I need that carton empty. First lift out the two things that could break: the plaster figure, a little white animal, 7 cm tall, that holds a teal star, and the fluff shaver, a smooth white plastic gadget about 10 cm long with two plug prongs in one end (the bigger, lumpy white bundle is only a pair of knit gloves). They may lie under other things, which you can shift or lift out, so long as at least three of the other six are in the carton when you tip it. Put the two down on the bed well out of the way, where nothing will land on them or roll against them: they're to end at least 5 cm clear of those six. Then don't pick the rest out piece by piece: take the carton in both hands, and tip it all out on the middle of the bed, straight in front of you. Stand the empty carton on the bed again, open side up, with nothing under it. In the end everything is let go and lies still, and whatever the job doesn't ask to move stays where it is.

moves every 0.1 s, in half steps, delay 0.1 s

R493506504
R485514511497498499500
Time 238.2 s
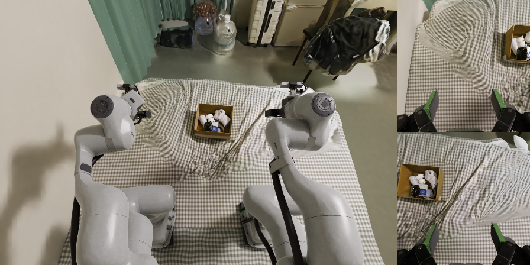C559 R583699391498586551600501503088e572659240 L427699390499586550600501500087e445657239

R469530523495494499491
R454544536491492496491
R430564554488488495487
R415578568485486497495
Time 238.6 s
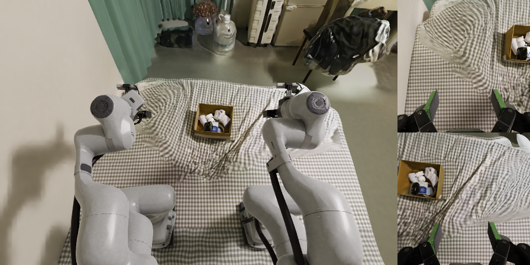C559 R580702393498587548600499506079e573656243 L427699390499586550600501500087e445657239

R399594581482484497491
R390602589479484496495
R384606595477484497491
R381606599476482495500
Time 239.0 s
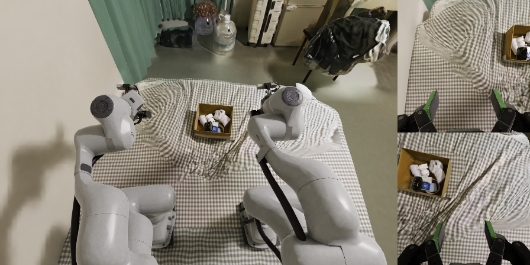C559 R567716402498591541599496515070e575645257 L427699390499586550600501500087e445657239

R381604601475482496492
R382604603475484496495
R380604604476484498491
R380606604477484497495
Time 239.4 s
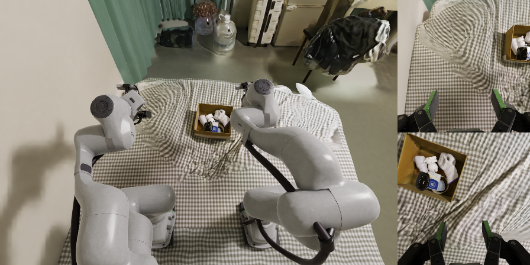C559 R551731413498595530596494526062e573634283 L427699390499586550600501500087e445657239

R381606601477484497493
R382606600479484496500
R389604599481486495500
R398600596484488493500
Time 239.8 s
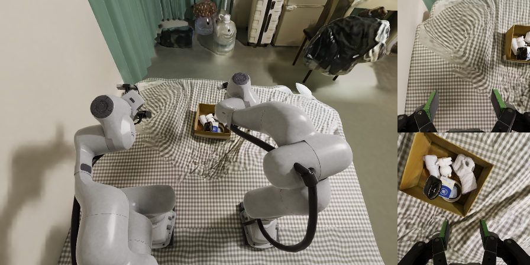C559 R534747425498598518593496536054e567632311 L427699390499586550600501500087e445657239

R409596587487490494500
R419592579490492494500
R433580569493496495500
R445570560495498496500
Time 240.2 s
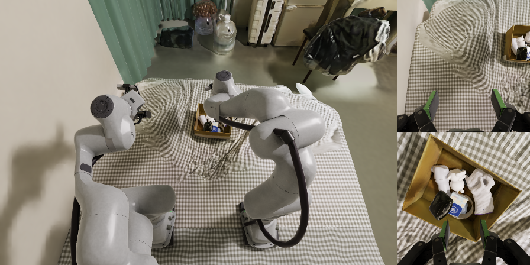C559 R521762436499599511590496543054e561638333 L427699390499586550600501500087e445657239

R456556548
R466544541
R476530530
R483520526
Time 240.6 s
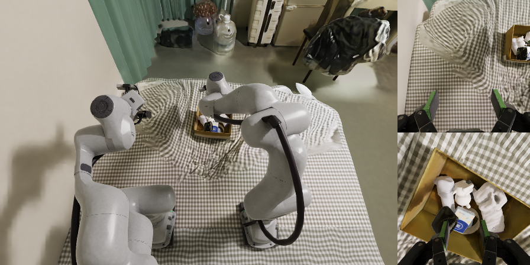C559 R515772442499600509590497544054e557645345 L427699390499586550600501500087e445657239

R489508518
R495502515
R495498512
R496498509
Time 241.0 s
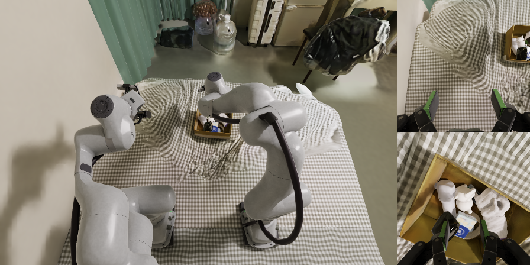C559 R513774444499600508590497544054e557647347 L427699390499586550600501500087e445657239

R498498508
R498500508
R497500506
R499500505
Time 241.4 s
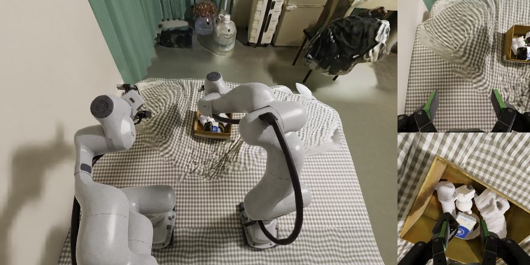C559 R513773444500600509590496544054e556647347 L427699390499586550600501500087e445657239

R500502504
hold
hold
hold
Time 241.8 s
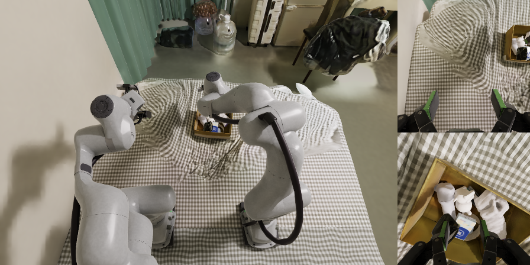C559 R513774445500600510590496543054e556647347 L427699390499586550600501500087e445657239

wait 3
R511500498500496493500
R521500497504492486500
R545502495505484469509
R566506490507478457509
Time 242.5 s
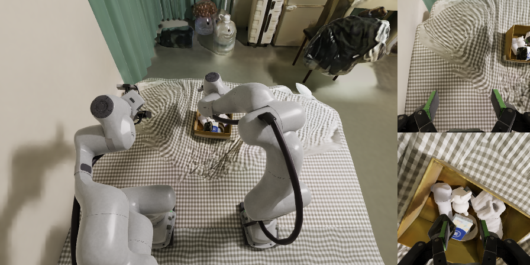C559 R515774446504599512588491546054e555647347 L427699390499586550600501500087e445657239

R574514485507476452509
R573522483505478453500
R561534486502486467500
R550546490500492479500
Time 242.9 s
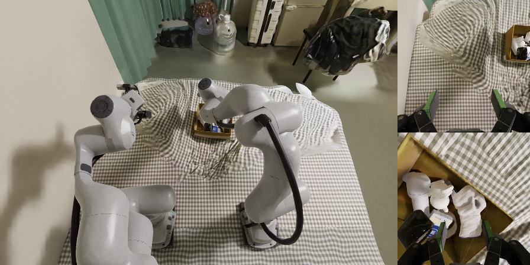C559 R524776447525595520577468555063e553648347 L427699390499586550600501500087e445657239

R539554496497496490500
R533558502
R527556503
R522552506
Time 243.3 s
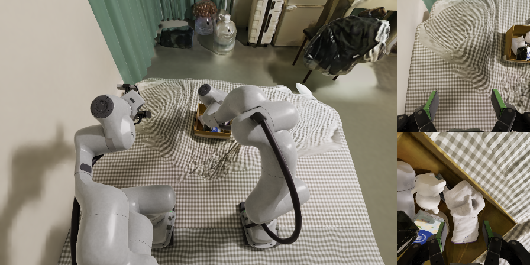C559 R530784447530593520573464557063e551651350 L427699390499586550600501500087e445657239

R517544506
R517540509
R514532508
R513530506
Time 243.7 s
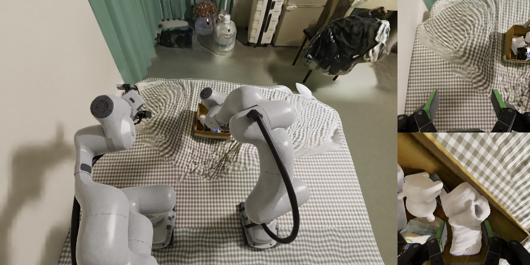C559 R532790447531593520573464558063e550653353 L427699390499586550600501500087e445657239

R510520506
R509512504
R506506503
R505502501
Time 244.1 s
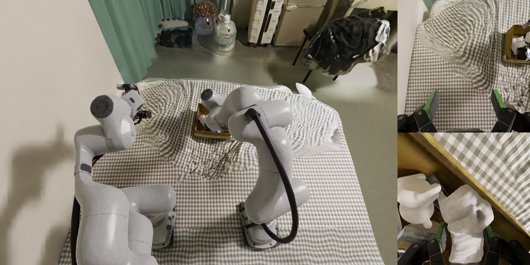C559 R532793448531593520573464558063e549655355 L427699390499586550600501500087e445657239

R505502501
R505502501
R505502501500502500460
R504502500500502500460
R502502499500500500460
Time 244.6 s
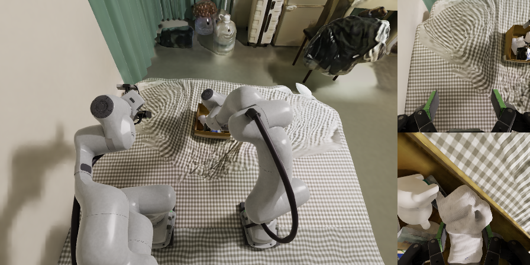C559 R533793448531593520574464557057e550655355 L427699390499586550600501500087e445657239

R501502497500500500460
R501502497500500500460
R501502497500500500460
R501502497500500500460
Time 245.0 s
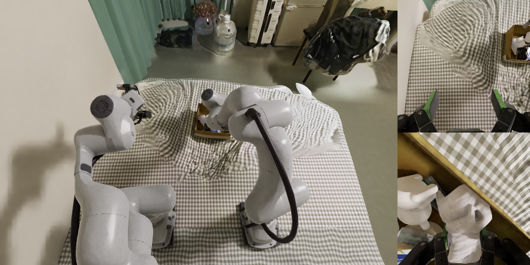C559 R533793448531593520574463557049e550655355 L427699390499586550600501500087e445657239

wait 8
R500494496
R500488496
R498474492
R496460489
R491434480
R488408472
R483384459
R476368447497500502490
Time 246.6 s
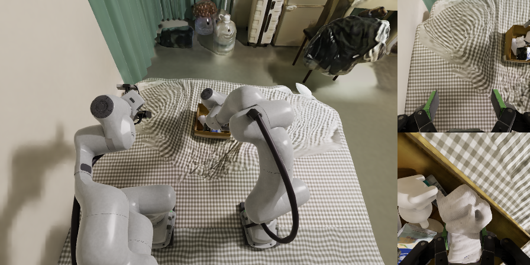C559 R532790448531593521573463557049e551653353 L427699390499586550600501500087e445657239

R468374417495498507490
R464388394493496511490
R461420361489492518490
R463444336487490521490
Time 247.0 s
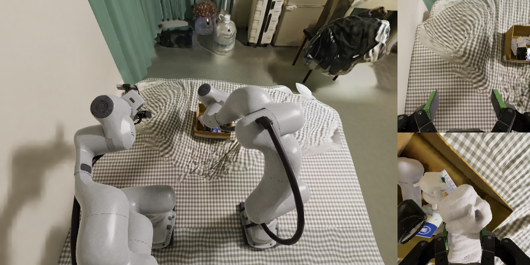C559 R526775441528594521575465557047e554645343 L427699390499586550600501500087e445657239

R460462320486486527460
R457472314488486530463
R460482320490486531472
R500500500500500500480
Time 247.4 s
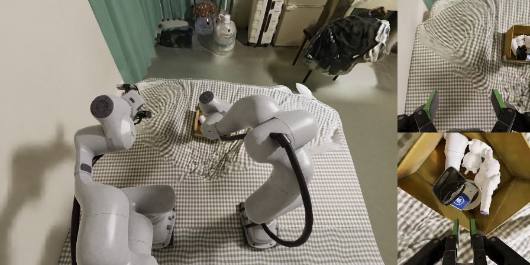C559 R518773418515598516575479562012e558637330 L427699390499586550600501500087e445657239

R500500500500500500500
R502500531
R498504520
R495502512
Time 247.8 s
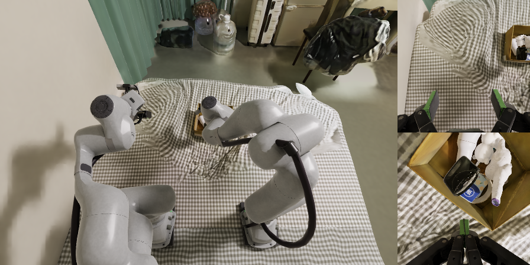C559 R518773413512598516575480563000e559635325 L427699390499586550600501500087e445657239

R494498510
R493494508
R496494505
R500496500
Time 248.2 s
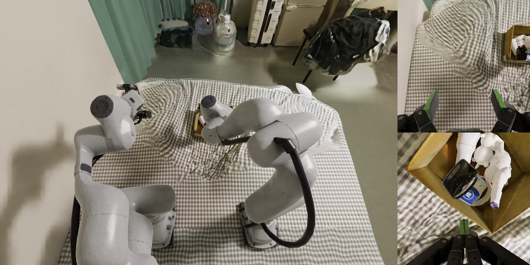C559 R517773415512598516576481562000e559636327 L427699390499586550600501500087e445657239

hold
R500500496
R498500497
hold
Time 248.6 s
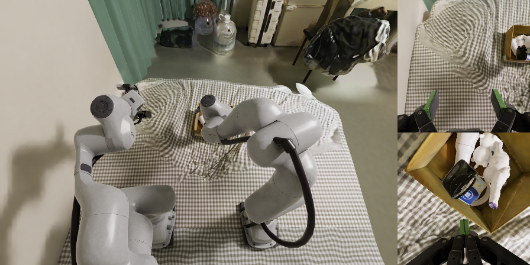C559 R518773415513598516576480562000e559636327 L427699390499586550600501500087e445657239

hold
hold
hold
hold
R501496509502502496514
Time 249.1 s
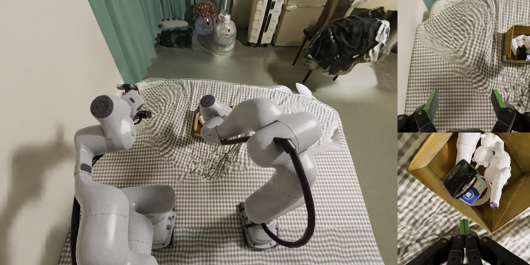C559 R517773415513598515575480563000e558636327 L427699390499586550600501500087e445657239

R500494516503502494514
R498486536509506483527
R497480555514510476515
R493476571520514470526
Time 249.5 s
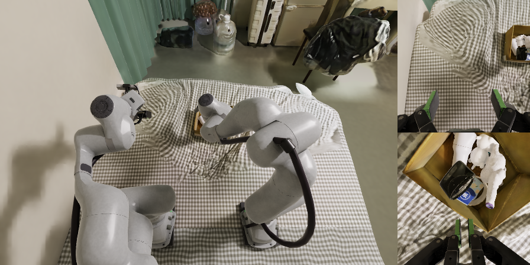C559 R518771417518597517575476562020e558636328 L427699390499586550600501500087e445657239

R490476582522514466514
R493488580520514470513
R497502575517512474500
R508528562513508483500
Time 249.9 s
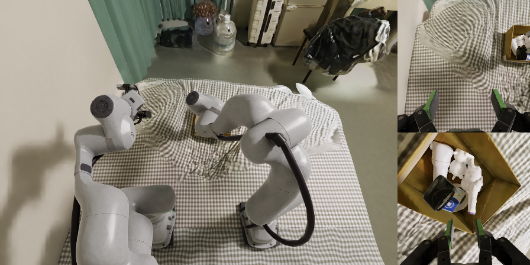C559 R517766427534591524573458554040e554639332 L427699390499586550600501500087e445657239

R517548550510506490500
R525562539506504494500
R528566532
R521564529
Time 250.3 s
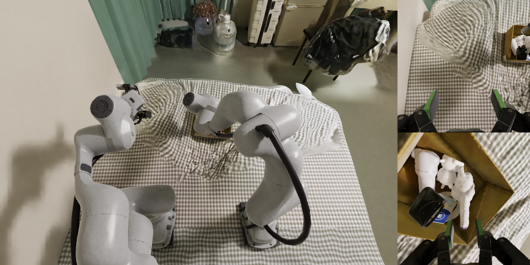C559 R521772433541587526571452551040e550643339 L427699390499586550600501500087e445657239

R519560528
R515554526505500504500
R511548524505500504500
R509540520505500504500
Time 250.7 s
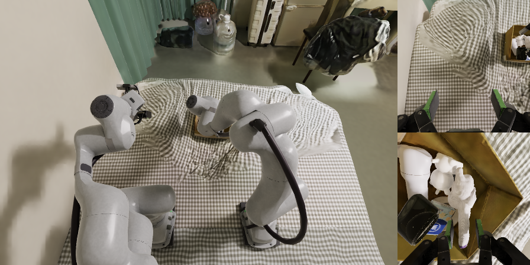C559 R524780436542587526571451551040e548647344 L427699390499586550600501500087e445657239

R507534519505500504500
R502524515506500506500
R500516512504500507500
R499510510504500507500
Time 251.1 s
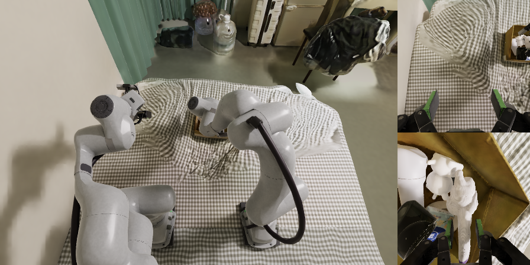C559 R526785437543587526571450550040e547649346 L427699390499586550600501500087e445657239

R498506508503500505500
R497506506505498504500
R497506506503498505500
R498506504503500505460
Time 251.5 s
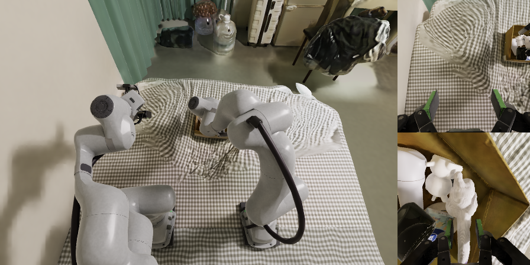C559 R526785438542587526571451550040e547649347 L427699390499586550600501500087e445657239

R500506500502500503460
R498504497501500502460
R499502494500500500476
R499502494500500500479
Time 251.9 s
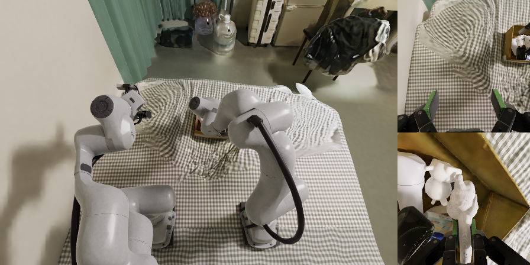C559 R526785439540587528572451550021e548650348 L427699390499586550600501500087e445657239

R500502496500500500479
R501500495500500500479
R502500496
hold
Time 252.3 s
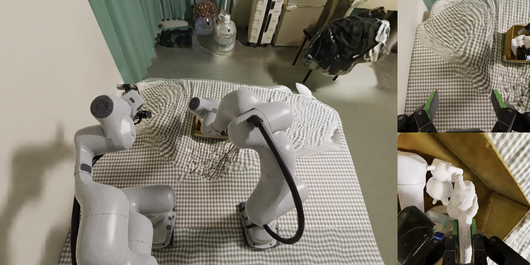C559 R526786439540587528572451550021e548649347 L427699390499586550600501500087e445657239

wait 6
R501492497
R501486497
R501470495
R500454493
R499428487
R497406479
R492388463
R490378450497498499490
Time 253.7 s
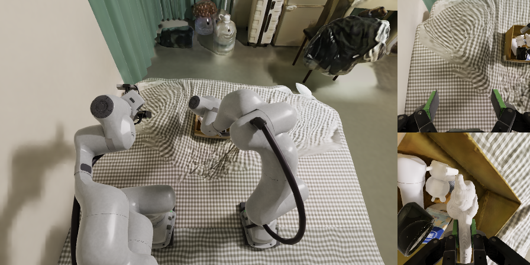C559 R525779439540587529572451549021e549646344 L427699390499586550600501500087e445657239

R484388424500492504490
R482404402504488507490
R480434370511480512490
R476458350517474518490
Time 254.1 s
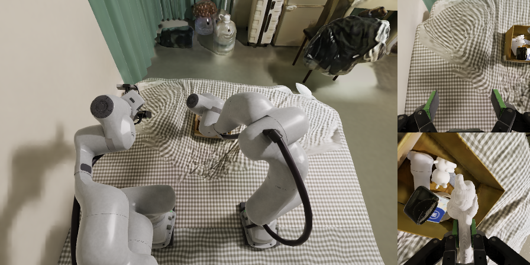C559 R522766431537587533571451550021e554639332 L427699390499586550600501500087e445657239

R474474335524472521490
R474482328526470522490
R479494339528472521490
R481502356527474519490
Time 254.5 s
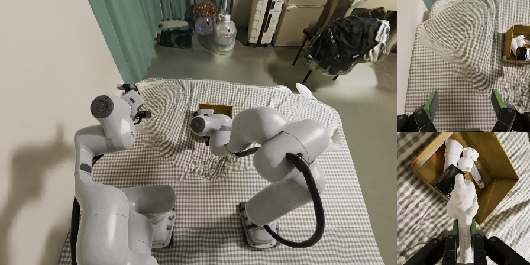C559 R516765408522585547568452555021e561633316 L427699390499586550600501500087e445657239

R487528390521482516490
R489550421516486512490
R489572458511494507490
R488592484505498504490
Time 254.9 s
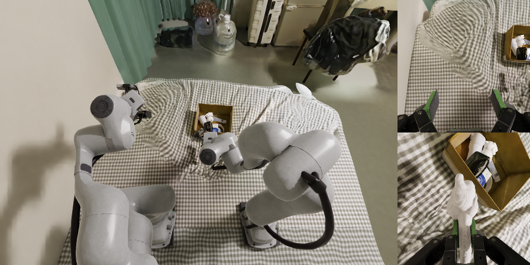C559 R515772389510581558566451557021e564632307 L427699390499586550600501500087e445657239

R485602502
R485606513
R480594525
R477580532
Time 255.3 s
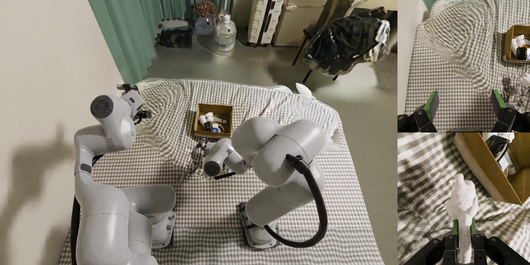C559 R517786383508581558566453558021e558634317 L427699390499586550600501500087e445657239

R476562535
R476550535
R478534534506500499490
R480526533507500500490
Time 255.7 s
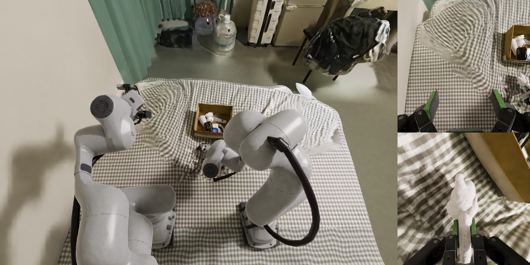C559 R516796383508583556566453559021e552638328 L427699390499586550600501500087e445657239

R481520532509500499490
R483516531509502499490
R483514531509502499490
R482512529507500500490
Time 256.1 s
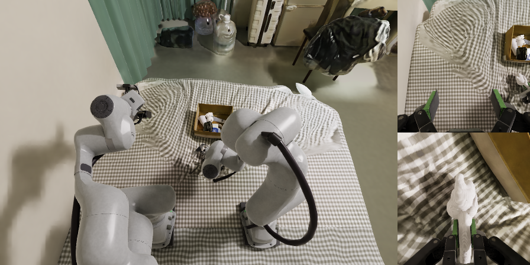C559 R516799384508582556566453559021e550640332 L427699390499586550600501500087e445657239

R482510529506500499490
R482508529506500499490
R483506531506500499490
R484506528506500499490
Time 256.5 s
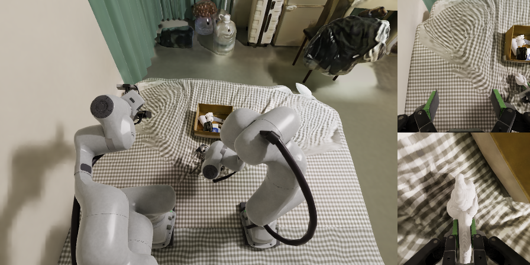C559 R516800384508582556566453559021e549641333 L427699390499586550600501500087e445657239

R484506528506500499530
R484506528506500499530
R485506525506500499530
R488506516504500500521
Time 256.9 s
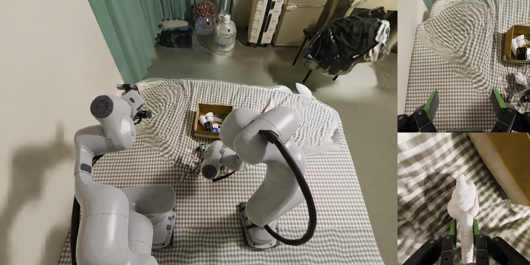C559 R515800386508581558566452558035e548641334 L427699390499586550600501500087e445657239

R493504508502500499508
R498498501
R502494499
R502490496
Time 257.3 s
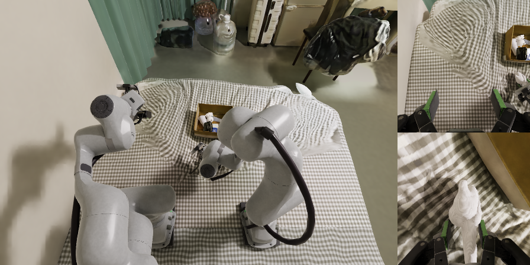C559 R513802388509581558566452557050e547643336 L427699390499586550600501500087e445657239

R502490496
R502490496
R502490496
R503490498
R503490498
R504490500
R506490499
R506492499
R505494497
R503496498
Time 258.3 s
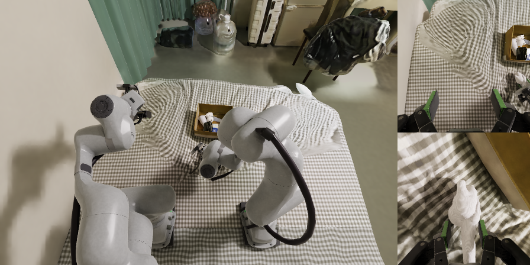C559 R513801388508581559566451557050e547643336 L427699390499586550600501500087e445657239

hold
hold
hold
hold
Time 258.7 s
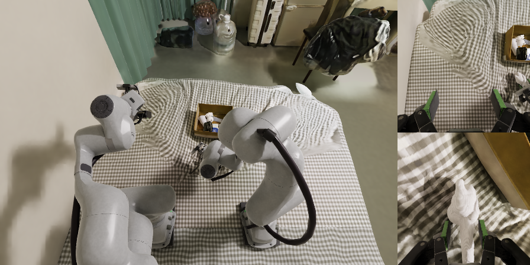C559 R514800387509580559566451557050e548642335 L427699390499586550600501500087e445657239

hold
hold
hold
hold
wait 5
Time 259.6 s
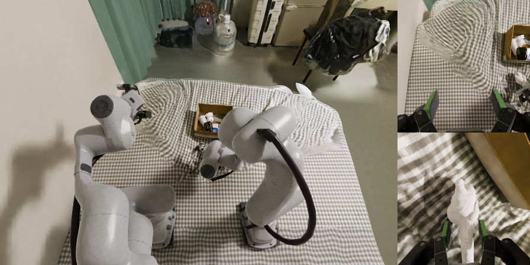C559 R514800387509581559566451557050e547642335 L427699390499586550600501500087e445657239

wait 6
R498498497
R498492492
R497478483
R494464473
R494436469
R496410465
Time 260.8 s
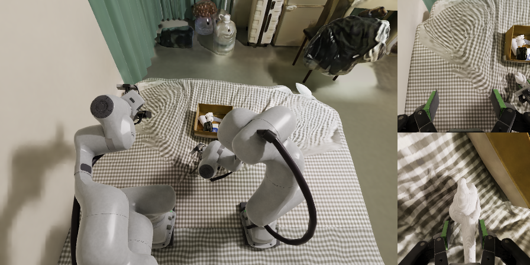C559 R513800386510581557566451557050e548641333 L427699390499586550600501500087e445657239

R501384478
R508366491505498504500
R515362521501504509500
R520364546495510512500
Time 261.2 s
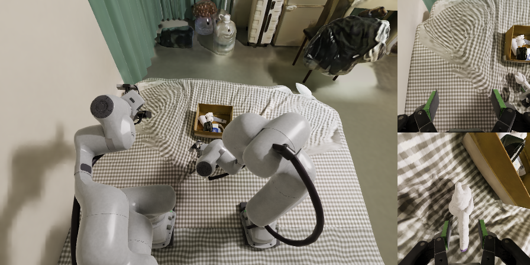C559 R511787384511582556566452558050e554635321 L427699390499586550600501500087e445657239

R525384583486520520500
R526402609477528525500
R524430634468538532500
R516452643466540533500
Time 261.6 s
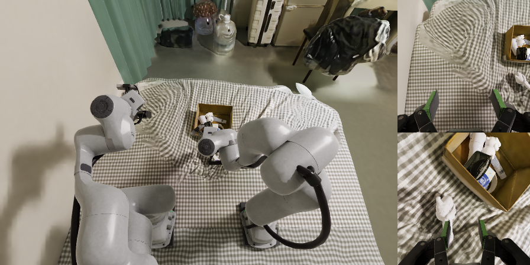C559 R513770395509588547577464553050e564632310 L427699390499586550600501500087e445657239

R507474621472532528500
R500490625471534526500
R496508593478526517500
R494514610472530519500
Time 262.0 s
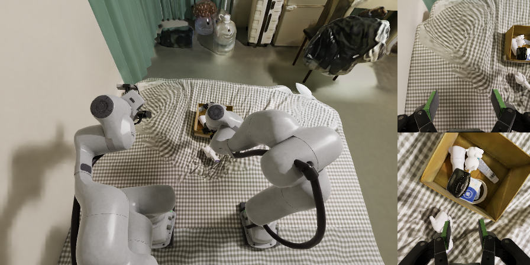C559 R516762412501595532590485541050e565632313 L427699390499586550600501500087e445657239

R495524619470530520500
R497526634470530520500
R499540634476524514500
R499554626482518508500
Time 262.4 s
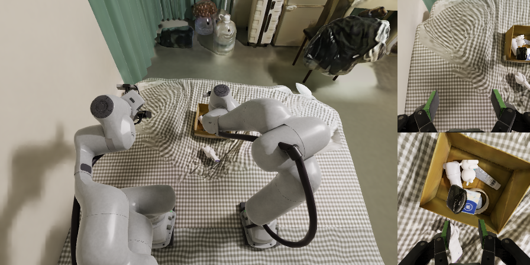C559 R515762426493598519596501528050e561635324 L427699390499586550600501500087e445657239

R497564599488510503500
R495566579491506501500
R495554556493502500500
R496542541
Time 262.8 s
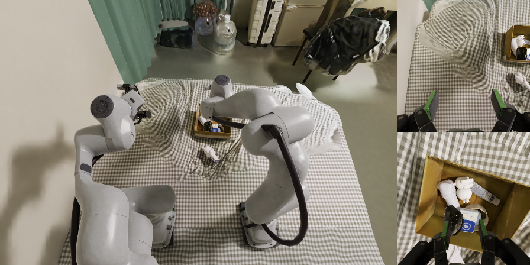C559 R515768440491598515597505522050e556641337 L427699390499586550600501500087e445657239

R500526528
R502516520
R504512511
R505512509
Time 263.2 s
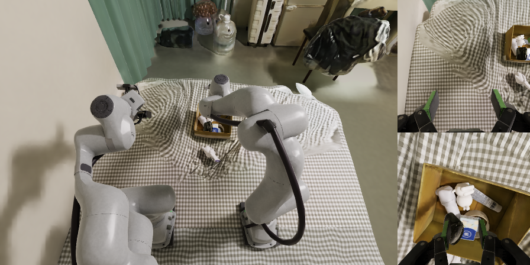C559 R514771443491599514597505522050e554643341 L427699390499586550600501500087e445657239

R507512508
R506512506
R504512507
R501510506
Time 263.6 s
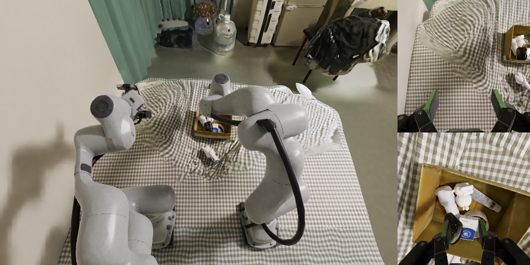C559 R514771443491599514597506522050e555644342 L427699390499586550600501500087e445657239

R500508504
R499504503
hold
hold
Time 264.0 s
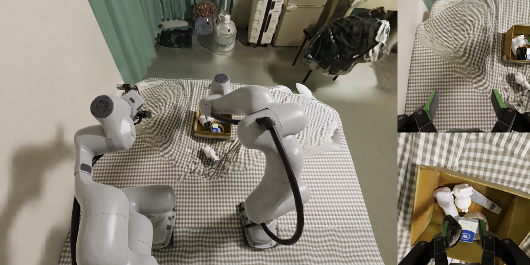C559 R515773444491599513597506522050e555645343 L427699390499586550600501500087e445657239

R501496497
R501496497
R501498497
R501498497
R501498497
R501498497
R501498497
R501498497
R501498497
R501498497
R501498497
R501498497
R501498497
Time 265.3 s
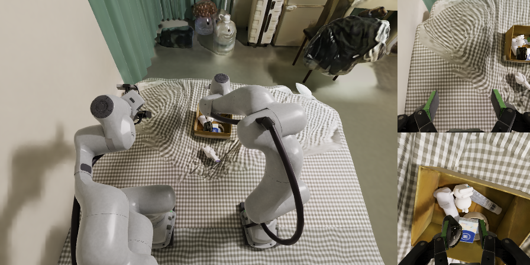C559 R514773444491599513597506522050e554645344 L427699390499586550600501500087e445657239

R501498497
R501498497
R501498497
R501498497
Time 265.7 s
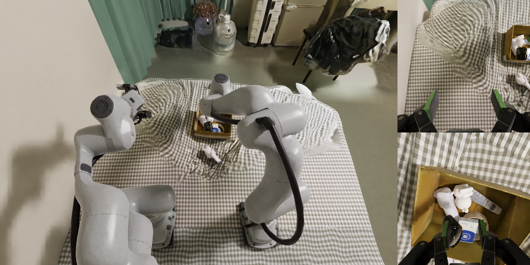C559 R514773444491599513597506522050e554645344 L427699390499586550600501500087e445657239

R500508500
R498518501500498500500
R496544505500496500500
R493568511499494503500
R490588519501494502500
R488600528502496503500
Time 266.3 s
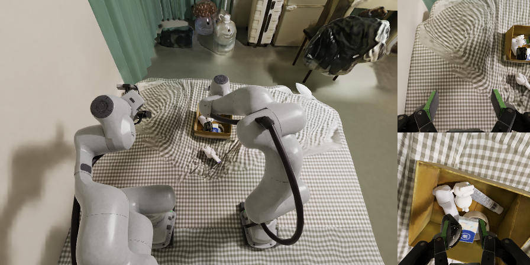C559 R514776443492599511597506524050e554646345 L427699390499586550600501500087e445657239

R490598531
R492588535
R498568536
R500554537503502505500
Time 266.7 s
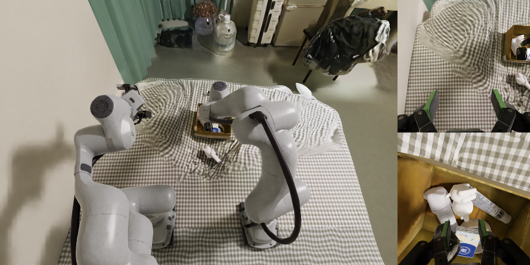C559 R514788443492599511596505526050e552651351 L427699390499586550600501500087e445657239

R501544534503502505500
R502540531503502505500
R498538529503502505500
R494540526503502505500
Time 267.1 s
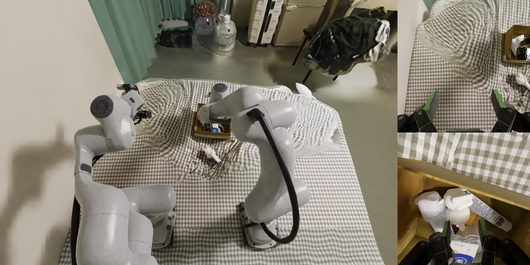C559 R515792445492599511597505526050e551653354 L427699390499586550600501500087e445657239

R494540526503502505500
R494540526503502505500
R496540525
R498538524
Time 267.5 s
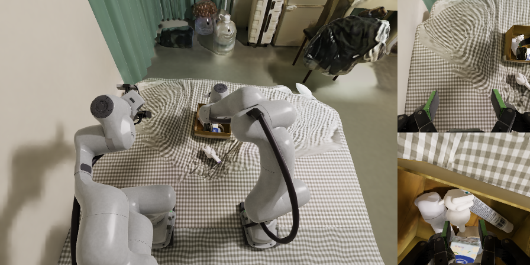C559 R515792445491599511596506526050e551654354 L427699390499586550600501500087e445657239

R501536525
R503532521
R506528515501500502460
R503518510500500500460
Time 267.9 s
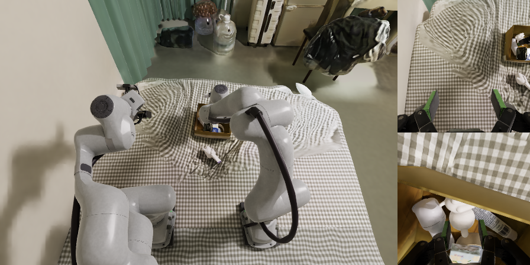C559 R515796447490599512597507525050e551656356 L427699390499586550600501500087e445657239

R496506505500500500460
R494498501500500500461
R495498499498500501461
R496498498498500501461
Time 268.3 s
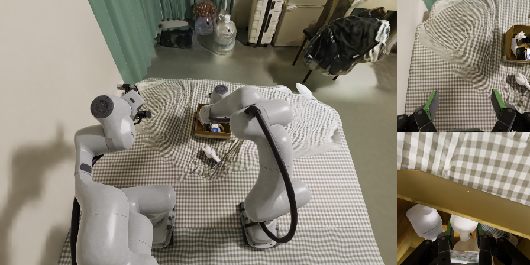C559 R515797449490599512597507525039e551658358 L427699390499586550600501500087e445657239

R496498498
R496498498
R496498498
R496498498
R498498497
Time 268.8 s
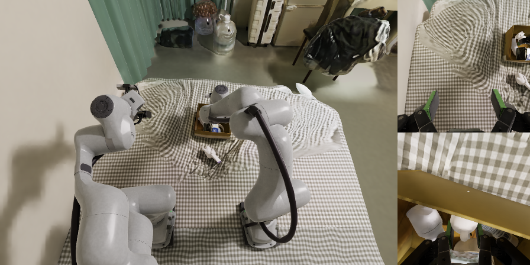C559 R515797449490599512597507525039e551658358 L427699390499586550600501500087e445657239

R500498496
R502498496
R502498496
R502498496
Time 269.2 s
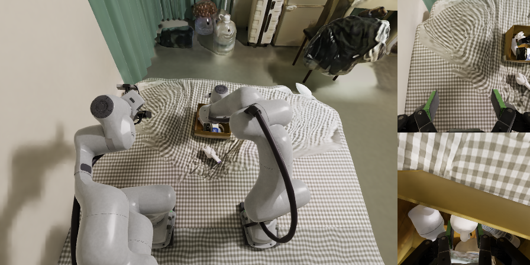C559 R514797449489599512596507525039e551658358 L427699390499586550600501500087e445657239

R502498496
R503498498
R503498498
R503498498
R503498498
R503498498
R503498498
R503498498
R501498497
R501498497
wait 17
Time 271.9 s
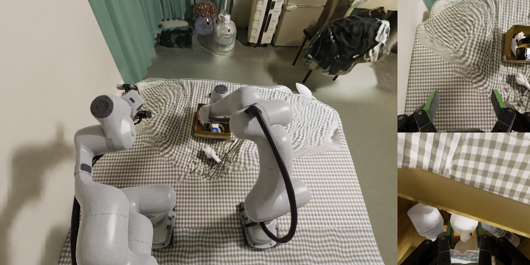C559 R515797448489599511596507525039e551658358 L427699390499586550600501500087e445657239

hold
R499498503
R500498504504500500514
R499498505504498500512
R498496513514494501512
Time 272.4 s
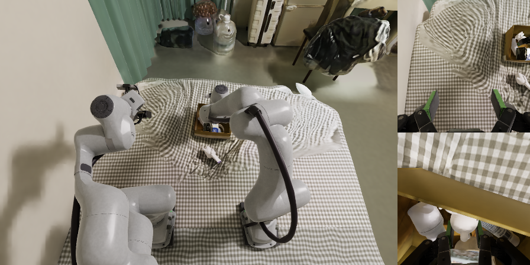C559 R515797448489599511596507525041e551657358 L427699390499586550600501500087e445657239

R496496521523488500508
R496498521531482501500
R495500519532480500500
R496500514525482499500
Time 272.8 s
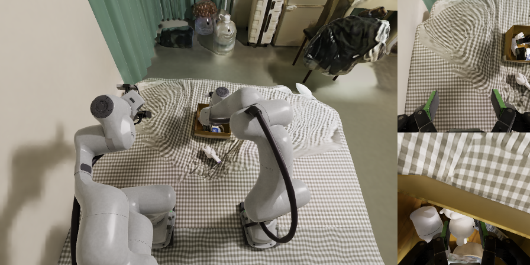C559 R514796451487597522595506530051e551657358 L427699390499586550600501500087e445657239

R496502509518486499500
R496502505511488498500
R496502505506492499500
R497504502503494498500
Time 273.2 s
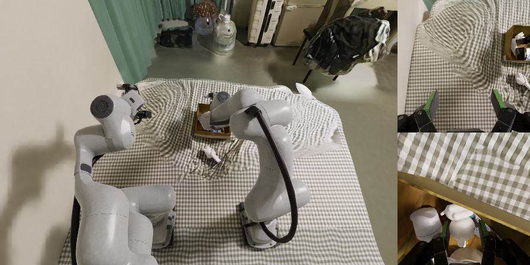C559 R514796453486595529594503534051e551657358 L427699390499586550600501500087e445657239

R497504502503494498500
R497504502503494498460
R498504501502496499460
R498504501502498499460
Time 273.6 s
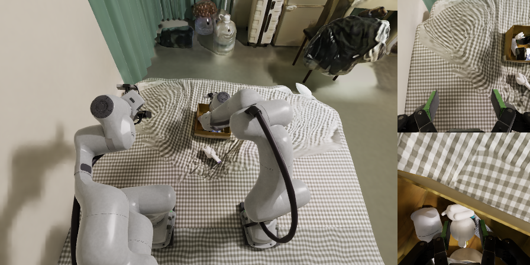C559 R514795453486594530593502536047e551657358 L427699390499586550600501500087e445657239

R499504503500498500460
R499504503500500500460
R501504502500500500460
R501504502
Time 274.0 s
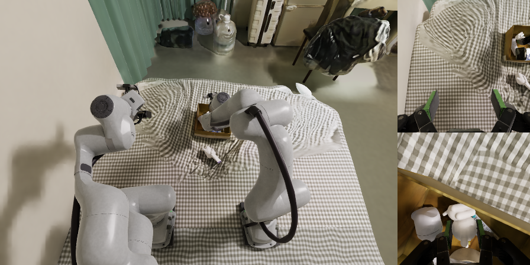C559 R514795453486594531593502537043e551657357 L427699390499586550600501500087e445657239

R501504502
R501504502
R501504502
R499504503
R499504503
R499504503
R499504503
R499504503
R499504503
R499504503
R499504503
R499504503
R499504503
R499504503
R499504503
R499504503
R501496502
R502490499
R505472493
R508454486
R514422476
R517392465
R524360449
R531338438
R547328433
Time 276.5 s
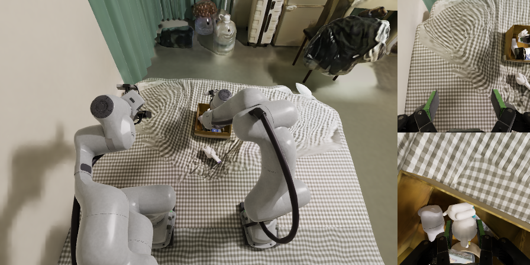C559 R515786453485594532593502537043e554652352 L427699390499586550600501500087e445657239

R561330430
R590354425496492498490
R609378421496488498490
R632416409496482500490
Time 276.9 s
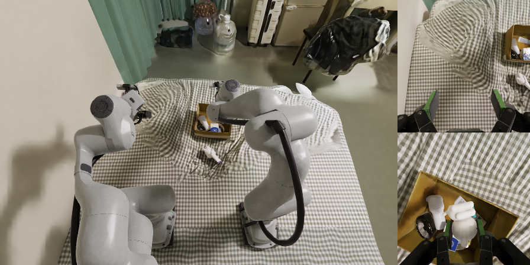C559 R524765448486594532593501538043e560640338 L427699390499586550600501500087e445657239

R645444402497478502490
R651468394497474502490 L507506505497498499492
R655480389497474502490 L516512507494496497492
R654482387498472504490 L536528518486490492483
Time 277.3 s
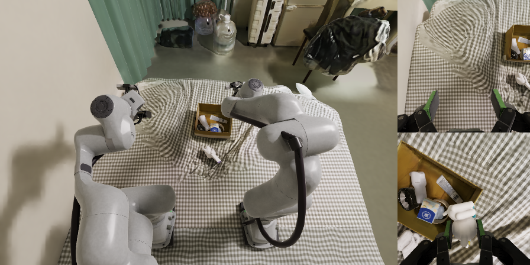C559 R548760439485594529588500547043e567635325 L427699390499586550600501500083e445657239

R648480389499472505490 L555542528479486487491
R643478392500470507490 L583562544468480481483
R638478395501470509490 L602574556459478477491
R634478397502470511490 L619588570450472473483
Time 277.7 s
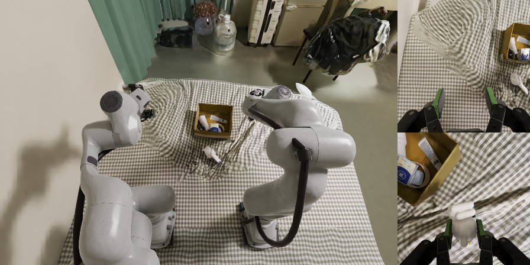C559 R576762427483595525581499559043e573633317 L434705392500590543600497508066e446652245

R632478401502470511490 L631596579444470470490
R628478405503470512490 L637602585445468472490
R625478409504470511490 L639606588448468474500
R624480414504470511490 L639606588457470486500
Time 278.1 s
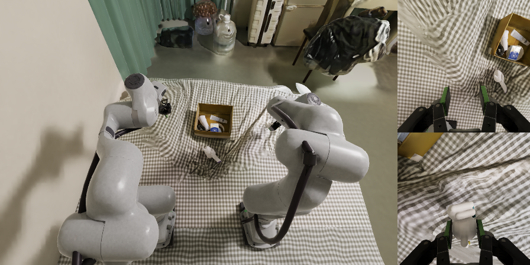C559 R602763413479596521572500570043e578632312 L452718401506597522596488524052e446638268

R625482421503470510490 L640604586466472494500
R619494431503474510490 L641600585480476505500
R616510440502476508490 L640598583490480515500
R606540448501482506490 L632598581500484528500
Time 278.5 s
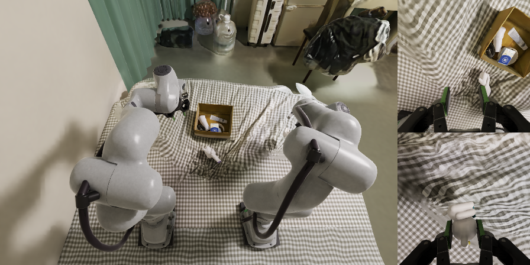C559 R624764400475595519563501578043e582632311 L472734412506600507592492539052e447631296

R598562457500486504490 L629598583507486535500
R581578469500492507490 L624598583509488536500
R572584477500494507490 L623600584508488534500
R557582488502496508490 L608602583507490528500
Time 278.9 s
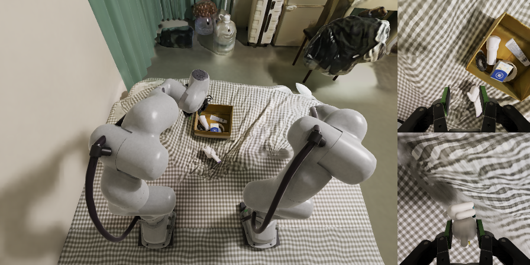C559 R641773390475595517558501581043e587635320 L490748422486598511589507545052e450633318

R546576496504496507490 L595602581504490523500
R526564506504498507490 L574596573501492518500
R512552516506498506490 L555588567502494515500
R498538524507498505490 L536572558502496511500
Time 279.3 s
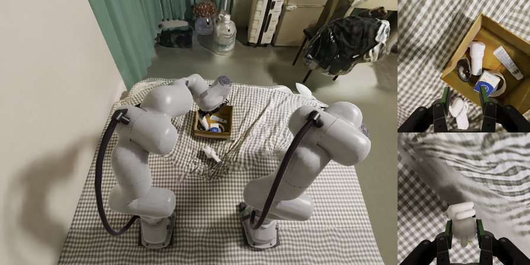C559 R649786385473595514557504582043e592641334 L505762431475596513586515548052e455642340

R493530527509498504490 L521558548502496508500
R493520527509500504490 L511538535501498506500
R493514525509500504490 L504524528501498506500
R487514521509500504490 L501510518503498505500
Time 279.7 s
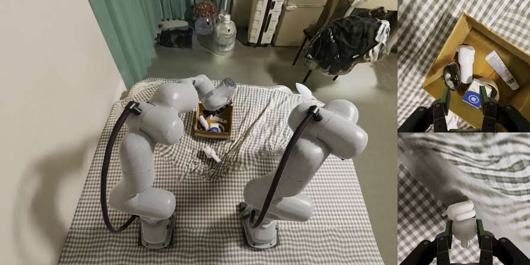C559 R650792385473595514557504582043e595644339 L509772437474596512585517549052e459650350

R484518521508500502490 L500502512503498505500
R484518521506500503490 L497500506503498505500
R482520520506500503490 L496500505504500507500
R482518520505498504490 L496500505502500508500
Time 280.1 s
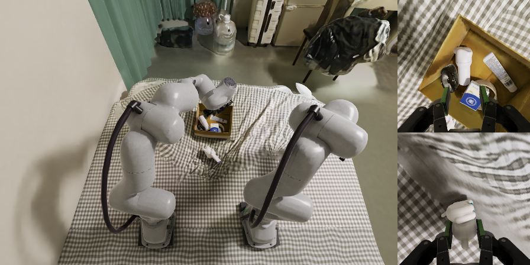C559 R651794386473595515557503582043e595645340 L510772439474596512585517550052e459651351

R481518518505498504490 L495500503501500506500
R480520516505498504490
R479520515505498504490 L499502503
R479520515 L499504503
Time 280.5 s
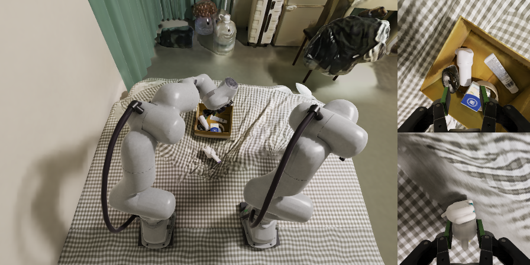C559 R651794386473595516557502582043e596645341 L509772439472595513585518550052e460651351

R477520513
R477520513503498505528
R477520513503498505528
R477518513502498503528
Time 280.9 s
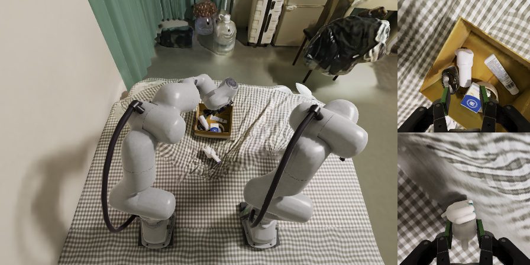C559 R651794386473595516557502582046e596646341 L509773439471595513585519550052e460652352

R479516515504500502522
R487504514504500502509
R499490514
R498490508
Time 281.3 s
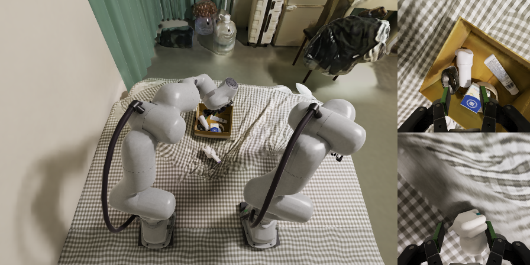C559 R649798387471594516557503582070e596647343 L509773439471595513585519550052e460652352

R497490506
R498490504
R499490503
R500492500
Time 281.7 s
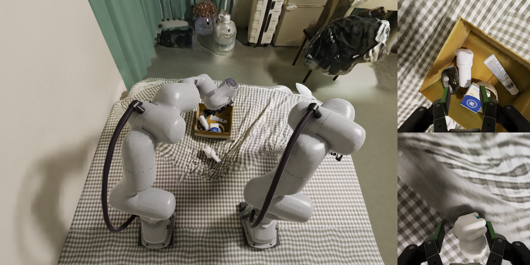C559 R648797388472594517556502583070e596647343 L509773439471595513585519550052e460652352

R499492498
R499492498
R497494499
R498494501
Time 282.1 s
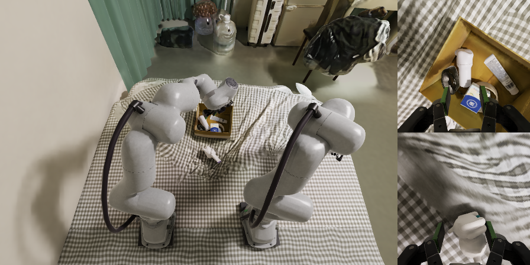C559 R649797388471594517557503582070e596647343 L509773439471595513585519550052e460652352

R497494502
R498494501
R497496499
R497496499
R497496499
R497496499
R497496499
R496498498
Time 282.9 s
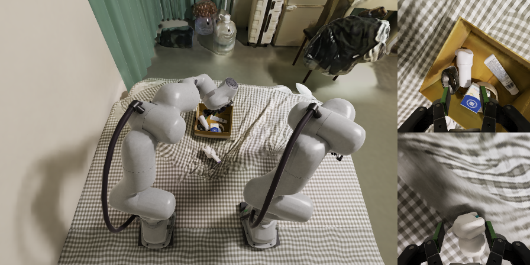C559 R649797388471594517556502582070e596647343 L509773439471595513585519550052e460652352

R498500497
R497500495
R497500495
R498500497
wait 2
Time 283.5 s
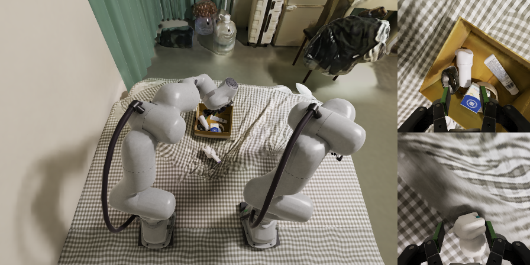C559 R648796388471594517557502582070e596647343 L509773439471595513585519550052e460652352

hold
R502490499 L496510505499502503500
R502478499 L492520509499504505500
R498452501 L485548518496506509500
R496428500 L481574527493510511500
R478404517 L479594531492508509500
R459390533 L479606535492506507500
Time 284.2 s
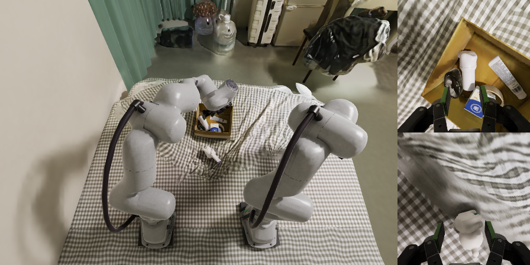C559 R649790388471594517556503583070e594644339 L506776440467594512585523547052e460654354

R432384558 L480602533496504505500
R415384572 L484594532
R407390579 L489578529
R409398578 L492566526
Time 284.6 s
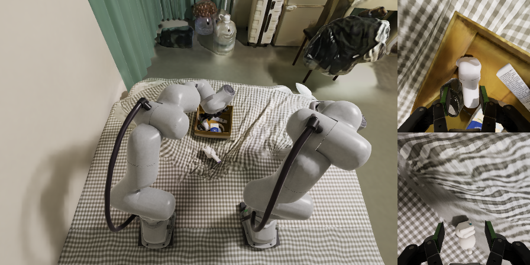C559 R640774397471594517556502582070e588637327 L502790442464593510585528545052e462660360

R429420562 L495552524
R450442545 L497542523
R476468523 L499532519
R494488510 L501526518
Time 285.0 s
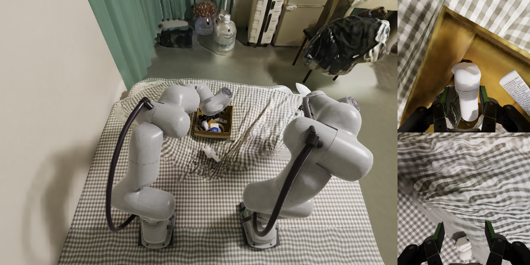C559 R629761407471594518556502583070e584634319 L500795443465593510585528545052e462663362

L503522517
R504502502 L505520516
R504502502 L504518514
R504502502 L504518514
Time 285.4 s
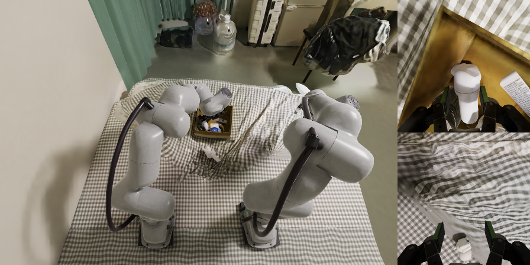C559 R628760407470594518556502583070e583633318 L500796443465593510585528545052e462664363

R504502502 L503518512503500498460
R503502505 L503514510502500499460
R503502505 L503508505502500499460
R501502506 L504500500502500499460
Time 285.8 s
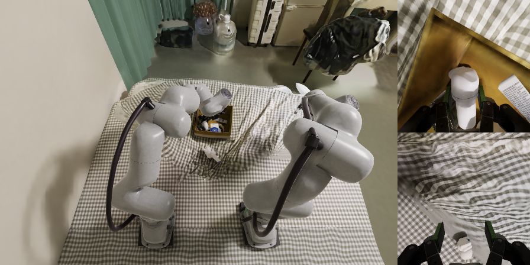C559 R628760407471594518557502582070e583633318 L500798444465593511585527544045e463665363

R503502505 L505500501501500497460
R503502505 L504500500501500497460
R504502502 L504500500
R504504502 L504500500
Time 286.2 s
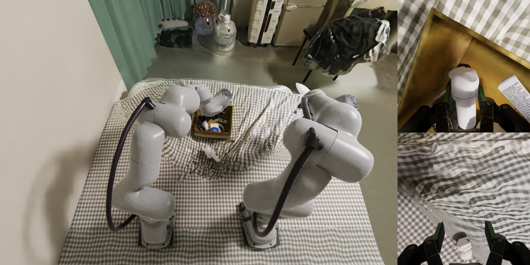C559 R628759407471594518557502582070e583633318 L500798444465593511585527545045e463665363

R503504501
R503506501
R503506501
R503504501
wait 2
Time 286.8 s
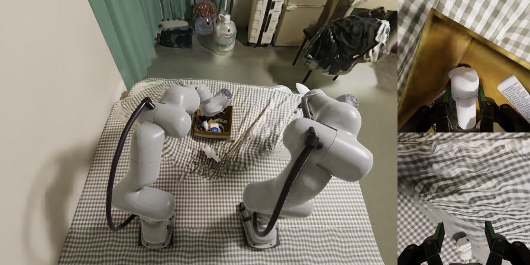C559 R628760408471594517557503582070e584634318 L500798445465593511585527545045e463665363

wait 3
L503492498
L506486499
L513470495
L516452491
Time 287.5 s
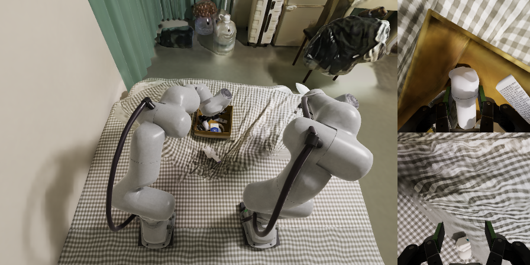C559 R628760408471594517557503582070e584634319 L501798445466593512586526545045e463665363

L521422485
L526396478
L527368471496498505490
L527350463494498506490
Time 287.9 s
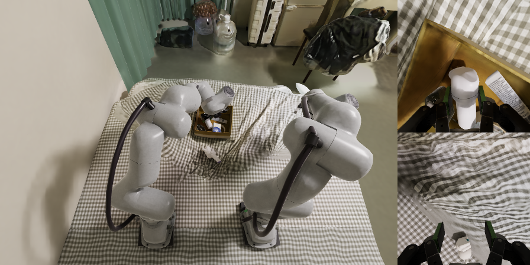C559 R628760408471594517557503582070e584634319 L506792446467594514586523545045e463663361

L515340461493500504490
L499338459492500502490
L462352455489506502490
L431368450489512502490
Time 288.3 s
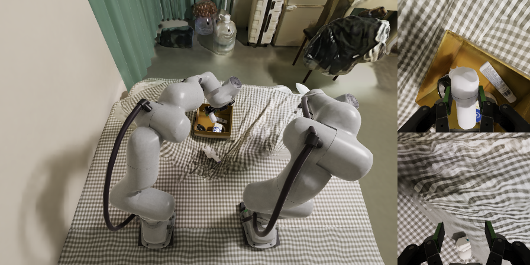C559 R628760408471594517557503582070e584634319 L511772445467593515586524545045e463655354

L390400434486524499490
L359424420483534498490
L333454403482546497490
L318472393481552495490
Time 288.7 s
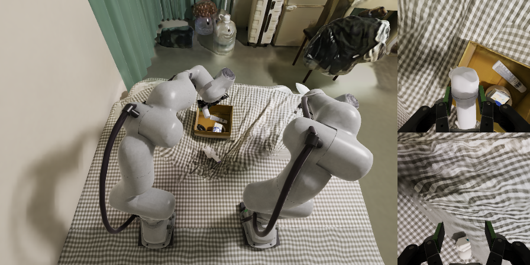C559 R628760408471594517557503582070e584634319 L499758443469594515591525532045e457645344

L314486381483558494490
L313490380483560494490
L315490380483560494490
L319488383485560495490
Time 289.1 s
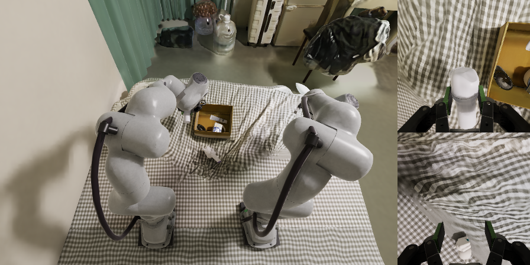C559 R628760408471594517557503582070e584634319 L473759433477596515597523501045e448636329

L324486387485560495490
L327488390487560494490
L331488392486560492490
L335490395486562492490
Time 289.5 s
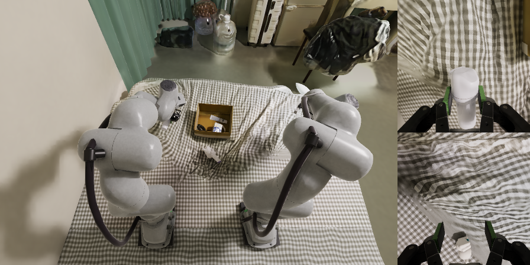C559 R628760408471594517557503582070e584634319 L446759422484598513593519468045e444632315

L339492397488562491490
L345492400488562491490
L352498403489558488490
L361502407489554488490
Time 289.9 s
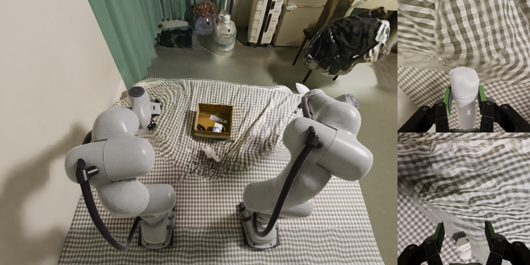C559 R628760408471594517557503582070e584634319 L418760410490599510578514439045e439631307

L374516414491544489490
L387528417491538489490
L404550426492526491490
L412570436495516491490
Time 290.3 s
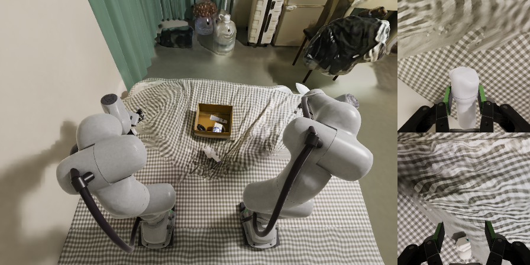C559 R628760408471594517557503582070e584634319 L395763399495600507562509422045e435631306

L426588448496508493490
L432598454497504495490
L448596463497502495490
L460590470
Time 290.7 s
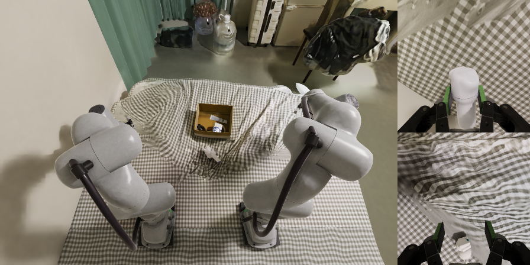C559 R628760408471594517557503582070e584634319 L382774392496600506558507419045e431632314

L476576479
L489562488
L496550493
L502542496
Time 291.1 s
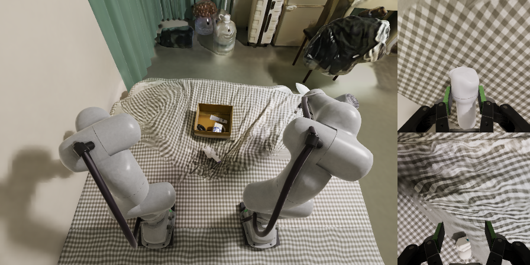C559 R628760408471594517557502582070e584634319 L378785389496600505558506419045e428635325

L505534497
L505530497
L505524497
L504520495
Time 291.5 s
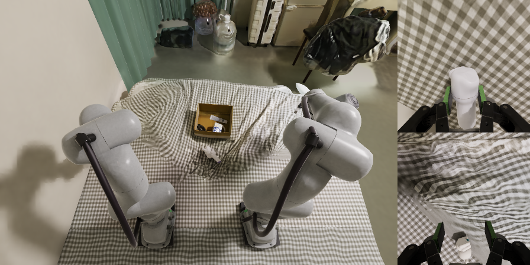C559 R628760408471594517557502582070e584634318 L378791389496600505557506418045e427638330

L504518495
L504516495
L508516493
L509518495
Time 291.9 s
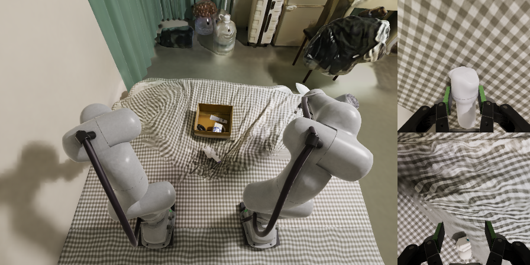C559 R628760408471594517557503582070e584634318 L377792390496600505557507418045e426638332

L509518495
L510518494
L510518494
L512516493
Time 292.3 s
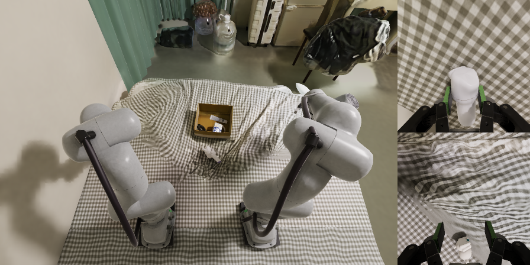C559 R628760408471594517557503582070e584634318 L377792390496600506558507419045e426639333

L512516493499498494528
L512516493499498494528
L512514493499500494528
L510510494498500497522
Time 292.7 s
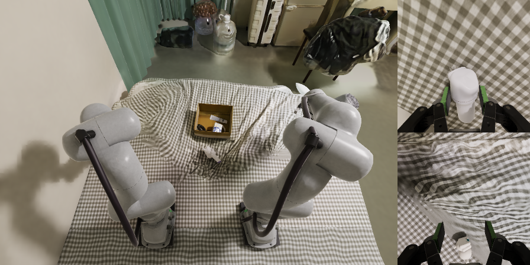C559 R628760408471594517557503582070e584634318 L378794389497600506558506419056e425639333

L501500497499500498511
L496492500
L494488501
L497490499
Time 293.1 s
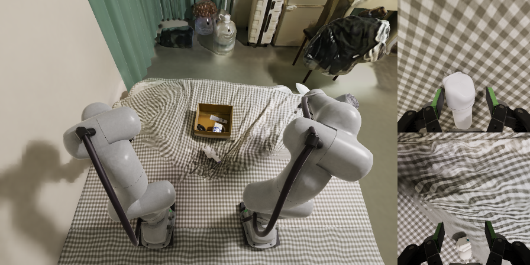C559 R628760408471594517557503582070e584634318 L378796389498600505558505419073e425640335

L499492498
L502492496
L502492496
L502492496
L503492498
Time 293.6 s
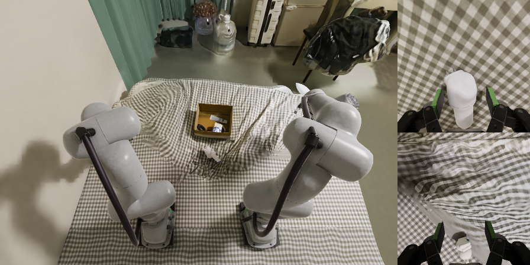C559 R628760408471594517557503582070e584634318 L378795389498600505558505419073e425640335

L504492500
L504492500
L504494500
L503496498
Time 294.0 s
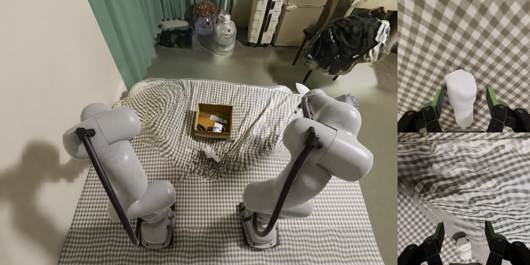C559 R628760408471594517557503582070e584634318 L378795389499600505558505419073e425640334

L502500496
L502502496
L504502495
L502502496
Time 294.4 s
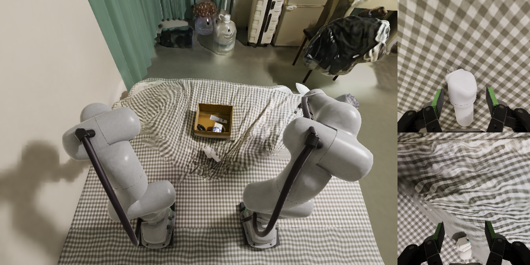C559 R628760408471594517557503582070e584634318 L378794389499600505558505419073e425639334

hold
hold
hold
hold
R488500507503498501490 L498492501
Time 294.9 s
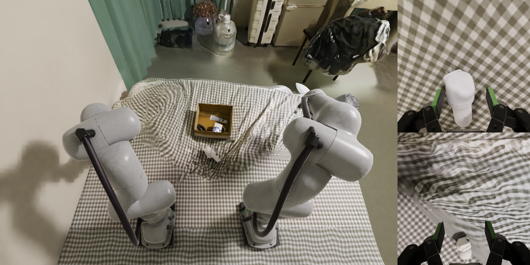C559 R628760408471594517557503582070e584634318 L378795389499600505558504419073e425639334

R476498511504496502490 L498486501
R450494525507492508480 L501470502
R426490536509490511489 L503456501
R391486551512484516480 L514436508
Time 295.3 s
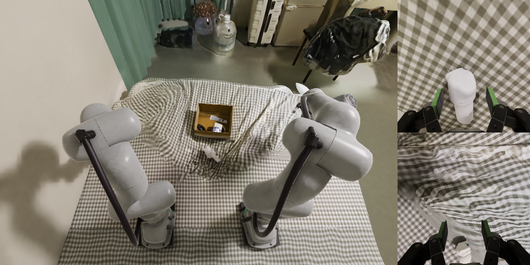C559 R624760410469593519555502584056e583634319 L378793389498600505557505418073e426638332

R367482561513478523489 L523418516
R345480567515474526484 L540404533
R338480568516472528493 L551396544
R335484558517472529494 L565392560
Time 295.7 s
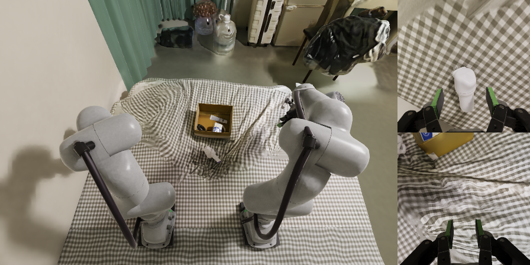C559 R604757419456587523546500589037e581634319 L381782392499600505557505418073e429635323

R335490547517470529500 L572392572
R336502524518468531500 L585400583501502495484
R336516505518466531500 L593410589502506492484
R338530480518466531500 L607428588506514483472
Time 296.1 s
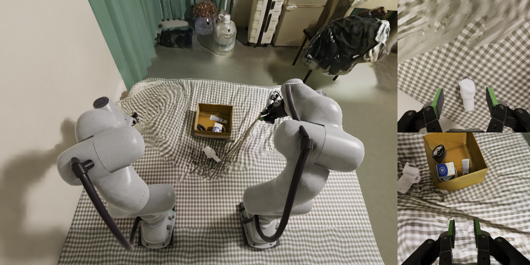C559 R578753426439576525532495595034e578634321 L394766402501600507556505417066e433632312

R341540465516466532500 L620442592507518473486
R352550461514470529500 L637458589511528463477
R362556462512474525500 L646468589512536456488
R381562470507482517500 L655480579514540453490
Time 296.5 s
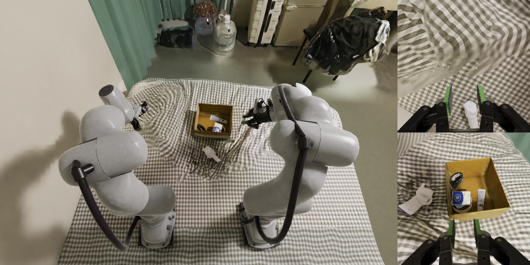C559 R553756421425562522518488598034e576634323 L414757413516598511546502411039e435631310

R393566474503486512500 L657490576515542450500
R410568480500490507500 L659506563515544450500
R423570487498494504500 L659518556516544452500
R438568492 L662528540514544453500
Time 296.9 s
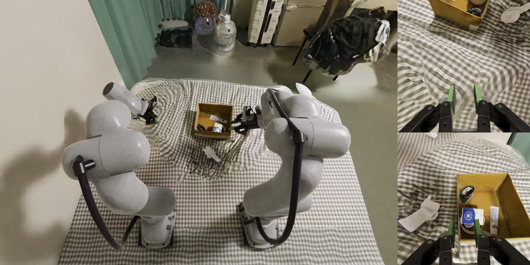C559 R537763416419556519512485598034e573635328 L439752420545588514525502403034e437631313

R449564495 L666534527514544453500
R461554497 L664540516512540454500
R472546500 L659544512513538455500
R483534503 L644550509510532462500
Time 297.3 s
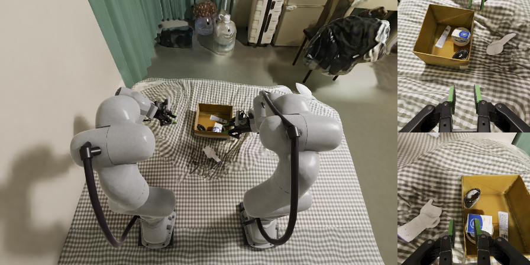C559 R529769414419555518511485598034e570637332 L465753419568573507503508400034e439633321

R491528505 L633556511509526467500
R494524506 L615562512505518476500
R495522507 L605568513502512483500
R494522506 L589572513498506489500
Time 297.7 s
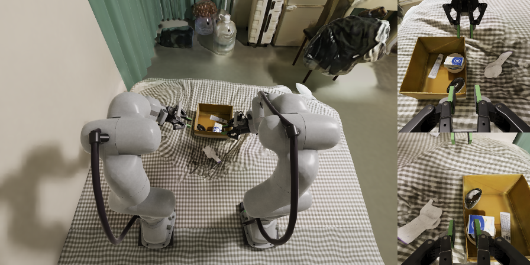C559 R528770414419555518511485598034e570637333 L485758416579561501490514402034e442636329

R494522506 L578574515499502494500
R494520506 L563570517
R498516508 L555566519
R499510510 L542556520
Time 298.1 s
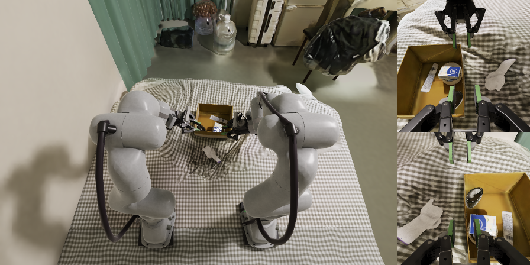C559 R527772413419556517511486598034e570638334 L496765414581558498487515402034e445638335

R501504509 L532548523
R503498505 L521540525
R503494501 L513534527497494499500
R502494499 L511530526497494499500
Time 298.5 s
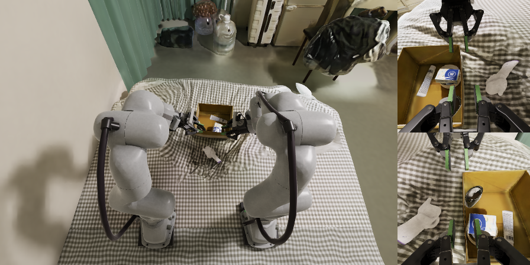C559 R527774415419556517511487598034e569639337 L500768414581558498487515402034e446639337

R502494496 L510530525
R502494496 L510530525
R502494496 L510530525
R501494497 L509530520
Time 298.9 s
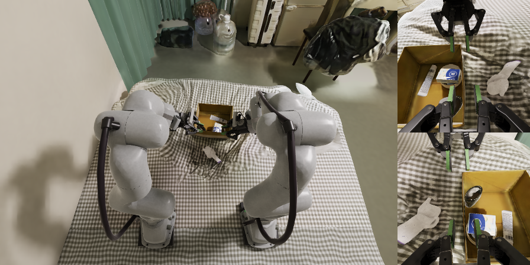C559 R528774415419556517511486598034e569639337 L500768415581558499488515402034e447640337

R500494496 L505526513
R498494497 L501518506
R498494497 L497506502
R498494497 L496496500
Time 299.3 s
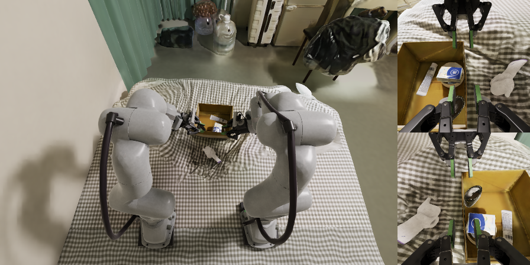C559 R528774415419556517511486598034e569639337 L501772417581558499489514402034e448642341

R500494496 L496490498
R500494496 L498490497
R500494496 L499490494
R500494496 L499490494
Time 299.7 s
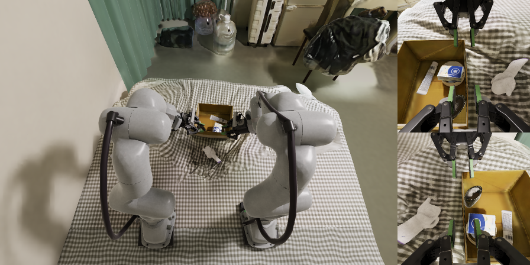C559 R528773415419556517511486598034e569639337 L501773417581558499489514402034e447642342

R500496496 L499490494
R500498496 L499490494
R500498496 L499490494
L499492494
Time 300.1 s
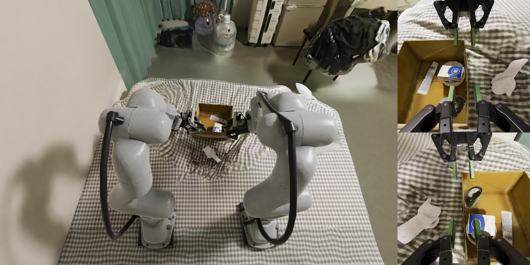C559 R528773415419556517511486598034e569639336 L501772418581558499489514402034e447642342

L499494491
L499496491
L499498491
L500500496
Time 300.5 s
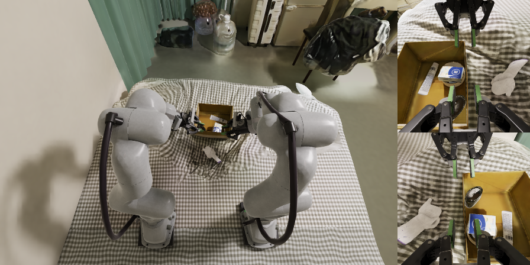C559 R528773414419556517511486598034e569638336 L501771417582558500489514402034e447642341

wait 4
R499508503 L501508502
R498514504 L504514502
R494530506 L509530504
R492546509 L515546505
R488562511 L519560510
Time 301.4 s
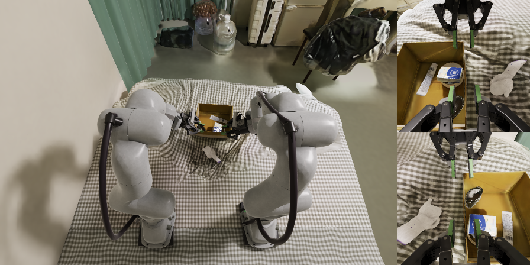C559 R527773414419556517511486598034e569639336 L501771416582558499489514402034e447642341

R488574516 L521574513
R489576520496500500500 L519576517
R489572525 L517572522499498503500
R488560528 L515560526
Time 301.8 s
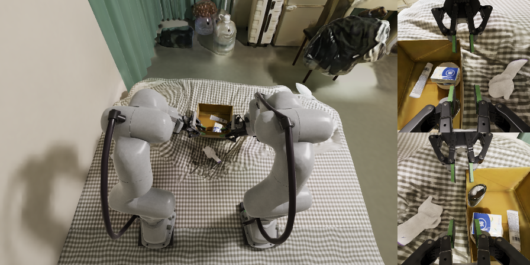C559 R526779413419556516511487599034e568641340 L503777414582557498489513402034e448644344

R490548527497500499500 L513550527
R492538523 L511540526
R495530519 L507534524
R496526516 L506530522
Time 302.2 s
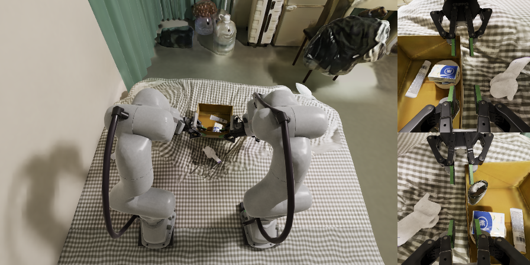C559 R525783414419556515510488599034e568643345 L504781415582557498489512401034e449646347

R497524515 L507528519
R497524515498502501466 L507528519499498503466
R497524515498502501466 L506528515499500503466
R496524514498502501466 L504522511499500503466
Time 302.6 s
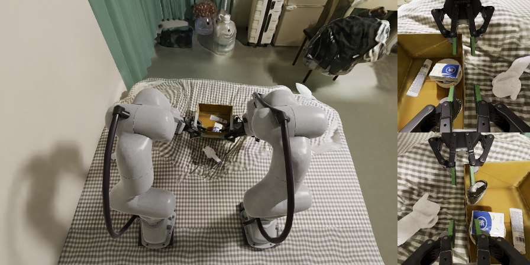C559 R525783415419556515510488599026e568644345 L505782417582558499490513401026e449647349

R496520509500500500482 L504514507501500502481
R496514505 L503504501500500500495
R498512504
R498512504
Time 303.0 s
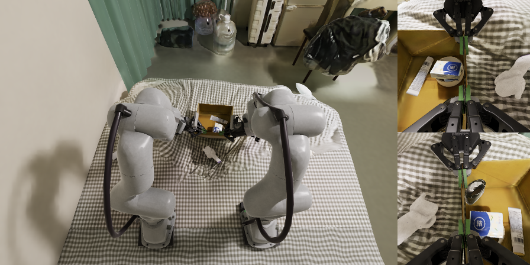C559 R525784416418555515511489599004e568645347 L505784418582558499490512401004e449648350

R498512504
R498512504
R498512504
R498512504
R498508504 L502498499
R497502502 L502492499
R497490502 L501480497
R497478499499500498497 L501468495497500502496
R496460498492498498497 L502448492490500503496
R497440495486498499497 L501430490483500503496
R497422490477498500497 L503412485475500505496
R497406483471496503497 L503398477468500505496
R499400478463496503497 L504390470461500504496
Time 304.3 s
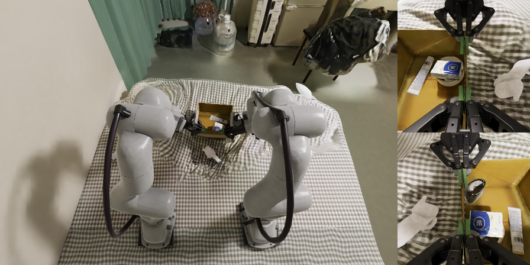C559 R525781417418556511511496599004e568644345 L505780419581559496491505401004e449647349

R498398473456494504497 L503388466454500504496
R499400475450494506497 L503390466449498504496
R499404478447492505497 L504394467445498504496
R499408482447492505497 L505400472445498504496
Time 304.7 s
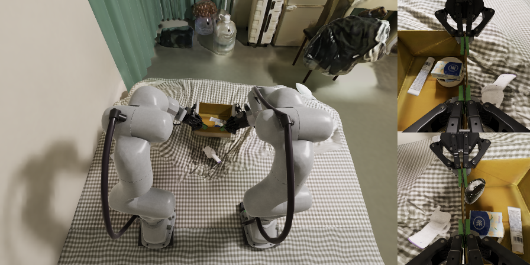C559 R526770416416555498509518598004e570641341 L506769417580558485494484402004e448644345

R500410484445492504497 L504404475443498505496
R498412489444492503497 L503406477441498506496
R496418493444490503497 L501410481441498506496
R496426500444490503497 L499416487441498506496
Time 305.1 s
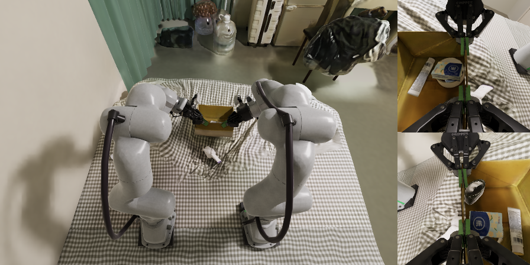C559 R527758415415549482506543590004e571642342 L507757416581553473497458409004e447644344

R496434505441488502497 L499426491441498506496
R496446509440488500497 L500438496440500507496
R496456514440488500497 L500450500440502507496
R497468518442490499497 L500462504440504507496
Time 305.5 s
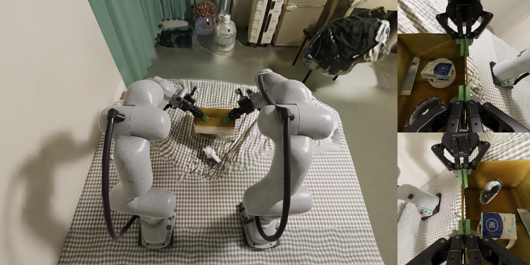C559 R528748416414539467501566575004e573645347 L508747417582545463501435424004e446645346

R496476521441490497497 L501470509439504506496
R497484523441488497497 L501476509439504506496
R496486525441488497497 L500480512439504506496
R496488530441488497497 L500482516439504506496
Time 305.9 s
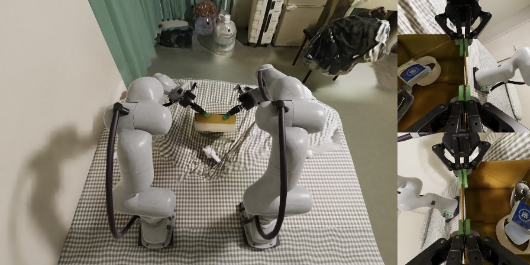C559 R528745419415526455497584554004e574654358 L508744420582534453503417445004e446652355

R497488534442490499497 L501482522438502504496
R497490539443490498497 L503482529439500503496
R496490544443492498497 L500482532438498501496
R494490545443492498497 L499480535438498501496
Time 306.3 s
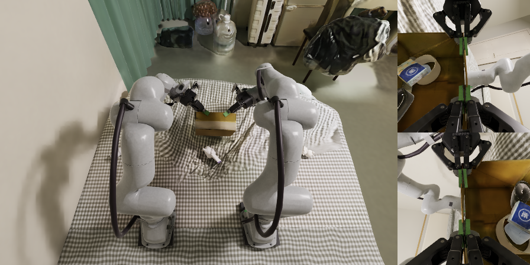C559 R529745423417511446495596528004e576666368 L509744423582521446505405470004e445661364

R493488548442492499497 L498480536438498501496
R494486550443492498497 L499476538440500500496
R495484551443492498497 L498474540441500502496
R495478551446492499497 L500468539443502501496
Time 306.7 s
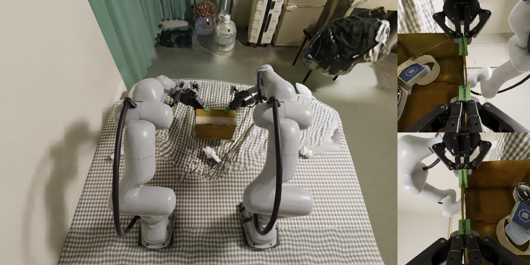C559 R529745429418495443493600501004e579680376 L509744429584506445506400498004e443672371

R494474550448494498497 L499464538444504500496
R493468543448494498497 L498458533444504500496
R492462537450492497497 L495452528446504499496
R490454531451492496497 L496444521448504498496
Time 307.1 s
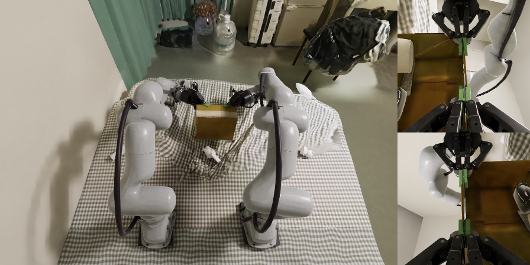C559 R529743435419479445492596475004e582692379 L509742435585492447505403524004e441682376

R489450525451492496497 L493438516449504500496
R489450520458492495497 L493438508453506499496
R487452514461492497497 L493440504458506499496
R487460510470494496497 L493448500467506498496
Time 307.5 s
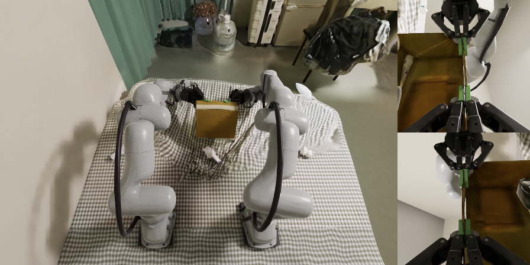C559 R529738439420468450492589455004e584696380 L509737439585480452504410544004e439686377

R487468505475494496497 L494454497472506500496
R487476501482496497497 L493464492479506500496
R487482498486496496497 L493468488484506500496
R488486495488496495497 L493472488488506500496
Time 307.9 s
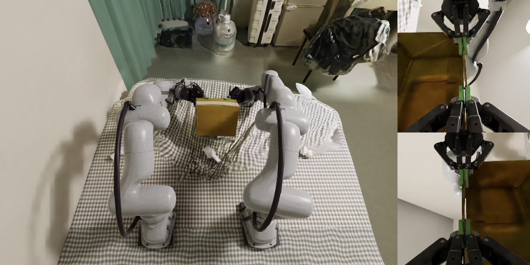C559 R529735440420463452493585448004e585697380 L509734441585476454504415552004e438686377

R488486495490496494497 L493474488488506500496
R488486495490496494497 L493474488488506500496
R488486495490496494497 L493474488490506499496
R488488495493496495497 L493476488493504500496
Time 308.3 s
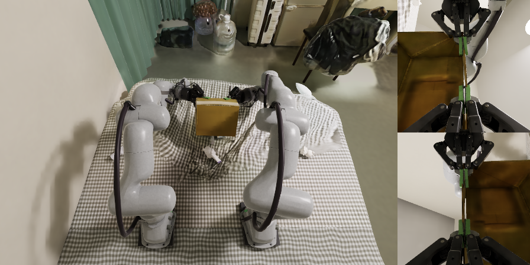C559 R529734440421462452493584446004e585697380 L509733440585475453504416554004e438686377

R489492497494498494497 L497482490495504499496
R492496498 L499486491
R496498500 L501488495
R496502500 L502492496
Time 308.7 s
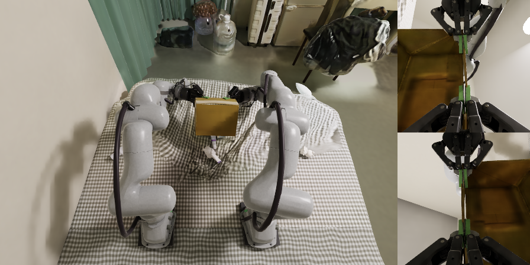C559 R528733440422461451495582443004e585696380 L508732440584472453504418556004e437686377

R497506502 L502496496
R497508502 L503498498
R497508502
R497510502
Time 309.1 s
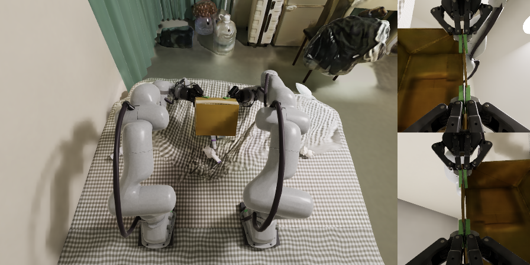C559 R528732440421461452495582443004e585694380 L508731439583472452504418557004e437685377

R497508502
R497508502
R496508500
R496506500
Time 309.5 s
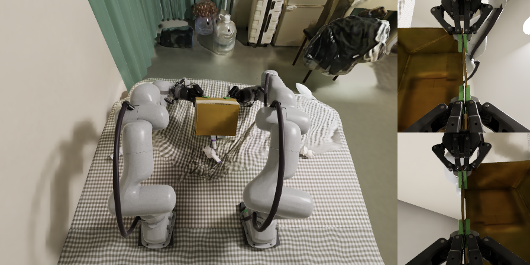C559 R528732440421462452495582443004e585694380 L508731439584472453505418557004e437685377

R496506500
R496506500
R495500496507500500497 L501496495507500500496
R495496491513500499497 L500492493512500500496
R494484482524500498497 L499482482525500499496
R494476473537500497497 L498476473534502499496
R491466461553502495497 L497466463550502499496
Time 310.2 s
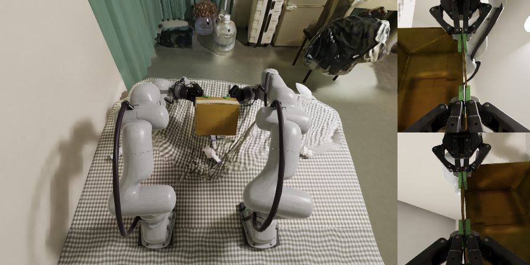C559 R528731440420465451495585447004e584692379 L508729439584474452503415552004e437682376

R491458452561502494497 L495458455559504498496
R489456453570502494497 L495456455568502498496
R490458455573502495497 L495456459572502497496
R490466467576500495497 L496464470573502499496
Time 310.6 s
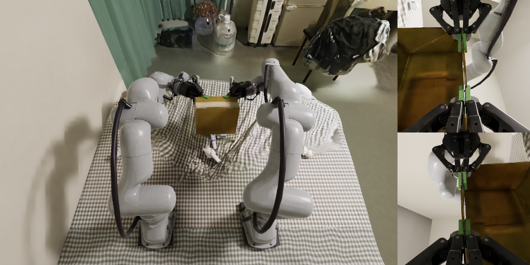C559 R528724435419483444498596474004e583680375 L508723434583487445501403525004e438673372

R490476475575500498497 L497472479574502501496
R491488489576500500497 L497482495575500503496
R491498501574498501497 L497490506574500504496
R493508511574498501497 L498500517574500504496
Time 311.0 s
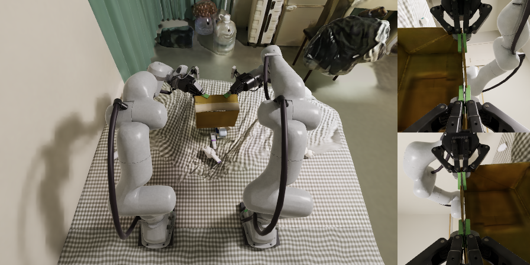C559 R528718433418506443499599512004e580666368 L507718431583508444501401487004e440662365

R492514518574496501497 L498506524574502504496
R493526527574496501497 L498516533574502504496
R491534533574496501497 L497522539574502504496
R492544542574496501497 L496532549574502504496
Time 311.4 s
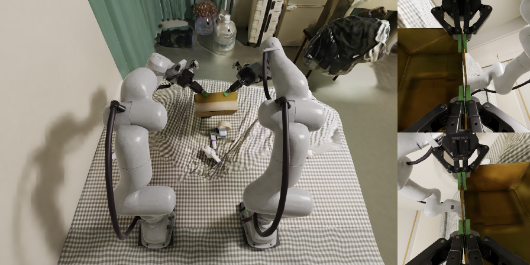C559 R527719437418527450499587549004e578659362 L507719435583528452502413451004e441655359

R490550547573496499497 L496538553574502504496
R491560556571496498497 L497546562571502503496
R490566563569496499496 L496552569569504504496
R490576575566496499496 L495562579565504504496
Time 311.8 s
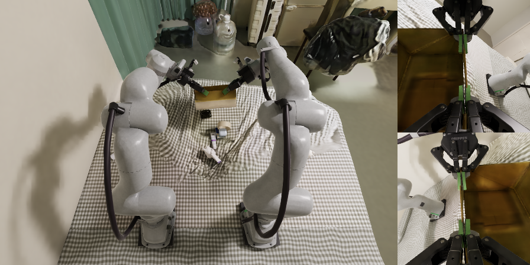C559 R527724445418544464499563578004e576655359 L507725444583545467503437422004e443652355

R491584584563496498496 L496568588563504505496
R491592596559496498496 L494576598560504504496
R490598607556496500496 L496582609558504504496
R492606613552496502496 L497588615551504500496
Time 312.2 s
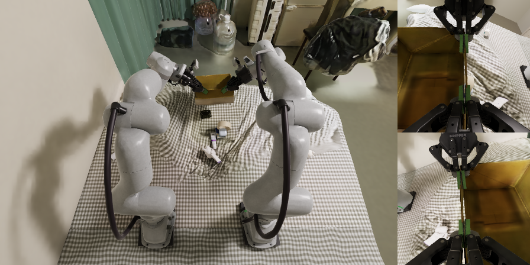C559 R527735457419555480500534594004e574655359 L506735455582555484504467406004e444652356

R493610620550496506496 L497594619547504498496
R494606617545498506496 L500592616544504496496
R493602612541498506496 L501588613541506495496
R495588595534498506496 L502576596532504495496
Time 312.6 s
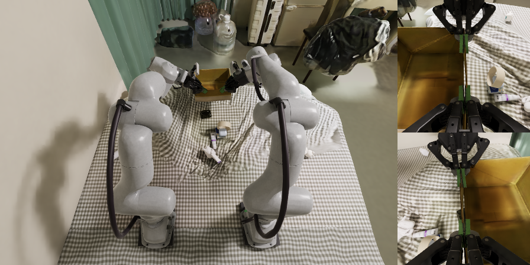C559 R526749469420559493499510599004e573660364 L506749468580560498504491401004e445658361

R494574582526498506496 L500564581527504494496
R496554565520496507496 L502546563519504493496
R494538554516496507496 L501532553514502492496
R495522542511498507496 L499516542509502492496
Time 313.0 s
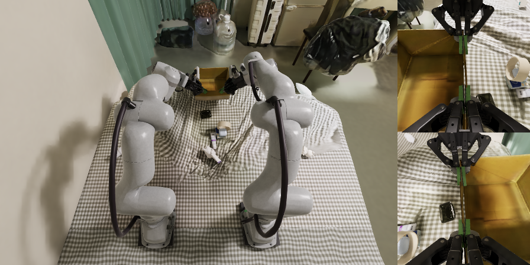C559 R526760477420560500499499600004e573667369 L506759475580560504503502400004e446665366

R493512536508498509496 L498508536506502494496
R492506530505498509496 L497504532504502495496
R492504530505498509496 L498504529503502494496
R493506527505498509496 L498504529503502494496
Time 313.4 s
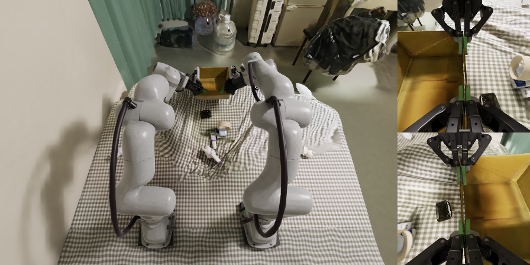C559 R526761478420560501499497600004e573668370 L506759477580560505503504400004e446666367

R492508526505498509496 L499506526503502494496
R492508523503498510496 L498506524503502494496
R493502520502498508496 L499502522
R496492516503498505496 L500494516
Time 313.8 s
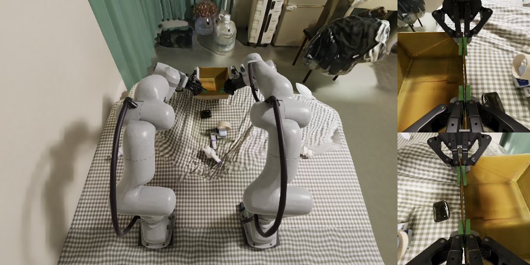C559 R526763480419559501499496600004e573670371 L506761479580559505502505400004e446668369

R498486508 L503488510
R499482503 L504488502
R500486496 L502492496
R498490492 L503498494
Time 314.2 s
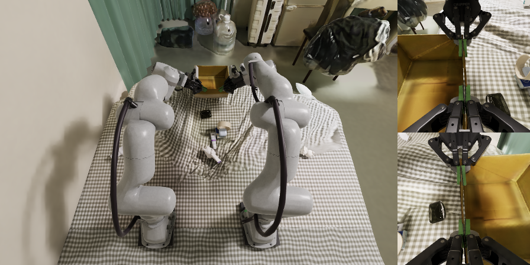C559 R526762483418558502498494600004e574673373 L506760481582557505502506400004e445670370

R498494489 L500502493
R497496490 L499502491
R497496490 L499502491
R497496490 L500502493
R497496490 L500502493
R497496490 L500502493
R497496490 L500502493
R498494492 L500500493
R498494492 L500500496
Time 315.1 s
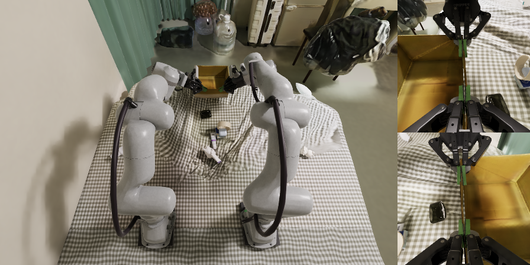C559 R526762482418557502498495600004e574673373 L506760481582557505502506400004e445670370

R497494495
R498494497
R499496498
L501504502
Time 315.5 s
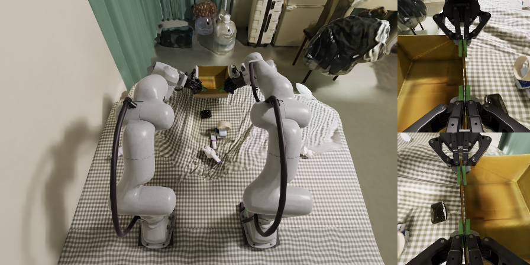C559 R526762482418557502498495600004e574672372 L506760480582557505502506400004e445669369

L501506502
L501506502
L501508502
R498508501 L501514502
R498514501 L502520503
R498532501 L500538504
R498548504 L501554506
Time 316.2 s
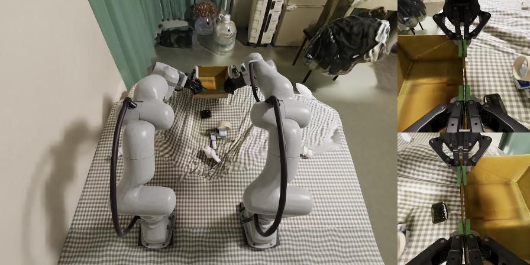C559 R526762481418557501498495600004e574672372 L506760479582557504502505400004e445669369

R498560508 L501566509
R498570513 L501574513
R498566517 L501572518
R499560522 L500566521
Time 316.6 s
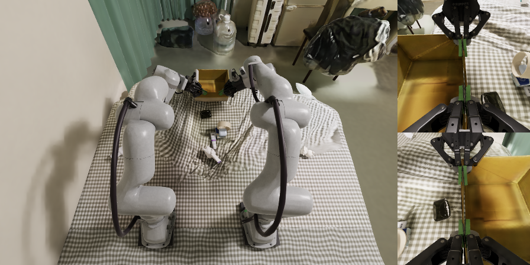C559 R526768479418557500496496600004e574673373 L506766478582558503501504400004e445671370

R498550524 L500556523
R496542525 L499546526
R495532528 L500538528
R496528530 L500532528
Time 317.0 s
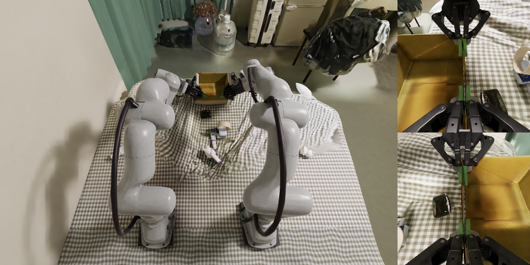C559 R526774478419558499496496600004e574676374 L506772477582558503501504400004e445673371

R496522530 L501526530
R496522530 L501524530
R496522530 L501524530
R496522530 L501524530
R496522530503504501531 L501524530504496500530
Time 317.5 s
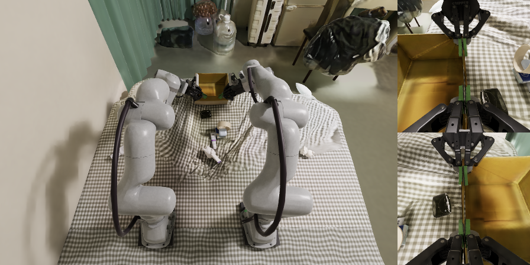C559 R526774478419558499496496600004e574676374 L506772477581558503501504400004e445673372

R498520529501504502531 L502522527502498499530
R501518525501504502531 L504516523502498499530
R508518518500504500518 L499510526502498499519
R514514513499504498505 L492506526503496501507
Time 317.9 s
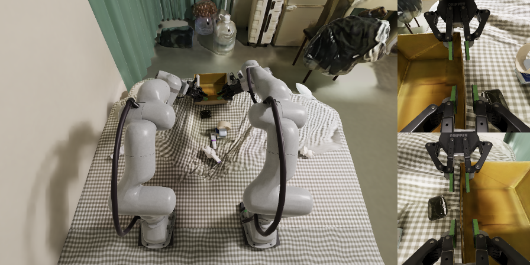C559 R524775480418557500496495600031e574679375 L507775477582558503501504400030e445675373

R515508505 L489502520
R513500502 L491500512
R508496498 L493498504
R505496497 L495498499
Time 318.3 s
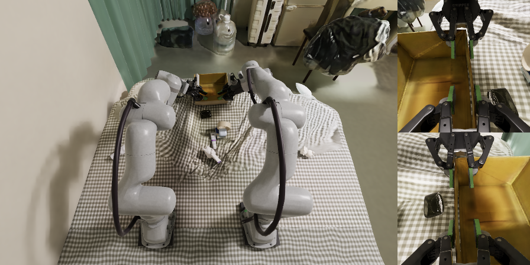C559 R525777482418557502498494600034e574681376 L507775481582558505502506400034e445678374

R501496495 L496498498
R500498493 L498498497
R500498493 L498498497
R503488494 L497490495
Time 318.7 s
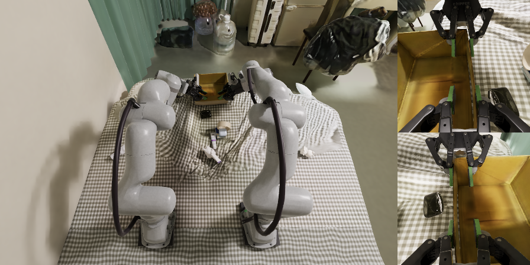C559 R525777482418557502498495600034e575681376 L506775481582558506502506400034e445678374

R505480493 L495480496
R509458492 L493458495
R514436492 L488436495
R519414485 L482412485
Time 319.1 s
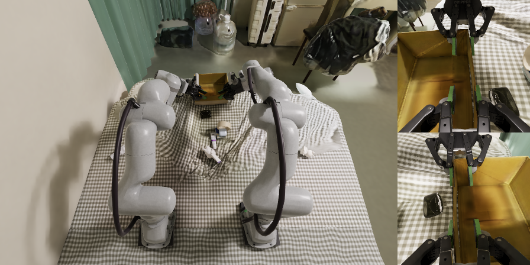C559 R526775483418557502499495600034e575680376 L506774482582558506503506400034e445677373

R524402474 L476398475
R535400449 L464394449
R545402426 L453396423
R552408403 L446404399496504505500
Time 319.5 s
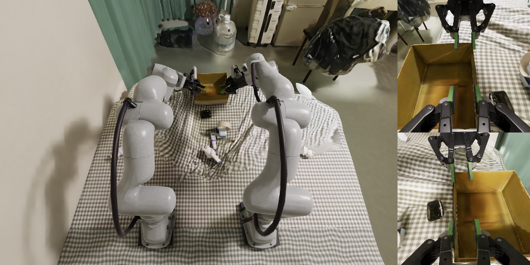C559 R529762483417556503500494600034e576673372 L503761483582556508504507400034e443670370

R554412390 L445408384496504505500
R545430398 L453428391496504505500
R534446411 L462446402499506505500
R518472432501494497500 L477470425499506505500
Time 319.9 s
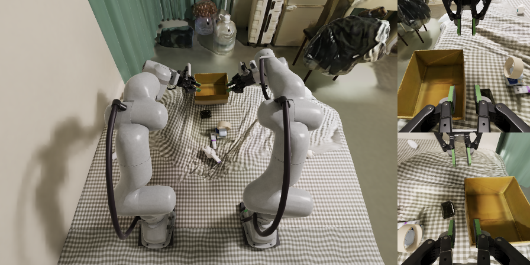C559 R536749474417556503501495600034e578661364 L496748473583556507505506400034e441658361

R508490449502494496500 L489488444500506504500
R502502464502492496500 L494500457500506504500
R502506471502492496500 L494502466500506504500
R502504476503494498500 L495502471502506503500
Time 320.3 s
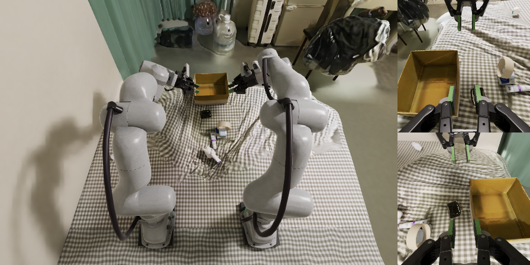C559 R538746470417556503501496600034e579656360 L494745469582556507505505400034e440654357

R501502478503494498500 L496498472502506503500
R502500480503494498500 L495496475502506503500
R503496485 L495494480
R502494492 L495496487
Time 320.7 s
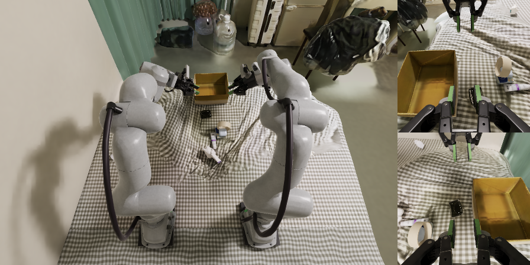C559 R538747468418557502498495600034e579656360 L494745467582557506504506400034e440653356

R501494497 L496498493
hold
L501504502
L502504503
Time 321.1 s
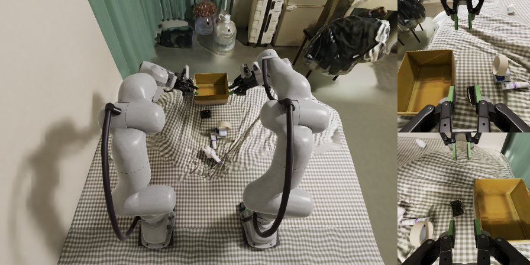C559 R538746467418557501498494600034e578655359 L493745465581558505502506400034e440651355

L503504505
L503502505
L503502505
L503502505
L503502505
L501502506
L500502504
L500504504
R499502503 L500504504
R499502503 L500504504
R499502503 L500502504
R499502503 L501502506
R500502504 L501500506
R500502504 L500500504
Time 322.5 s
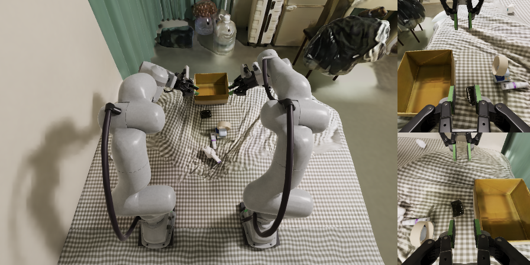C559 R538746466418557501498495600034e579655359 L494745465582558505502506400034e440652355

R500502504
hold
hold
hold
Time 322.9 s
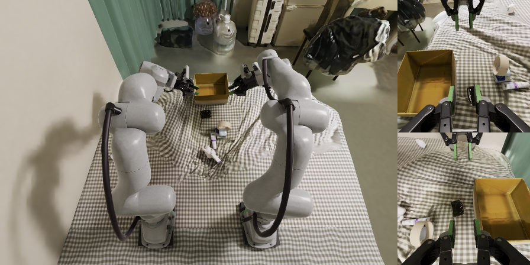C559 R538747467418557501498495600034e579655359 L494745465582558505502506400034e440652355

hold
hold
hold
hold
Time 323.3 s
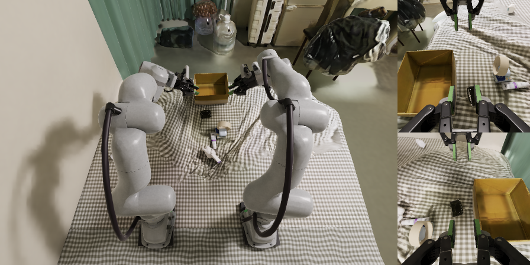C559 R538746467418557501498494600034e579655359 L494745465582558505502506400034e440652355

hold
hold
hold
hold
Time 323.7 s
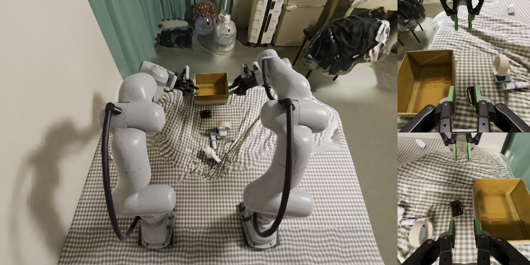C559 R538746467418557501498494600034e579655359 L494745465582558505502506400034e440652355

hold
hold
hold
hold
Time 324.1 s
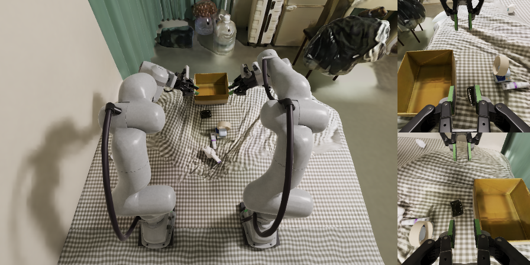C559 R538746467418557501498494600034e579655359 L494745465582558505502506400034e440652355

hold
hold
hold
hold
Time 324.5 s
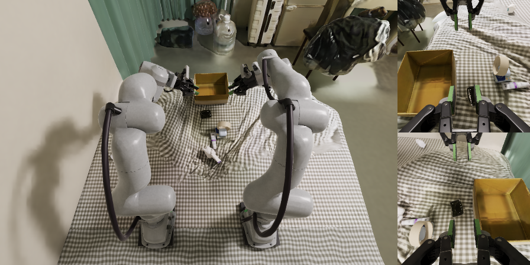C559 R538746467418557501498494600034e579655359 L494745465582558505502506400034e440652355

done
